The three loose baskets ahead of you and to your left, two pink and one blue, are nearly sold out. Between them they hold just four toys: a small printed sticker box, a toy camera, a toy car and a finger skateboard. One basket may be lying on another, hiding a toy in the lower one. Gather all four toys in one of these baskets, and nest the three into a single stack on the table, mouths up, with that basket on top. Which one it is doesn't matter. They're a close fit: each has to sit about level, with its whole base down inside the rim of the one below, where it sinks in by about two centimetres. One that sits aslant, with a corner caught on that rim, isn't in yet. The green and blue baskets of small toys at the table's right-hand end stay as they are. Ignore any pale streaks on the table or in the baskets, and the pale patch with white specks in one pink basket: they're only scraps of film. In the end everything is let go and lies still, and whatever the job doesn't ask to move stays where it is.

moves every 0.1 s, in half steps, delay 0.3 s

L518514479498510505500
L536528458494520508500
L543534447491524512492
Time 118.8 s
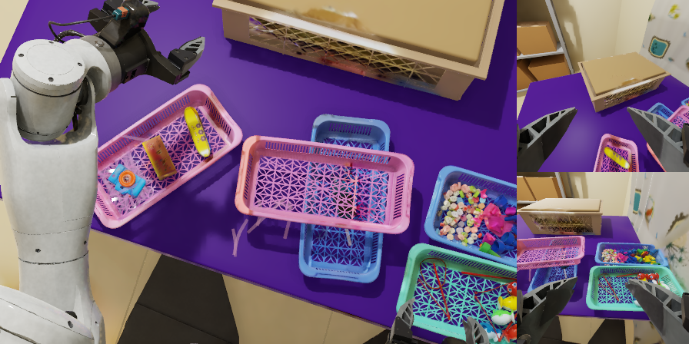C575 R566760267521559578596501473080e534688147 L472729365551559563578499438079e439721251

L543534447491524512492
L536526458494520508495e500500489
L536528458497518510494e504502488
L543528453495520510495
L536526458495520510500
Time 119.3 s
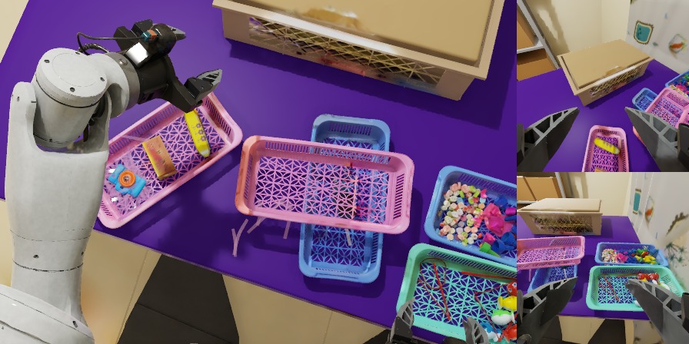C575 R566760267521559578596501473079e534688147 L480737354555567549566501424071e434721249

L536526458497520510495
L540530450496522512495
L537528453495520510500
L537526455497520510494
L540530450498522511494
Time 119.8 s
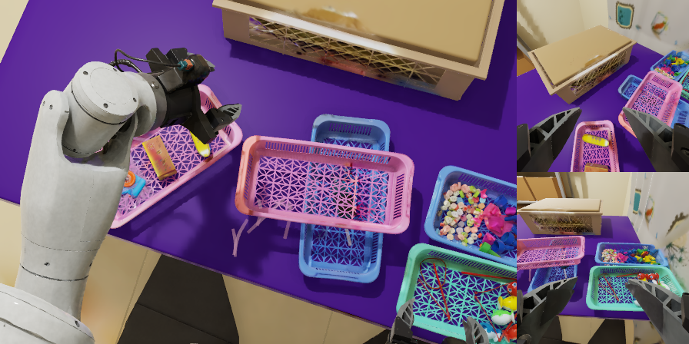C575 R566760267521559578596501473079e534688147 L489743344556573538553504415063e432720247

L537528455498520511500
L537528455498520511495
L542530449498522511495
L537528455499520509500
L537528455500520511494
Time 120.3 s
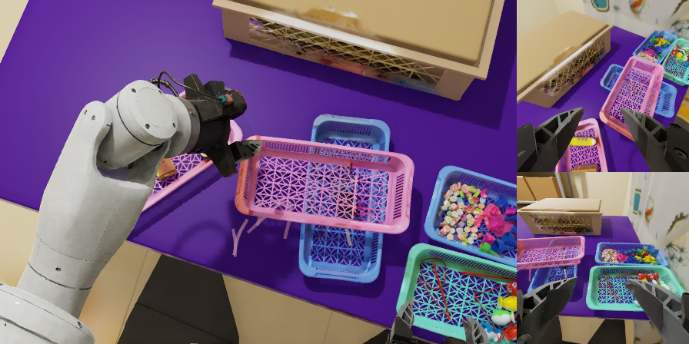C575 R566760267521559578596501473079e534688147 L498750333554580527537506407056e428719248

L540532452500522513494
L545532446500524513500
L529520467499514509500
L529520467499514509494
L536528458502520512494e515504505
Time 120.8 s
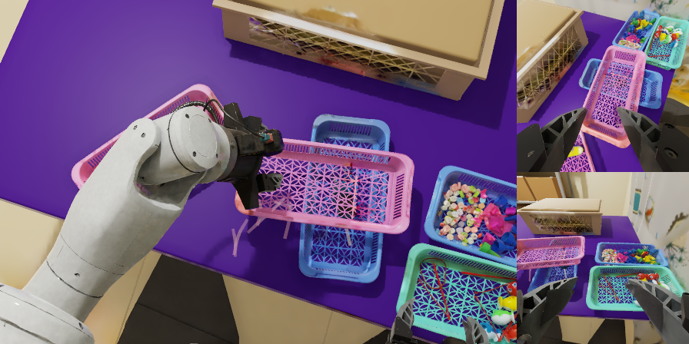C575 R566760267521559578596501473079e534688147 L509759320549586516516509402047e428719250

L541532448501522510500e518506504
L532522463500516506500
L522518473500512506493
L522516473502512506493
L522516473502512506500
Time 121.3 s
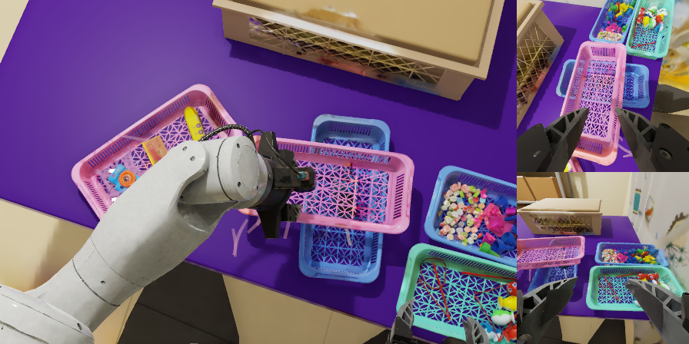C575 R566760267521559578596501473079e534688147 L516765311544589511503510401041e430720252

L520514478502510506500
L516510484501506504500
L512508485499506503500
L509506488
L507506491501504504500e516504492
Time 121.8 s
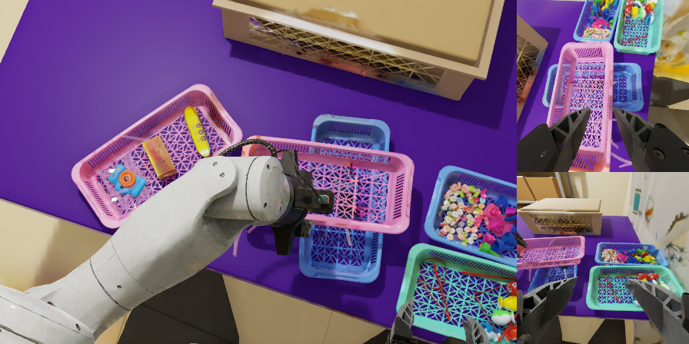C575 R566760267521559578596501473079e534688147 L521768306540591508493512401035e432720254

L509506490e516504490
L510508486498504501500
L507508489499504503500
L504504494
hold
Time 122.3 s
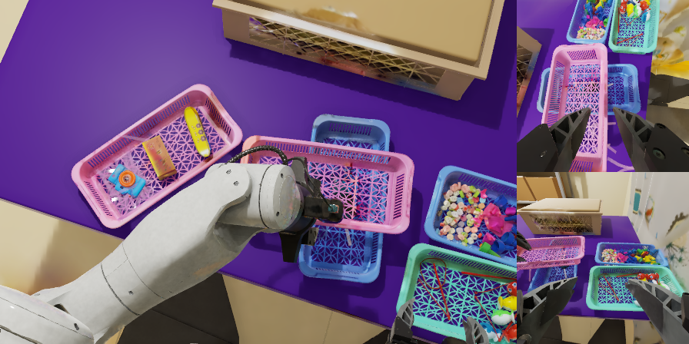C575 R566760267521559578596501473079e534688147 L523770303539592507489512401035e434721253

hold
hold
L504524501
L507546502502502499500
L506550498
L503542497
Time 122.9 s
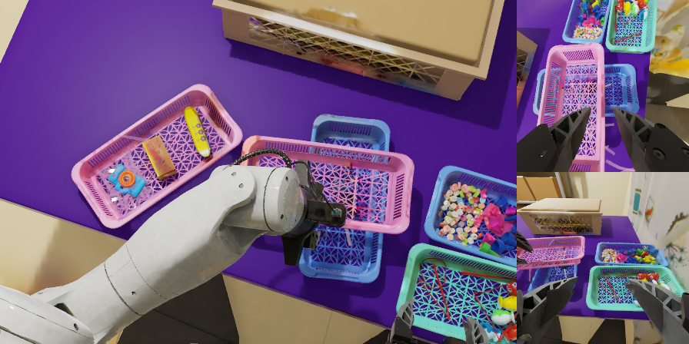C575 R566760267521559578596501473079e534688147 L524771303538592507488512402035e435721253

L504528499
L502520499
L500510500500498500466e511502488
L500504500500498500466e507502489
L499502498498500501481
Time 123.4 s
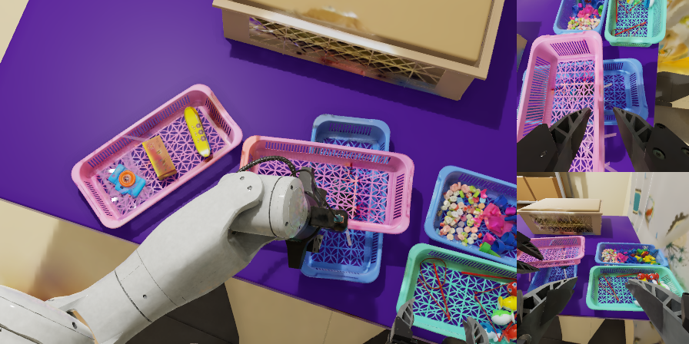C575 R566760267521559578596501473079e534688147 L525781303538592507487513402035e437721251

L498502501500500500495
L498500501500500500494
L497500499500500500494
L498484501
L498470501
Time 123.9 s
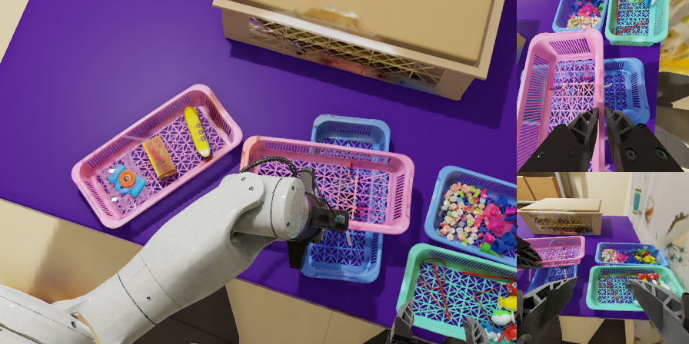C575 R566760267521559578596501473079e534688147 L526781303538592507487513402007e438721250

L503442503
L505424502
L506446506
L506480504
hold
hold
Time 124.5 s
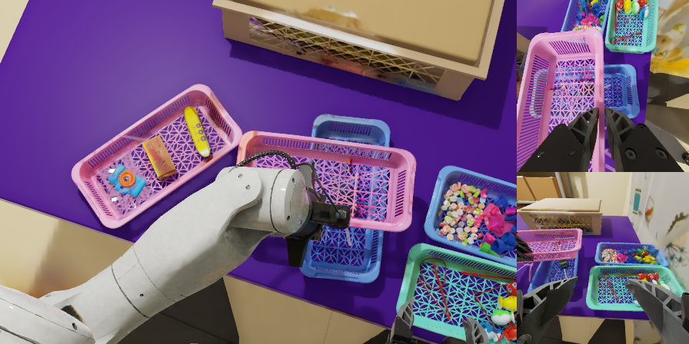C575 R566760267521559578596501473079e534688147 L525771302537593507488512401007e437721253

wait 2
L476500515500494500494
L449504530500488500494
L452504532500488500494
L451502530500488500494
L444502534500486500494
L435504540500484500494
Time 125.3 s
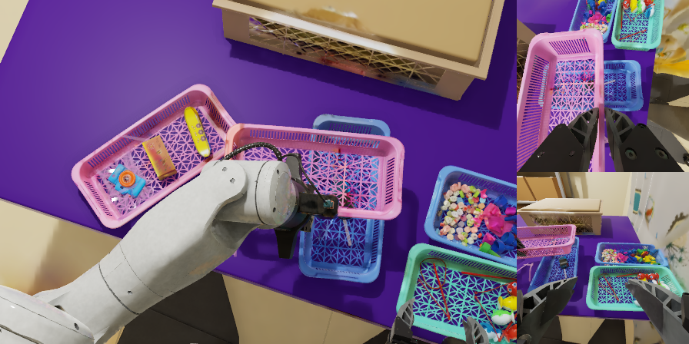C575 R566760267521559578596501473079e534688147 L519770306537592509492512401007e434721252

L461502527502490499494
L459502527502490499494
L447502531499488498494
L432504541500484500494
L459502527501490502494
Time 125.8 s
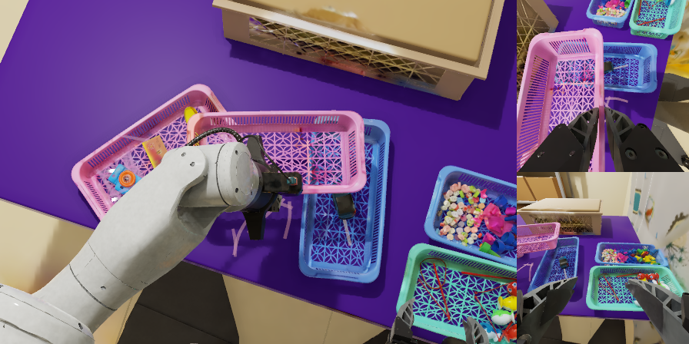C575 R566760267521559578596501473079e534688147 L507771313536592513503513401007e428719250

L458502525500490500494
L446504534500486500494
L432506541501484502494
L458504525500490500494
L456504526500490500494
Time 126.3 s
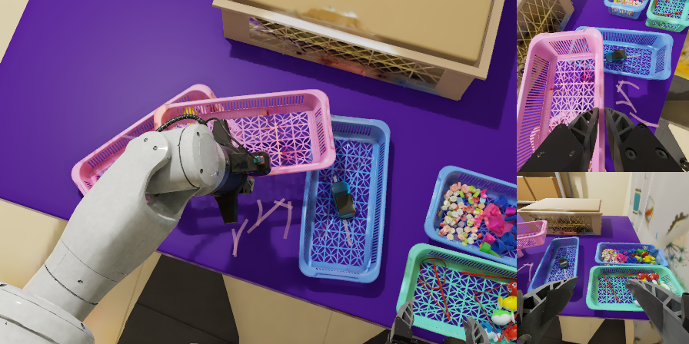C575 R566760267521559578596501473079e534688147 L495771321535592516513512402007e424718248

L445506532500486500494
L432506541500484500494
L457504523500490500494
L455504524501490502494
L445506532500486500494
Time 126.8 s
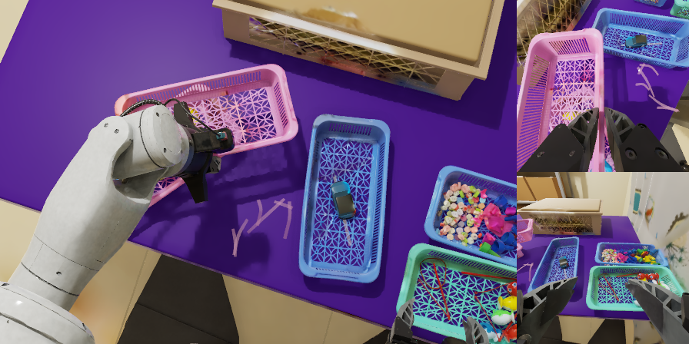C575 R566760267521559578596501473079e534688147 L482772329533592520524512404007e422717247

L434506540500484500494
L457504523500490500494e482492510
L458502525500490500494e482492510
L444506532498486501494
L434506540500484500494
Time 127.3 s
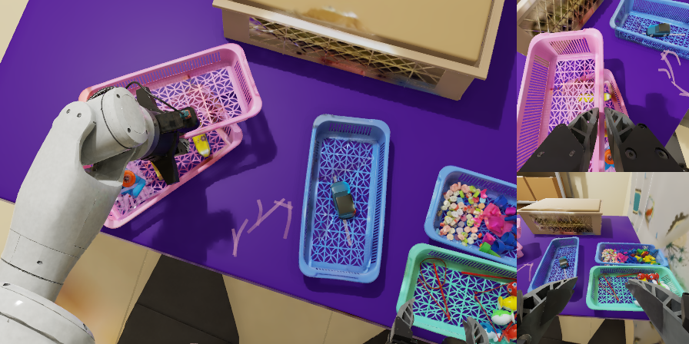C575 R566760267521559578596501473079e534688147 L470773336531592524534513407007e420716247

L459500527502490499494
L459500527500490500494
L446502534500486500494
L432502541500484500494
L453502529500490500494
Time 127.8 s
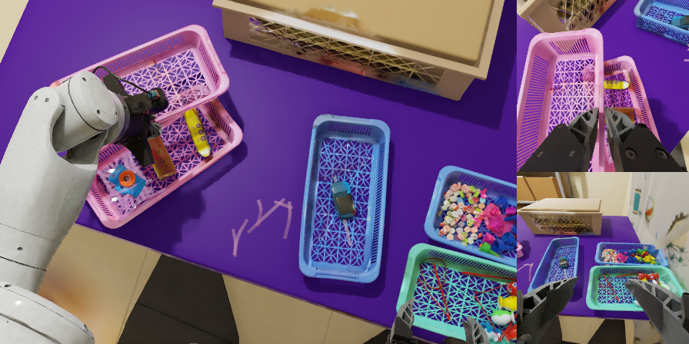C575 R566760267521559578596501473079e534688147 L458774343529592526543512410007e417715250

L457516528500490500494
L454530531502488499494
L445534532500486500494
L469520519499490498494e496496514
L489524510
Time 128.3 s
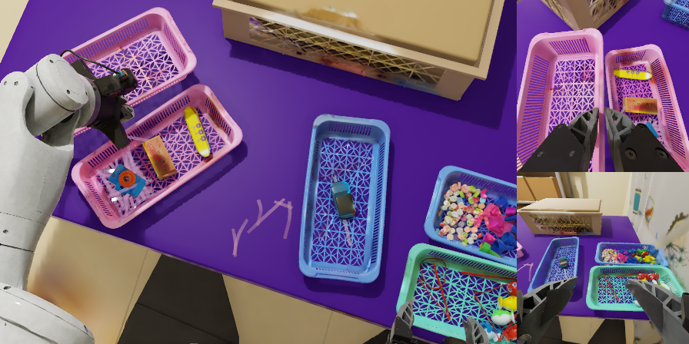C575 R566760267521559578596501473079e534688147 L445777351525592529552513415007e417715253

L497536503
L501540497
L502530499
L502524499
L503520501
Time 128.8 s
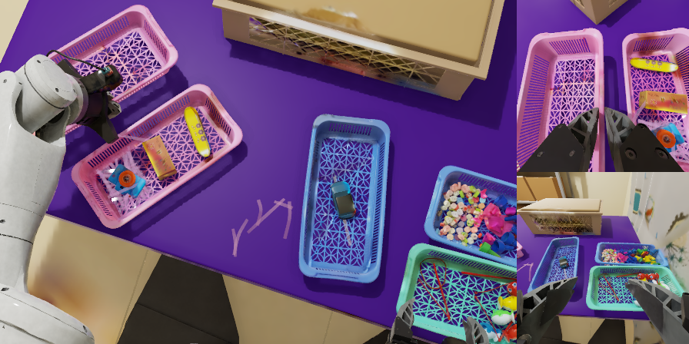C575 R566760267521559578596501473079e534688147 L439784354524592531556513418007e418715256

L503516501
L503512501
L503512501
L503512501
L503514501
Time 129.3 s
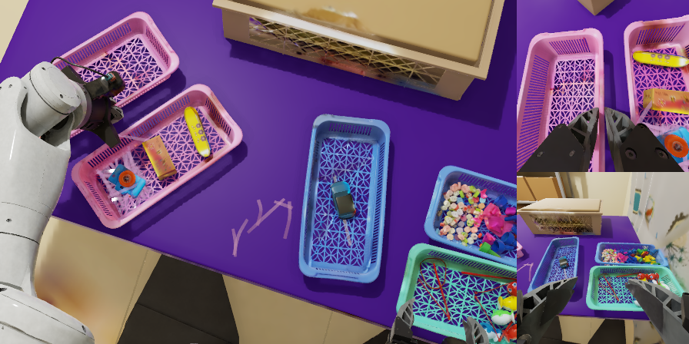C575 R566760267521559578596501473079e534688147 L439790354524592531556512418007e420716256

L501508502
hold
hold
hold
hold
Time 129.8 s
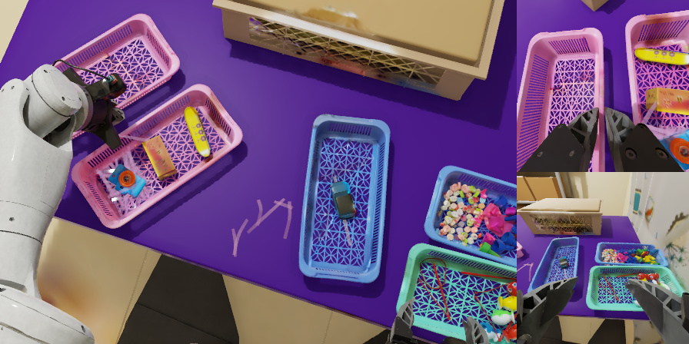C575 R566760267521559578596501473079e534688147 L439792354524592531556513418007e420716257

L502502499500500500522
L502502499500500500522
L502500499500500500516
hold
hold
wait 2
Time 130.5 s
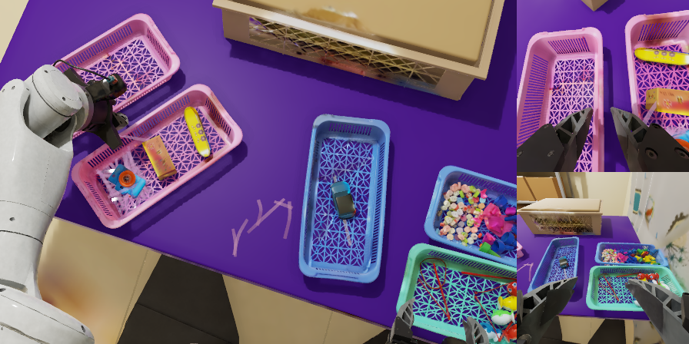C575 R566760267521559578596501473079e534688147 L439792354524592531556512418028e420716257

L500478500
L500456500
L496442501
L494442502
L496466501
L496490501
L497500497
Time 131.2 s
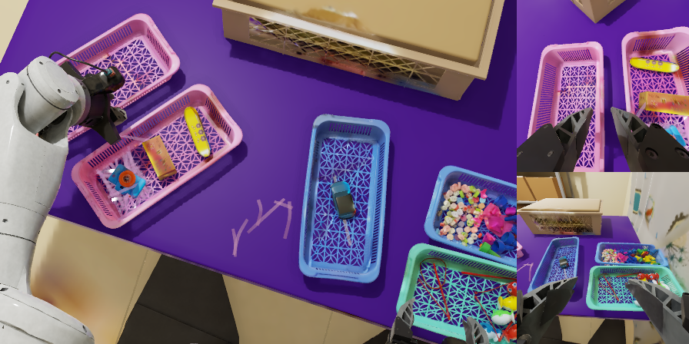C575 R566760267521559578596501473079e534688147 L440784354524592530556512418028e418715256

hold
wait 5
L526500491498504501505
L556500478496506501505
L560500477497508499500
L560500477497508499506
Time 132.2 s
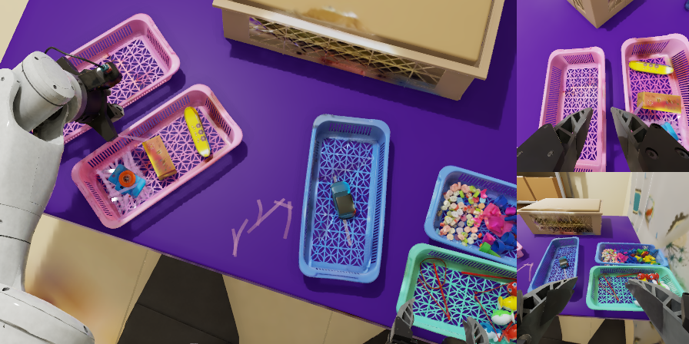C575 R566760267521559578596501473079e534688147 L440781354524592531556513418029e417715255

L563500474496508501506
L575500472496510501500
L549498483498506501500
L551498482498506501506
L560498479496508501506
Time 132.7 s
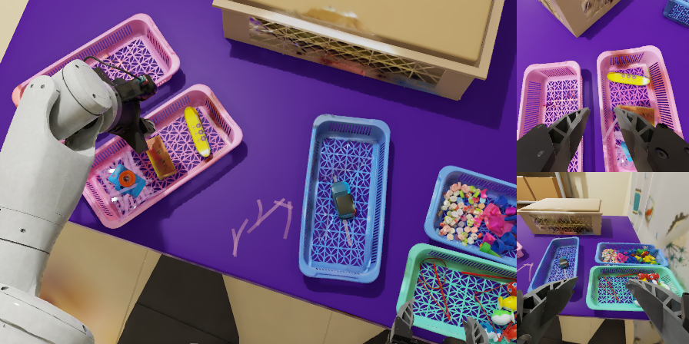C575 R566760267521559578596501473079e534688147 L454781348524593526551510415038e420716254

L577498473496512499500
L550498485500506500500e528510496
L551498482498506501506e532512495
L562498476496508499506
L576496474497510499500
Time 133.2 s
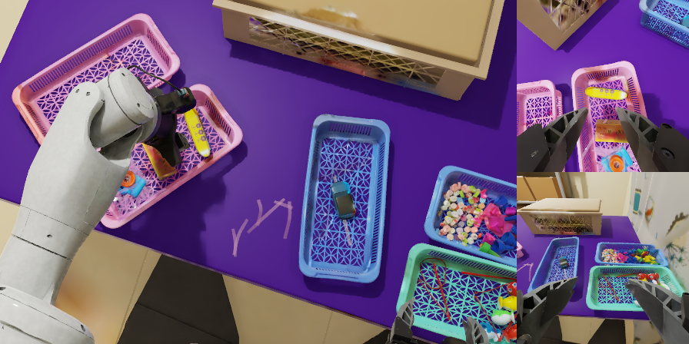C575 R566760267521559578596501473079e534688147 L468781342524594522546509412043e423717255

L549498483498506501500
L551496482498506501507
L560496479498508501507
L575496472496510499500e541510503
L547498483498506501500e537508498
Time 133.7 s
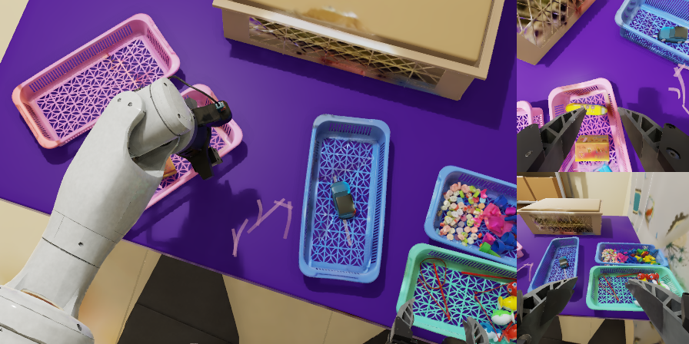C575 R566760267521559578596501473079e534688147 L480781337524595518541507409050e429719255

L552498484497506499506
L560500477496508501506
L575498472496510501500
L548500481498508501500e535504498
L548500481498508501506e540506494
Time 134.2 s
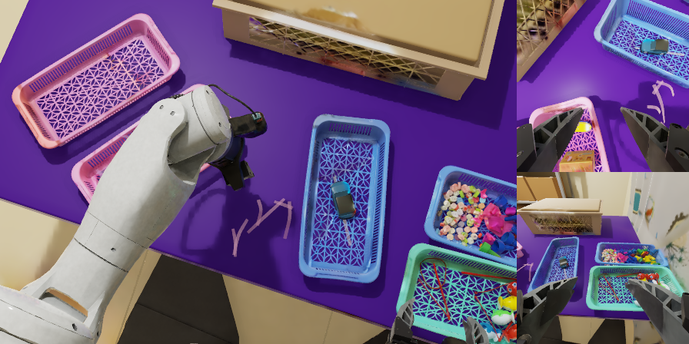C575 R566760267521559578596501473079e534688147 L496780331524596514535505407061e437721256

L559502475496506501506
L572500470496508501500
L552498480498506501500
L552504480498508501507e549500494
L560510477497508503507e564498490
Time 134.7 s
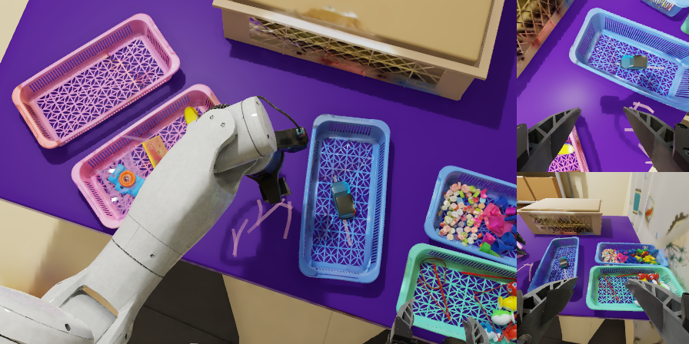C575 R566760267521559578596501473079e534688147 L510780325523597510529503404066e446721256

L570510471494508502500
L550508480496506501500
L541508484498506501506
L538510487499506503506e551494482
L538508487e555492476
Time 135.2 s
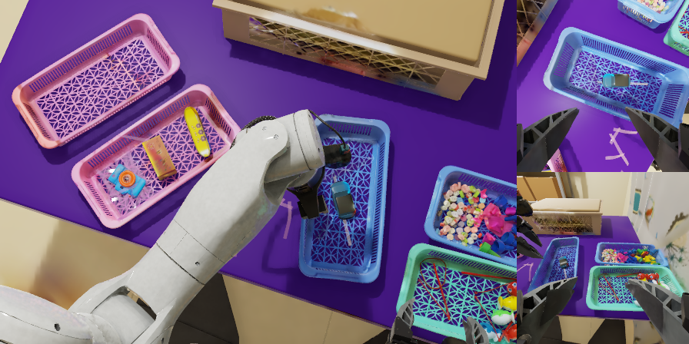C575 R566760267521559578596501473079e534688147 L522782320522597507524501403073e457721256

L533508484497502499500
L520508491
Re500500500 L511504496e509498501
L511500496498504501500
L513502495
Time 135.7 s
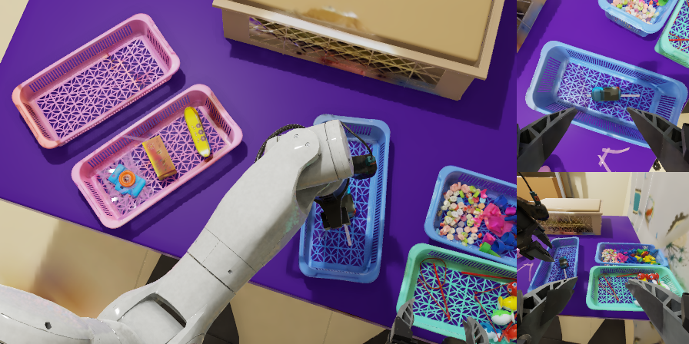C575 R566760267521559578596501473079e534688147 L530784317521598505521501402078e466720253

Re500500500 L512500498e506498504
L511502496
L514502497
L515502495
Re500500500 L509500497e500500506
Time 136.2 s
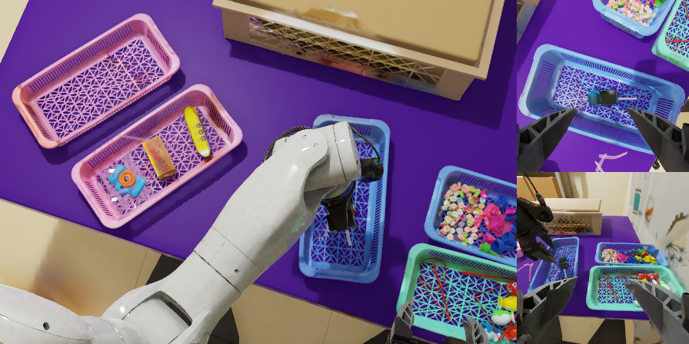C575 R566760267521559578596501473079e534688147 L533784316521598504519500402078e467719254

L511502496500502500500
L506502500
L506500498
L504498499
L504498499
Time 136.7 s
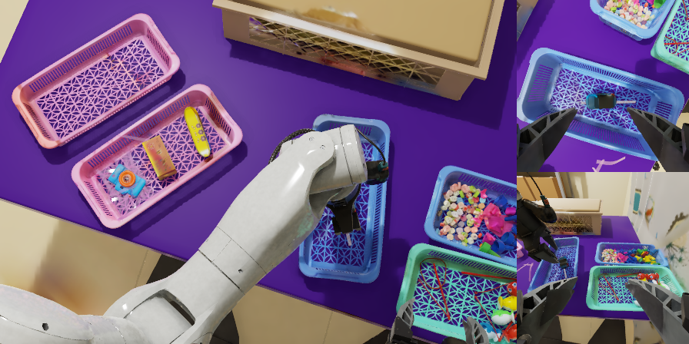C575 R566760267521559578596501473079e534688147 L535785315520598504519500402078e468719254

L504498501
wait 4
L505524502495506504500
L508548506490512508500
L505550507493508505500
L502542506
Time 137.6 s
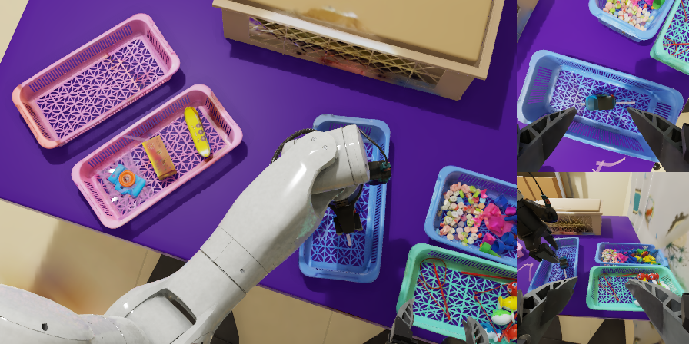C575 R566760267521559578596501473079e534688147 L536786315520598503518500402078e469719255

L500532500
Re500500500 L498516501e503498503
L498510501
L499506503501500502460
L498504501501500502460
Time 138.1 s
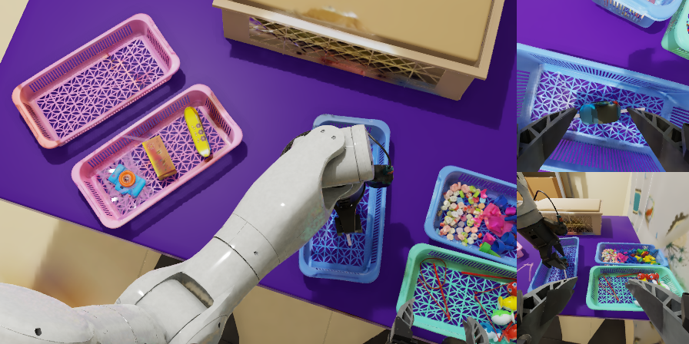C575 R566760267521559578596501473079e534688147 L537796315518598498513496401078e473717259

L499500503500500500460
L499500503500500500460
L499500503500500500460
L499484503
L498468501
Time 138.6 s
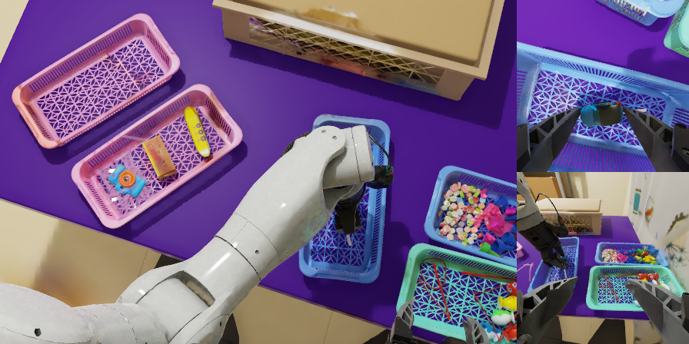C575 R566760267521559578596501473079e534688147 L537797315518598499513496401065e473717260

L501444504
L501430502
L501454504
L502484506e504500492
Le507500491
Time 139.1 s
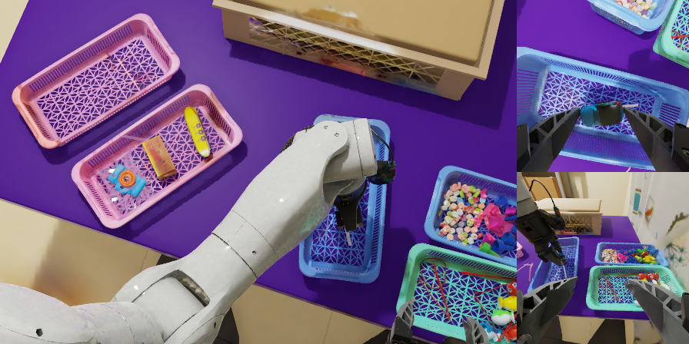C575 R566760267521559578596501473079e534688147 L537789315517598497513495401065e471717260

hold
hold
hold
L480476505
L462452513
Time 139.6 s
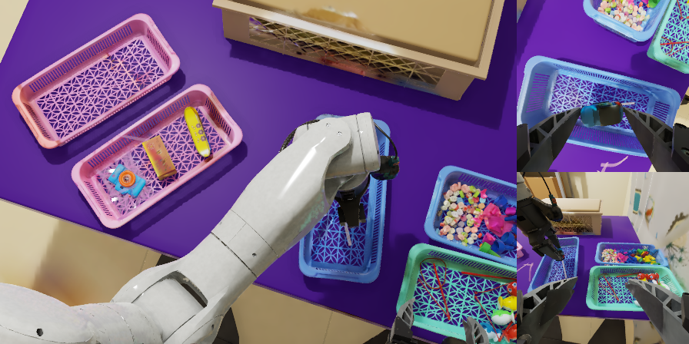C575 R566760267521559578596501473079e534688147 L537785316518598499513496401065e470717261

L445466525502496499490
L435486531504496501490
L431498528
L459498516
L457500515501498502490
L443500520500496500490
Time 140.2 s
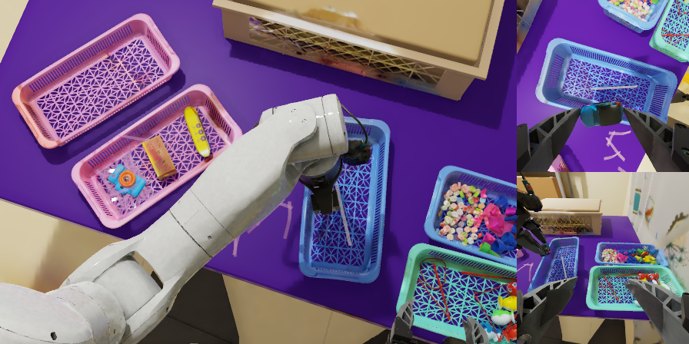C575 R566760267521559578596501473079e534688147 L525779320518598498516495401065e456719268

L428500525503494501490e454500495
L457500515
L457500515
L443500520499498498490
L429500527500494500490
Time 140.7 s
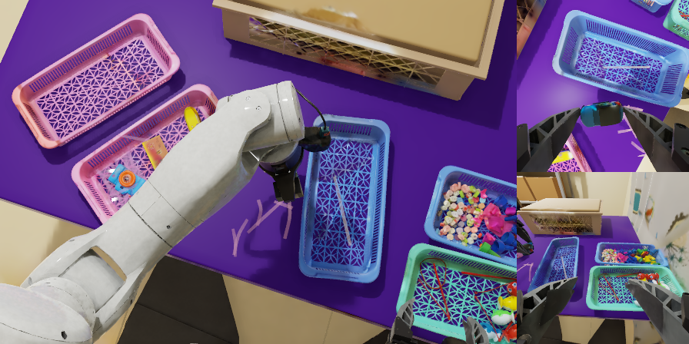C575 R566760267521559578596501473079e534688147 L511779325517598500519496402065e444719269

L455500516
L455500516500496500490
L443500520
L429500527501494502490
L455500516
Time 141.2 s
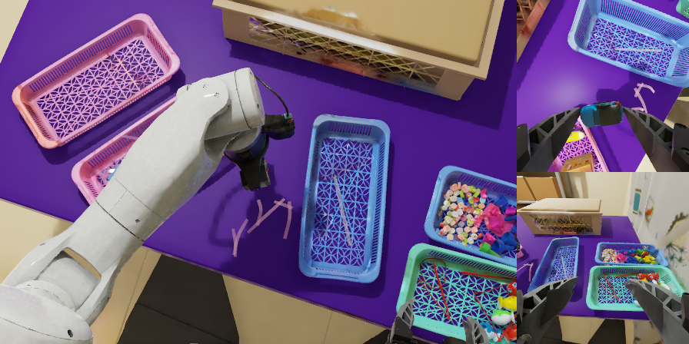C575 R566760267521559578596501473079e534688147 L498779329518598500521496402065e437718268

L455500516e465490504
L441500520502496499490e455486505
L425500528503494501490
L451500517
L452514519
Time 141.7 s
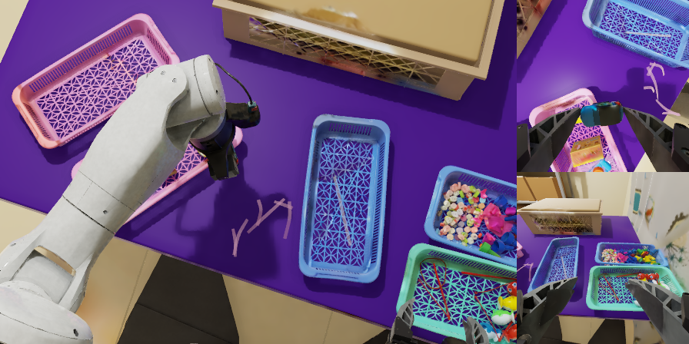C575 R566760267521559578596501473079e534688147 L485779333518598500524496403065e430717268

L443528520500496500490e473488501
L434532519499494503490e468486505
L457520511
L484528503
L497538503
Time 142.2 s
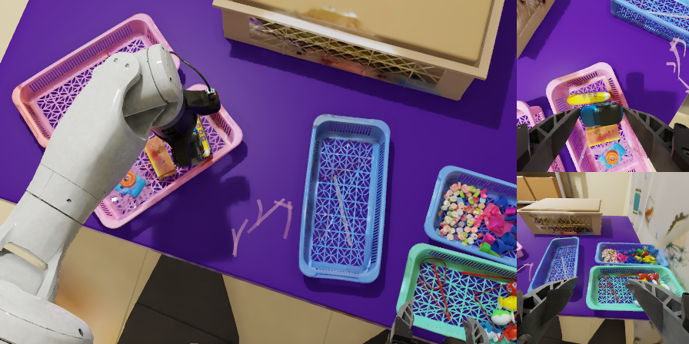C575 R566760267521559578596501473079e534688147 L471782339518598501526496404065e423714268

L499538498
L500530500e497498503
L501522502e494496506
L494520502
L499516503
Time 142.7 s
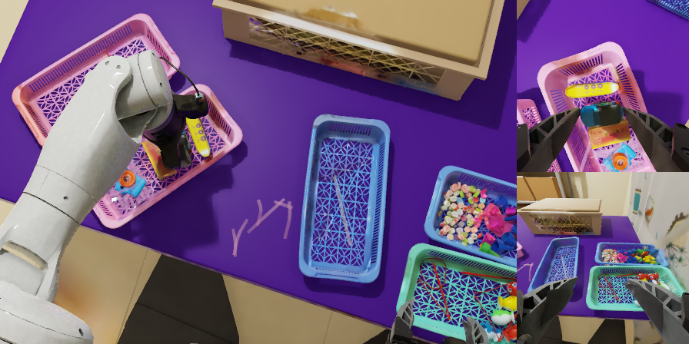C575 R566760267521559578596501473079e534688147 L467790339518598501527496404065e423714268

L503514501
L503512501
L502512499
L500512500
L501508502
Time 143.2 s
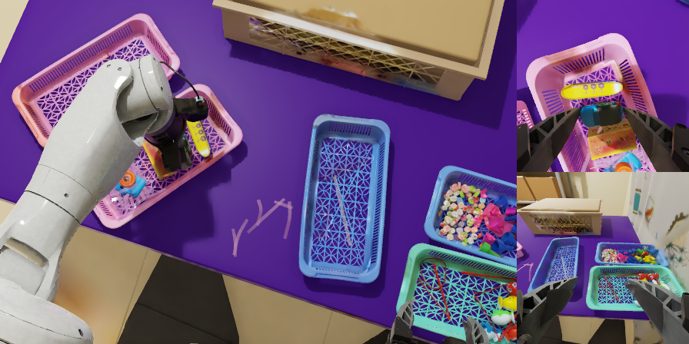C575 R566760267521559578596501473079e534688147 L467794340517599501527496404065e423714269

L501504502502498499514
L503500503502498499510
L502500499499500498508e493496505
Le492494507
L497500503
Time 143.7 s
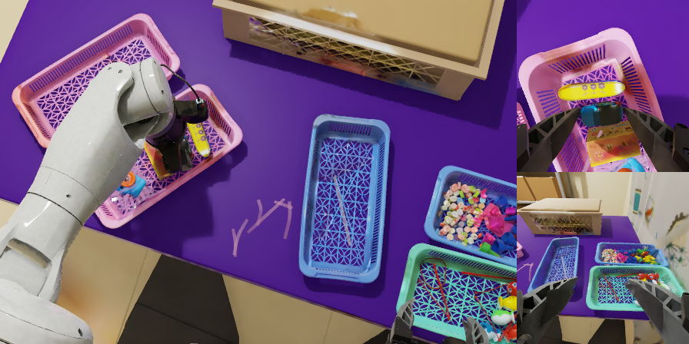C575 R566760267521559578596501473079e534688147 L466796340517599501527497404070e423714269

hold
hold
hold
hold
hold
hold
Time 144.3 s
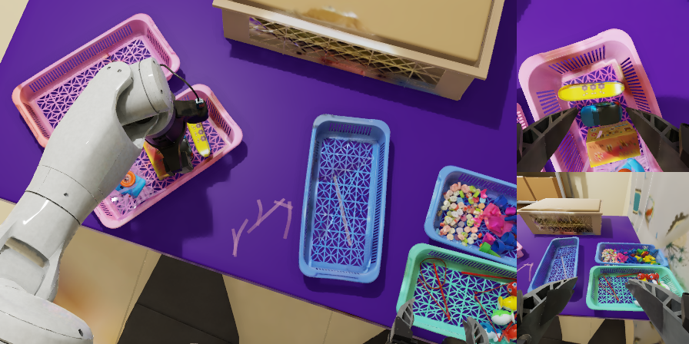C575 R566760267521559578596501473079e534688147 L467796340518598501527496404074e422714269

hold
L500464500
L500428500
L515422499504514499500
L527434493504528501500
L535460486504536501495
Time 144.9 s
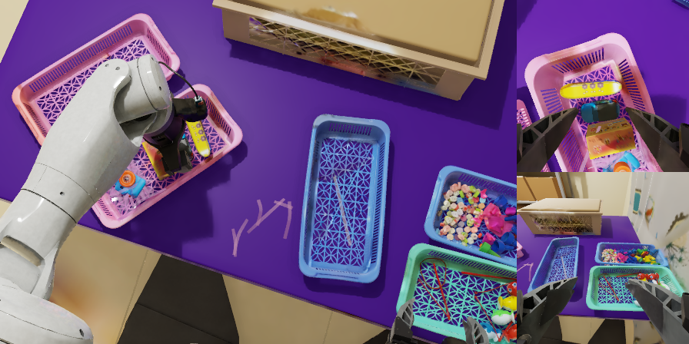C575 R566760267521559578596501473079e534688147 L467791339518598500528495404074e421713270

L538480489504538499495e483478529
L538496482502538499494e486478532
L536500487504540501500
L539502484504540499495
L537502485504538499500
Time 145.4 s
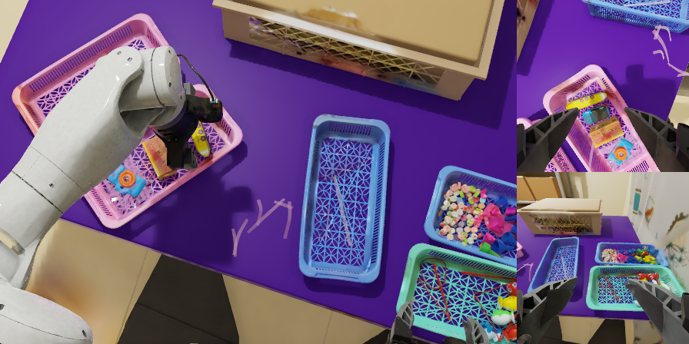C575 R566760267521559578596501473079e534688147 L474780337518598498502498400069e415708275

L536502483502538499495e502484531
L538502482502538499500e504482535
L534502488504538501495
L537502485504538499500
L537502485502538499495
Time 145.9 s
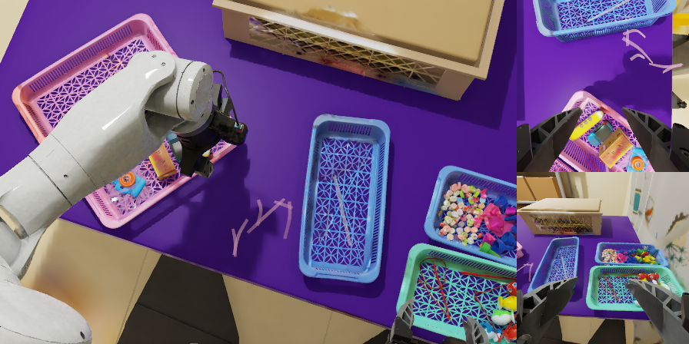C575 R566760267521559578596501473079e534688147 L484781333519598494467501406062e416705281

L537502485502538499500e515488531
L537502485501538497495e513484531
L533502486501538497500
L537502485501538497500
L537502485503538497500
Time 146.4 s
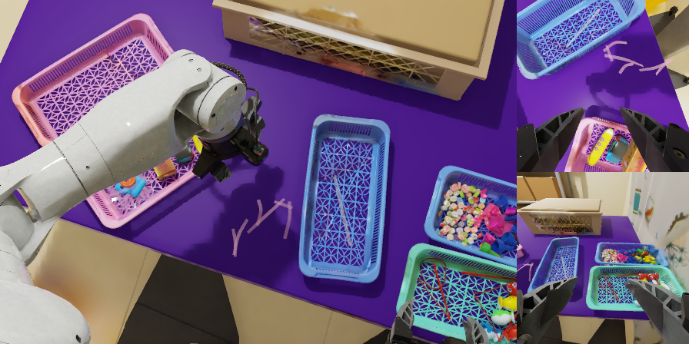C575 R566760267521559578596501473079e534688147 L493781329517598491437504423054e420704287

L537502485503538497494
L537502485502538499494e528486531
L537502485501538497494e529482534
L537502489501538497500
L537502485499538498495
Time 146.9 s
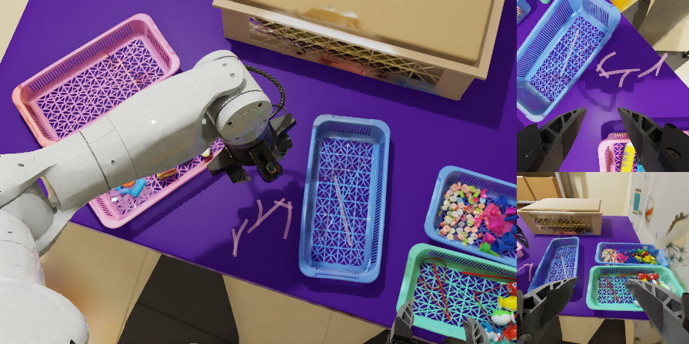C575 R566760267521559578596501473079e534688147 L503782325516598486414507449048e426703292

L537502485501540497500
L532502489501536497495
L528502490499530498500e531484523
L523500492500524500500e525482523
L512500498503514501500
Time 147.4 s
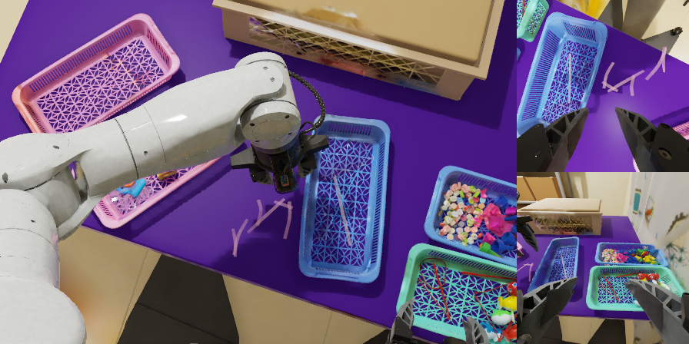C575 R566760267521559578596501473079e534688147 L512782321514597481402510482040e435700297

L511500496500510500500
L511502496499512498500
L513500495499514498500
L511502494500512500500e513484514
L511500496502512499500e514482516
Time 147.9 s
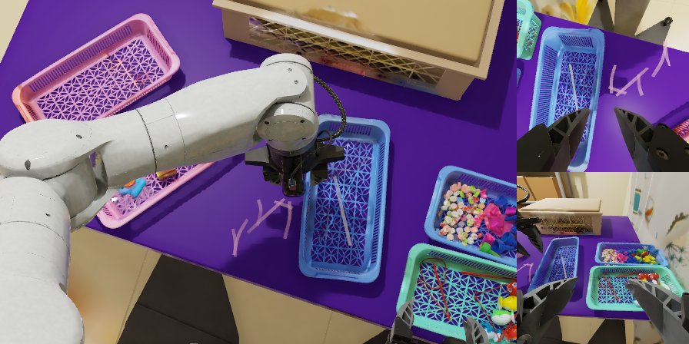C575 R566760267521559578596501473079e534688147 L517782319511597479401511499038e440698301

L510500499502514499500
L509500497500510500500
L504500499
hold
hold
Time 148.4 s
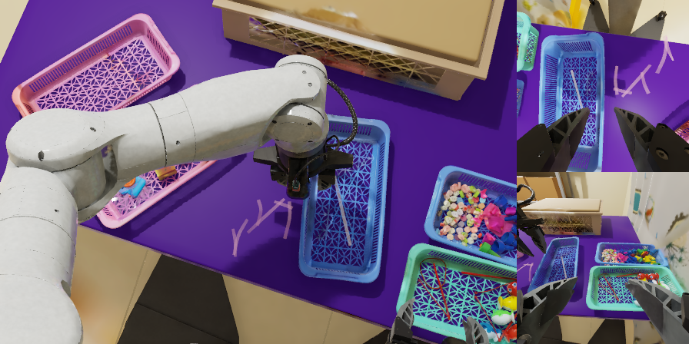C575 R566760267521559578596501473079e534688147 L520783318510597478401512510038e443696303

hold
L499522498
L501544496
L500548489
L499540490
L500528494
L500522494
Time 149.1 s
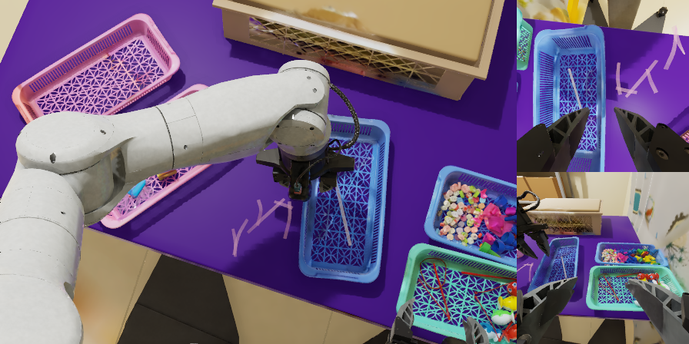C575 R566760267521559578596501473079e534688147 L520788318510597478401512511038e445697302

L501512496500500500463
L501504496500500500463
L501500497500500500478
L501500497500500500495
L501500497500500500494
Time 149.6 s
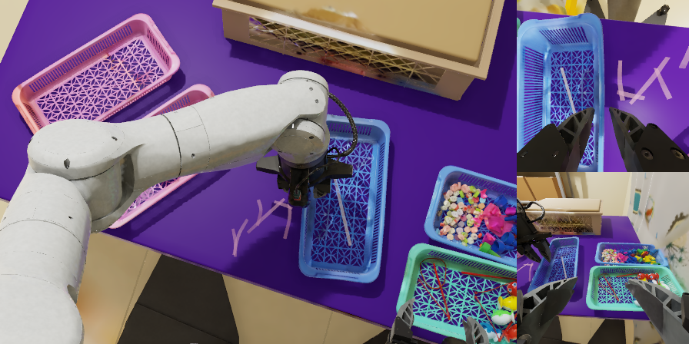C575 R566760267521559578596501473079e534688147 L520793317509597478401512511015e447699301

L501500497500500500494
L501484497
L499468498
L503444503
L506426504
L508448506
L506480504
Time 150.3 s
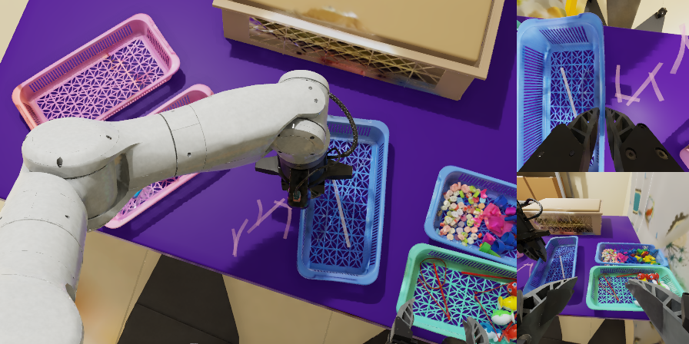C575 R566760267521559578596501473079e534688147 L519789316508597478401511511007e446698301

hold
hold
hold
hold
L482492508500484500494
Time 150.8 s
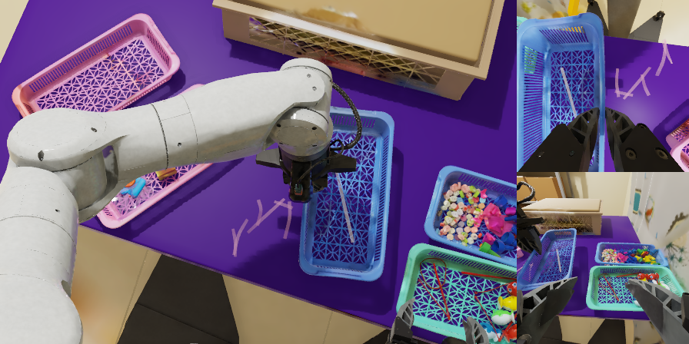C575 R566760267521559578596501473079e534688147 L520781317509597478401512511007e442696303

L460488514500470500494
L447486519500464500494
L450484515500464500494
L451484517500464500494
L453486517499462498494e441478495
L451488517499462498494e442476493
L448492520501464502494
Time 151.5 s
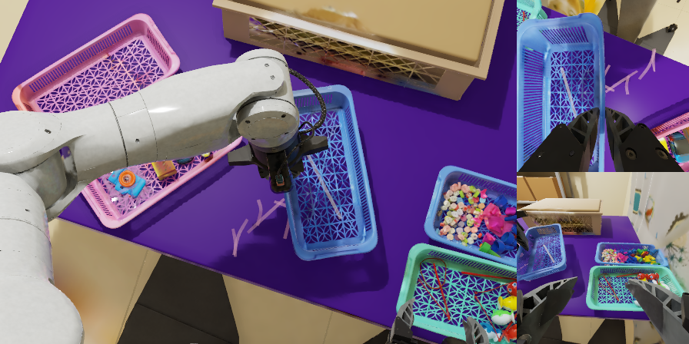C575 R566760267521559578596501473079e534688147 L509778321514597482402511482007e430694301

L452496519500464500494
L452496519499464498494
L450498520500462500494
L450500520500462500494
L452500519500462500494
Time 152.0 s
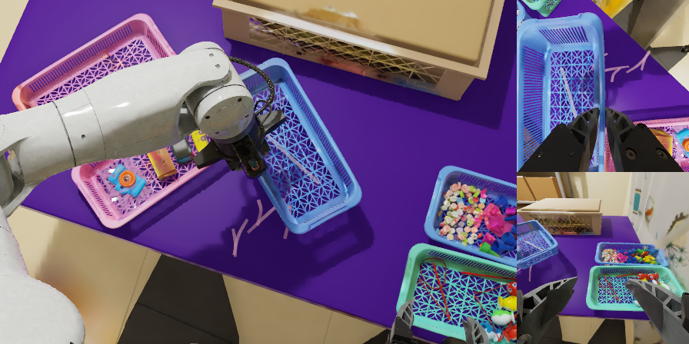C575 R566760267521559578596501473079e534688147 L495775327520597488416511446007e415689298

L450502520500462500494
L452500519502464499494
L450500520500462500494
L450500520500462500494
L448502522500462500494
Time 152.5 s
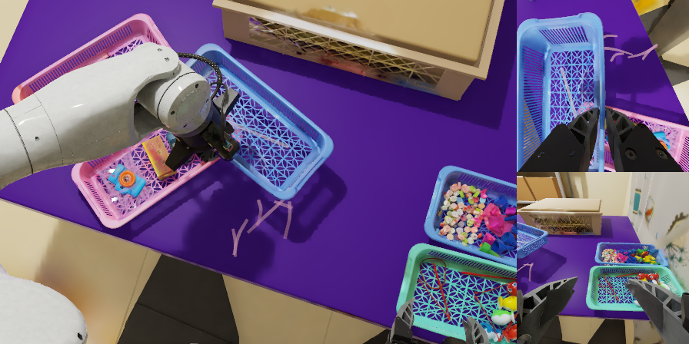C575 R566760267521559578596501473079e534688147 L483775332523597496438511423007e406686293

L450502520500464500494
L448500522500462500494
L448500522500462500494
L448502522501462502494
L448502520501462502494e481498477
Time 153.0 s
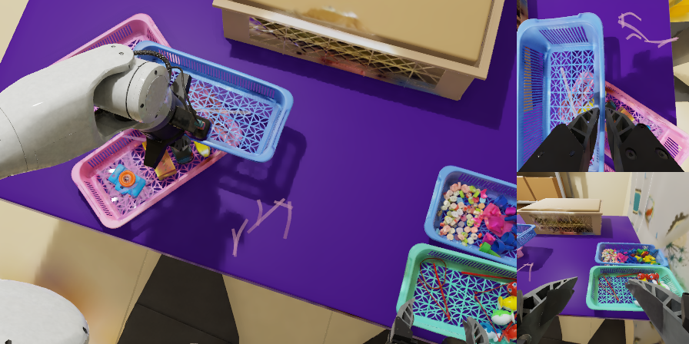C575 R566760267521559578596501473079e534688147 L469775338523597504472511405007e398682287

L448502520502464499494e483498476
L448502522502462499494
L447504525501462502494
L448506527500462500494
L449508529500460500495
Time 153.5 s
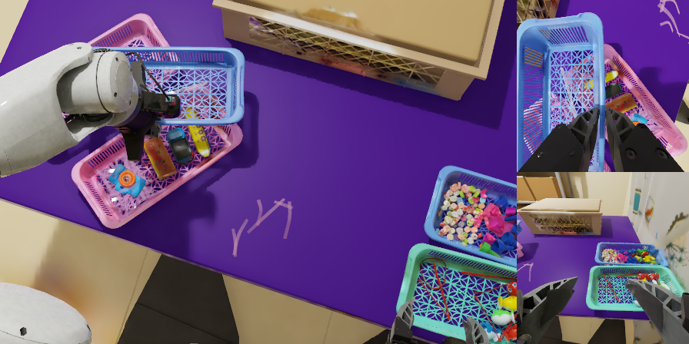C575 R566760267521559578596501473079e534688147 L458775343521597512503511401007e394681283

L465506516501476502494
L474506516501480502494
L472508518500476500494
L469508521500476500494
L481504511500486500495
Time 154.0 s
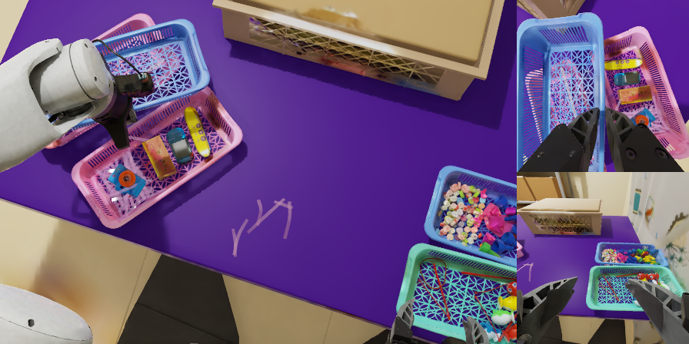C575 R566760267521559578596501473079e534688147 L447777348516597517534511407007e392681280

L484504510500488500494
L484506510500486500494
L483506512501488502494
L486504509501490502494
L488502508500490500494
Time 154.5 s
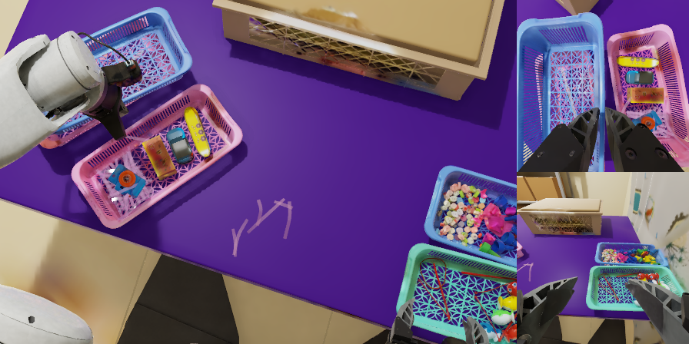C575 R566760267521559578596501473079e534688147 L442778351514597519547511412007e392683279

L488502508500490500494
L486504509500490500494
L489504506500492500494
L491504505
L496502501e498492505
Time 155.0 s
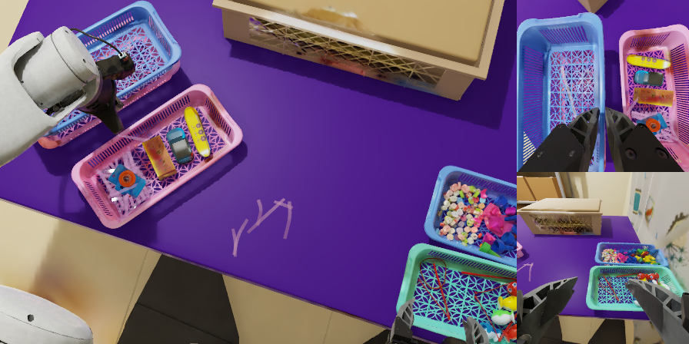C575 R566760267521559578596501473079e534688147 L440778353512597520554511417007e393684279

Le498490505
hold
hold
hold
hold
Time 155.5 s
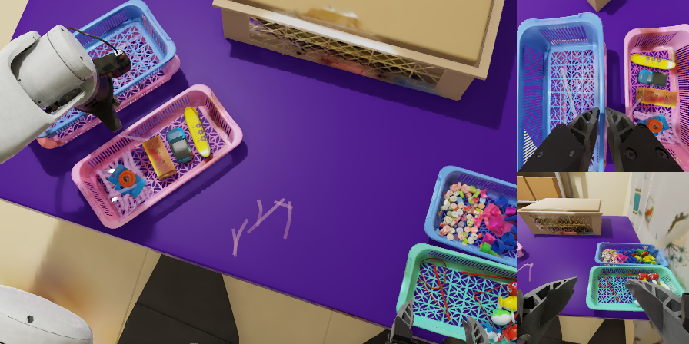C575 R566760267521559578596501473079e534688147 L438779354511597520557511418007e393684279

hold
hold
hold
hold
L500504500503500501494
L502508499
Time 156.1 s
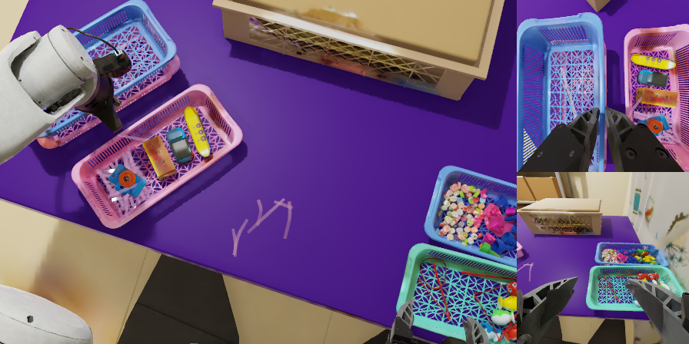C575 R566760267521559578596501473079e534688147 L438779354511597520557511418007e393684279

L503518497
L500522500
L497522499
L497518499
L498514501
L498514501
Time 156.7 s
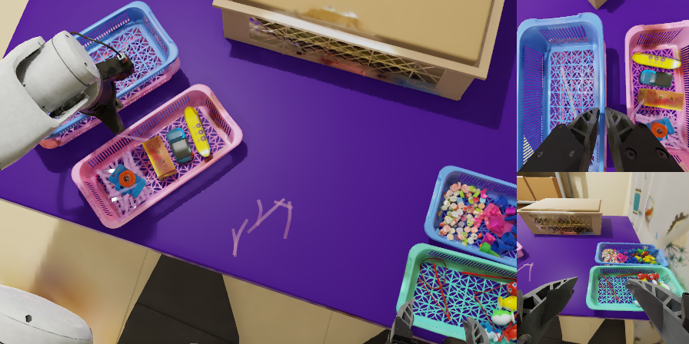C575 R566760267521559578596501473079e534688147 L439782354511597522556512418007e394685279

L498514501e503498509
L497514499e503496509
L496508499
L497504499
hold
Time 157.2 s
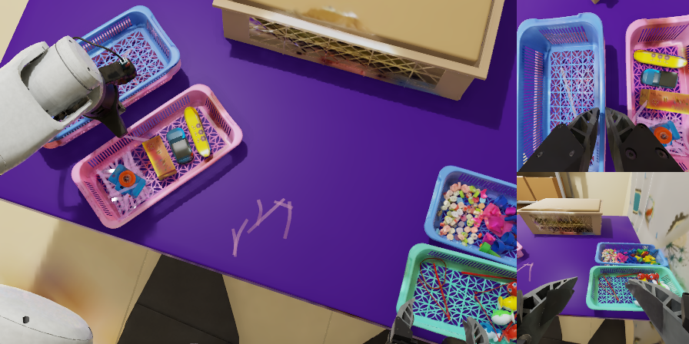C575 R566760267521559578596501473079e534688147 L439785354511597522557512418007e395687279

hold
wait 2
L500502500501500502522
L500500500501500502522
L500500500500500500516
hold
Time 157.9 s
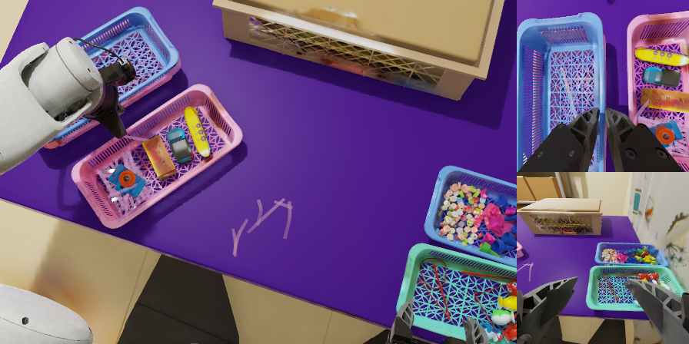C575 R566760267521559578596501473079e534688147 L439786354510597522557512418009e395686280

hold
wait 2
L500478500
L500454500
L503442501
L502444499
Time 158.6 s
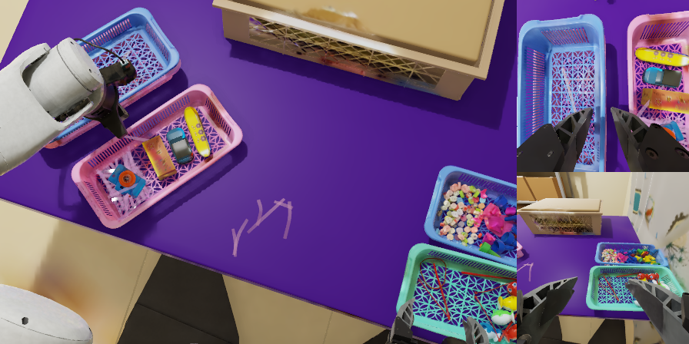C575 R566760267521559578596501473079e534688147 L438785354510597522557513419028e395686280

L502468499
L502490499
L503502497
hold
hold
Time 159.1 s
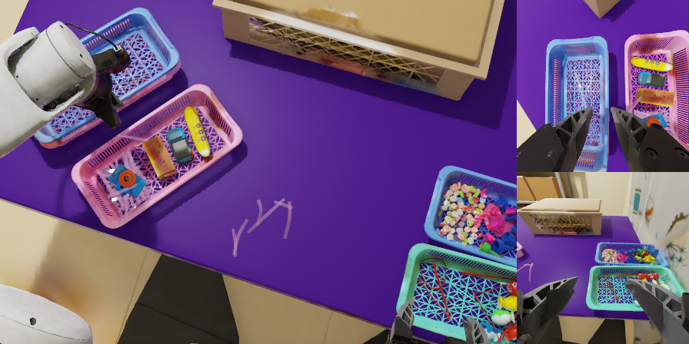C575 R566760267521559578596501473079e534688147 L438775355510597522557513419028e391680279

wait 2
L519506476
L537510453
L537512455
L535510456500498500500
L540510450
L551514440e503516484
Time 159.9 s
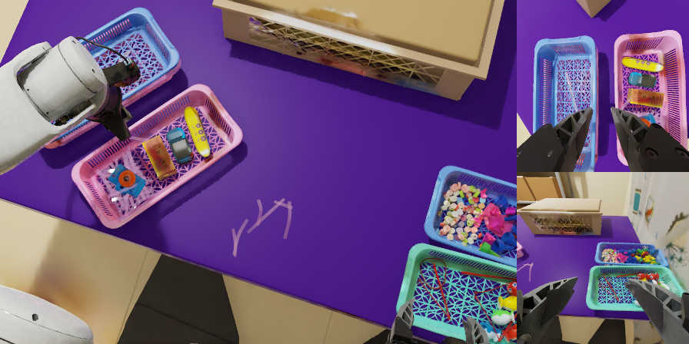C575 R566760267521559578596501473079e534688147 L443776349510597522557513419028e391682278

L530508464e499500498
L528510460
L537510455500498500500
L548514439
L532510457
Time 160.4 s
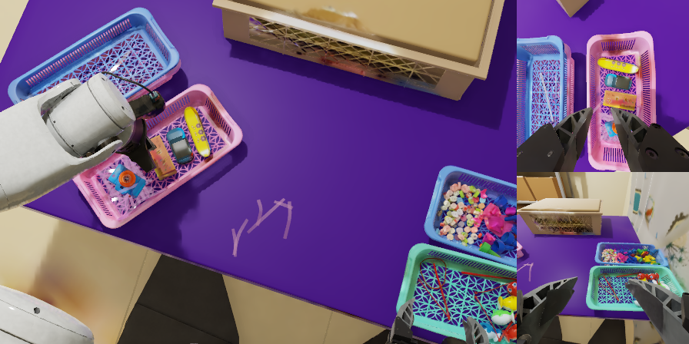C575 R566760267521559578596501473079e534688147 L452778338509597522558513420028e392686274

L527508463
L524508466
L527508467
L520506474
L516504480e501496510
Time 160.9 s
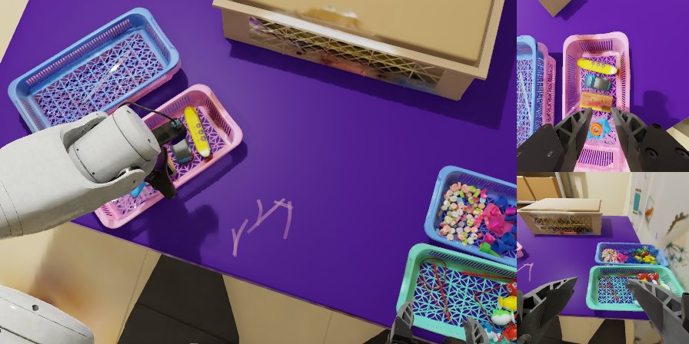C575 R566760267521559578596501473079e534688147 L461781327509597522559513420028e393689273

L512502485500498500500e501492515
L509502490
L509502488
L511502488
L508504487e500488519
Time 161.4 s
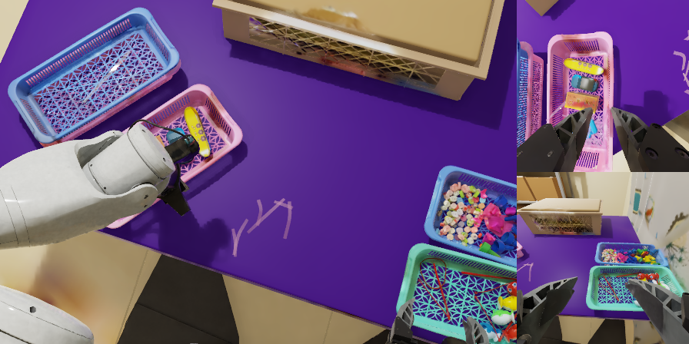C575 R566760267521559578596501473079e534688147 L464782323509597522559513421028e394689274

L508504487e500482523
hold
hold
hold
hold
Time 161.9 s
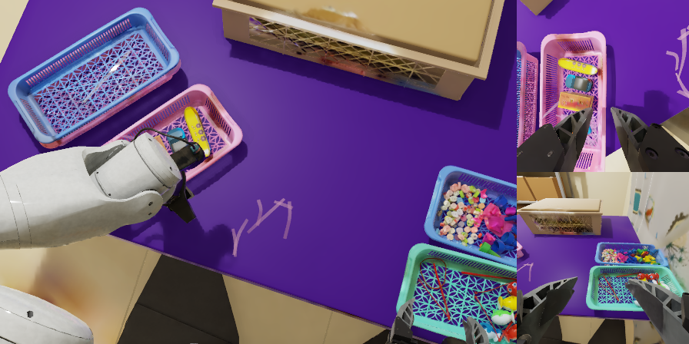C575 R566760267521559578596501473079e534688147 L466783320509597522560513421028e394688276

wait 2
L501520504
L502540506
L499546503
L499542503e513506514
L499530503e508498518
L497520503
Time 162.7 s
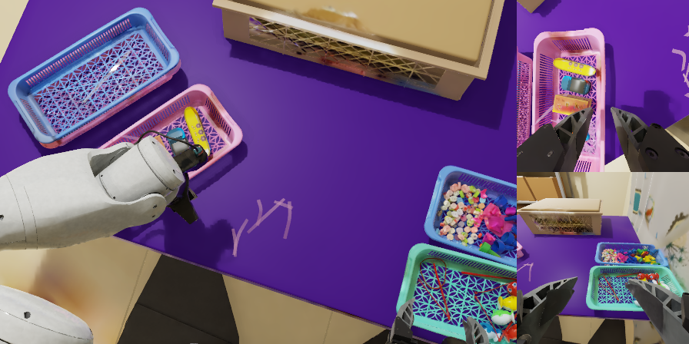C575 R566760267521559578596501473079e534688147 L467787321509597522559513420028e396690276

L498510501498500501472
L500504500497500499472
L498502501500500500486
L496502501500500500495
L498502501500500500495
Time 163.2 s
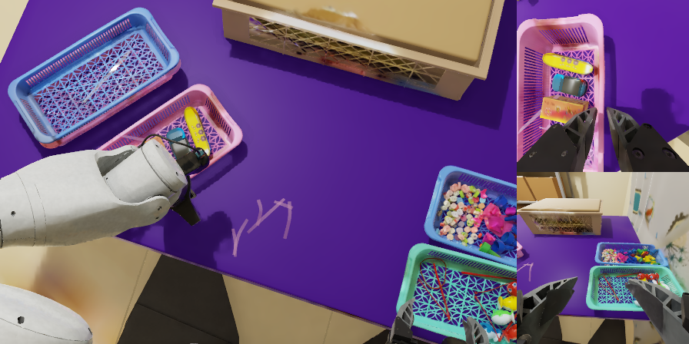C575 R566760267521559578596501473079e534688147 L467793321509597522559512420010e398691279

L498502501501500502495
L498486501
L498470501
L503444501
L503426501e477456514
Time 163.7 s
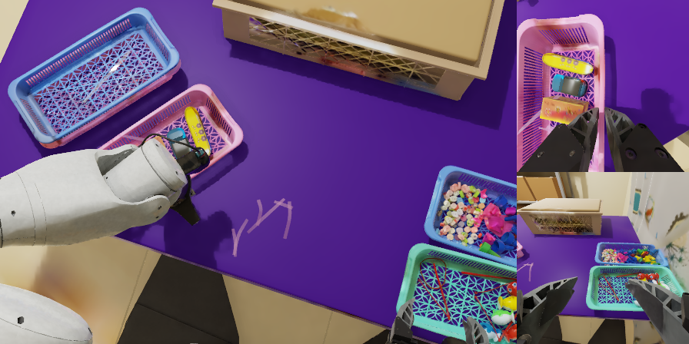C575 R566760267521559578596501473079e534688147 L467792321509597521559512420007e397690279

L505450502e486466513
L505482507
hold
hold
hold
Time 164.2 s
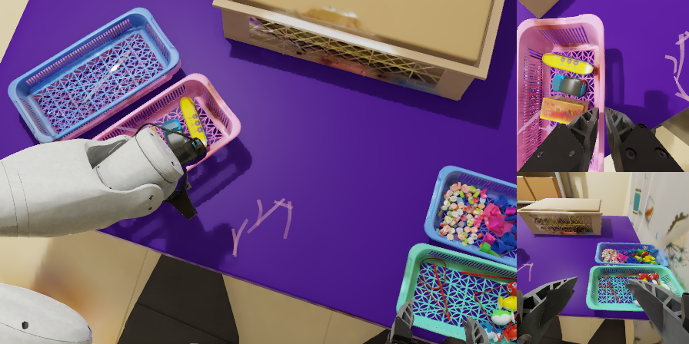C575 R566760267521559578596501473079e534688147 L467781321509597522559513421007e394684281

L501476502
L499456503
L486450526
L470454542
L458472557502502499495e484448516
L455490560e490458514
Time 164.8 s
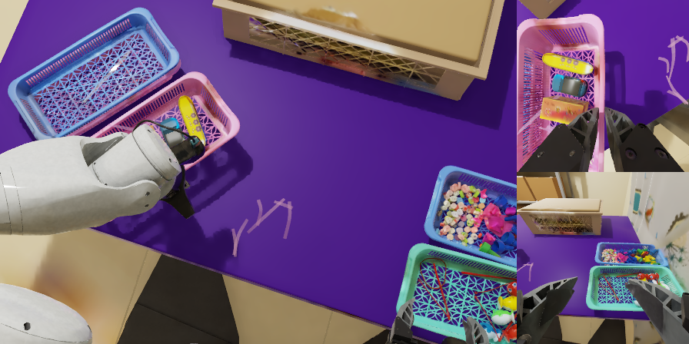C575 R566760267521559578596501473079e534688147 L466776321509597521559512420007e393681281

L448500563
L464500542
L465500544500500500494
L458502551
L447500561
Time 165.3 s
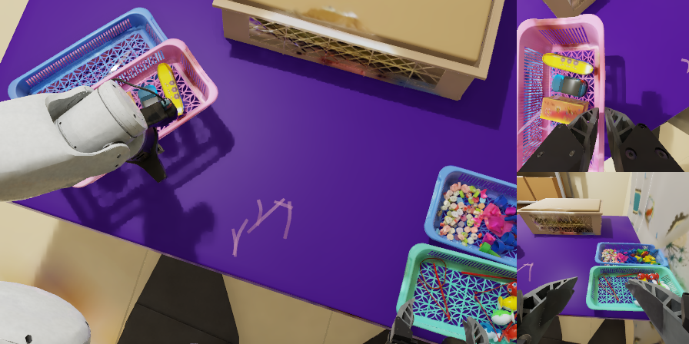C575 R566760267521559578596501473079e534688147 L456772334510597521558512420007e390672283

L464500542500500500494
L470502536
L471502533
L473500533
L481500526
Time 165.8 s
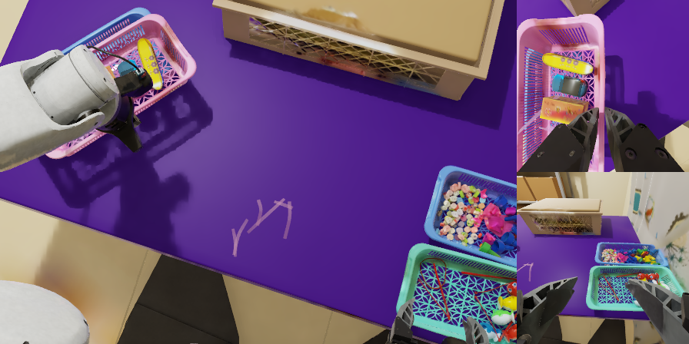C575 R566760267521559578596501473079e534688147 L447772345511597520557510419007e390670284

L486500520
L488500515
L489500512499502498494
L491502512
L488500513
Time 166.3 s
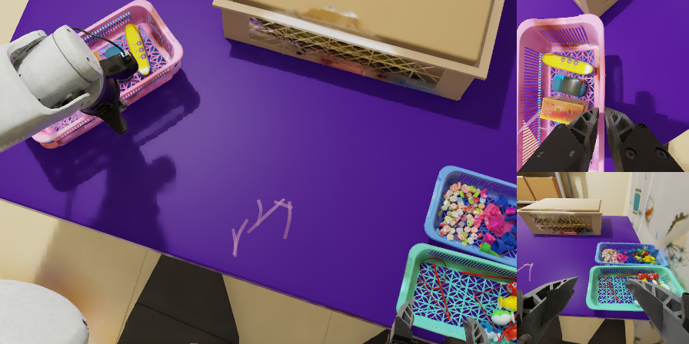C575 R566760267521559578596501473079e534688147 L442772351511597520557510419007e390669285

L491500512
L491500512
L496500508
L498500505e502492506
Le502492506
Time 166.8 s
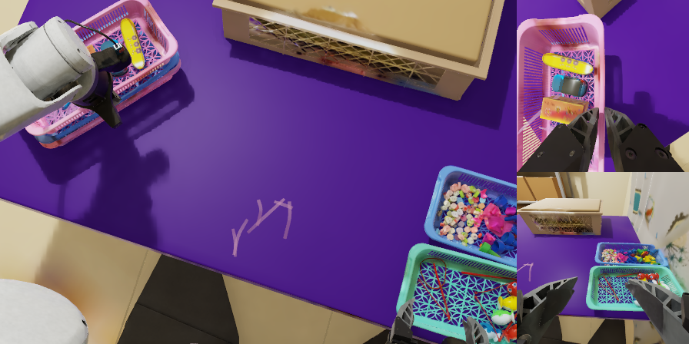C575 R566760267521559578596501473079e534688147 L440772353512597520557510418007e390669286

L497500503
hold
hold
hold
hold
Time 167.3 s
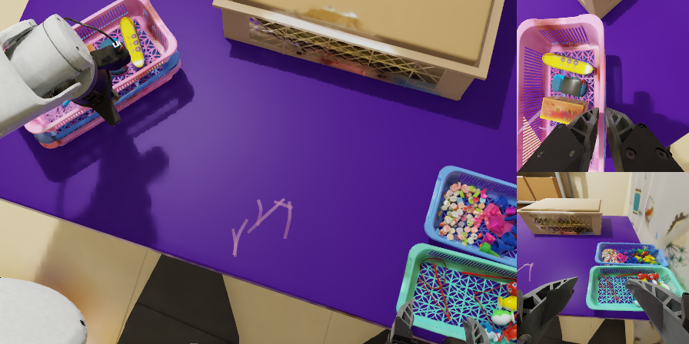C575 R566760267521559578596501473079e534688147 L439772354512597520556509418007e391668287

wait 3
L500502500
L498506501
L498516501
L497522499
L497522497
L497518497
L499514498
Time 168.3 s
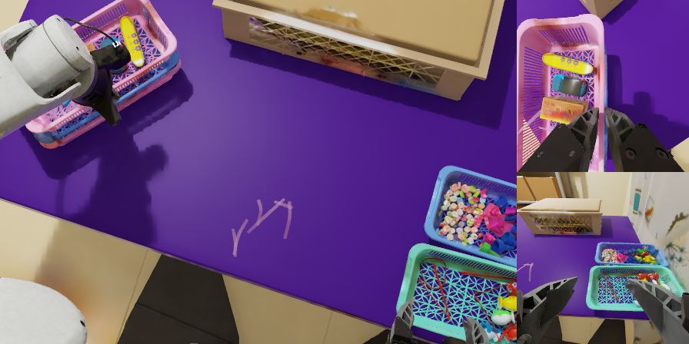C575 R566760267521559578596501473079e534688147 L439774355512597520557510418007e391669287

L499514498
L497514499
L497516497
L497512497
L497506497
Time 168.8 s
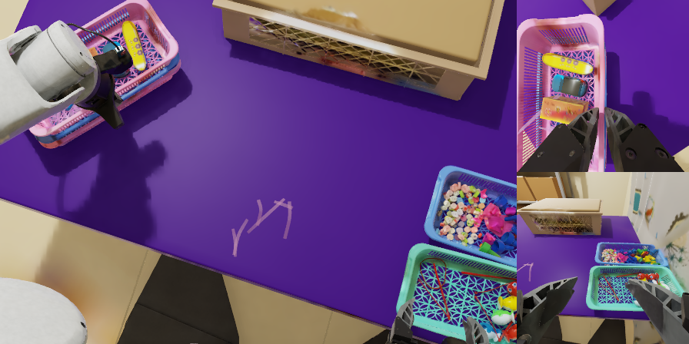C575 R566760267521559578596501473079e534688147 L439778355512597520557510418007e392671288

hold
hold
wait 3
L500500500501500502522
L500500500501500502522
L504500499500500500516
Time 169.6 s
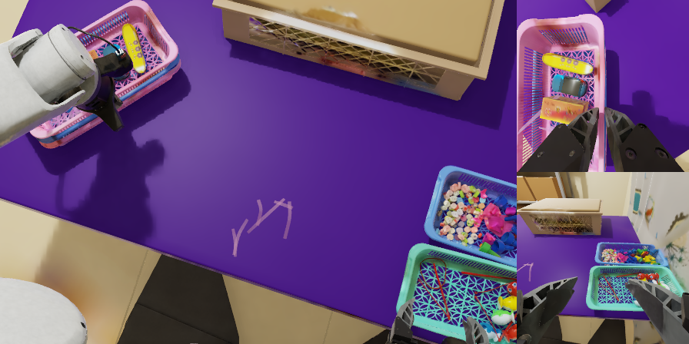C575 R566760267521559578596501473079e534688147 L439780354512597520557510418007e393672288

hold
hold
hold
hold
L500474500
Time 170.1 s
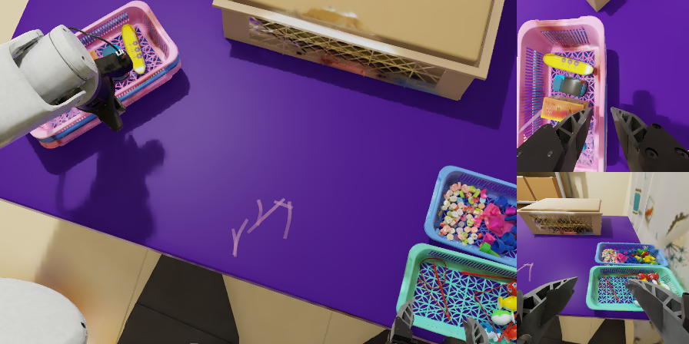C575 R566760267521559578596501473079e534688147 L439780354511597520557510418028e392672287

L500448500
L500424506502500499506
L503414503502500499506
L504406505502500499515
L504404505502502499512
L505440507502502499506
L504480505
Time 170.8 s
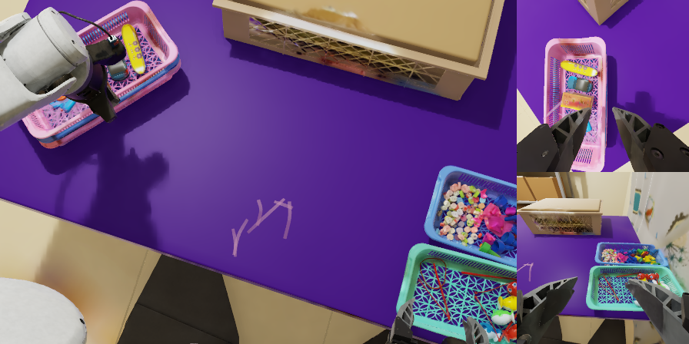C575 R566760267521559578596501473079e534688147 L438764353510598520557510419036e389665285

hold
hold
hold
hold
hold
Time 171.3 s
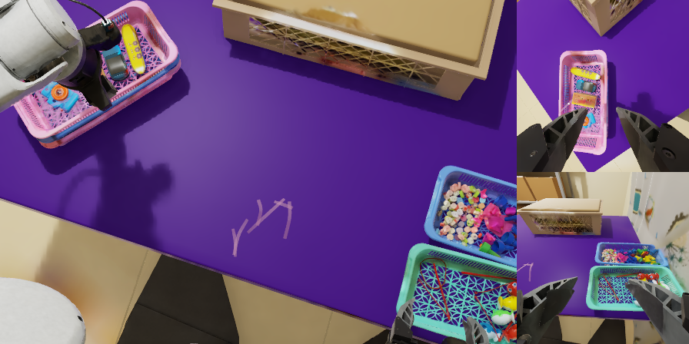C575 R566760267521559578596501473079e534688147 L439755354511597520557511418045e387660284

hold
hold
hold
hold
hold
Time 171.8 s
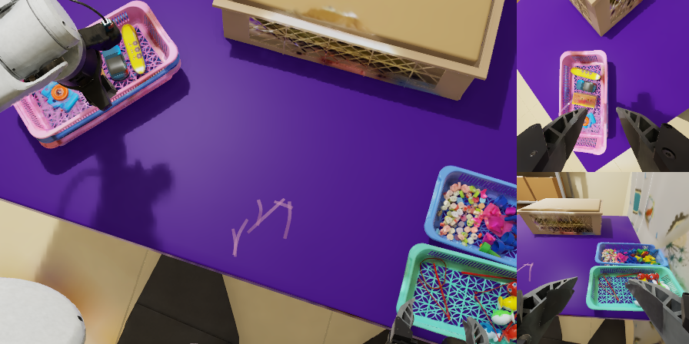C575 R566760267521559578596501473079e534688147 L439755354511597520556511418045e387660284

hold
hold
hold
hold
hold
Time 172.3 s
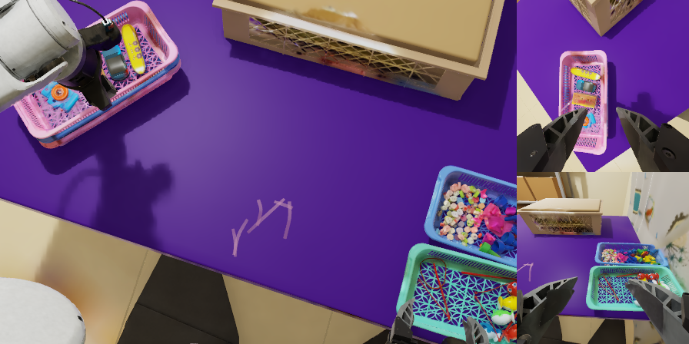C575 R566760267521559578596501473079e534688147 L439755354511597520556511418045e387660284

done
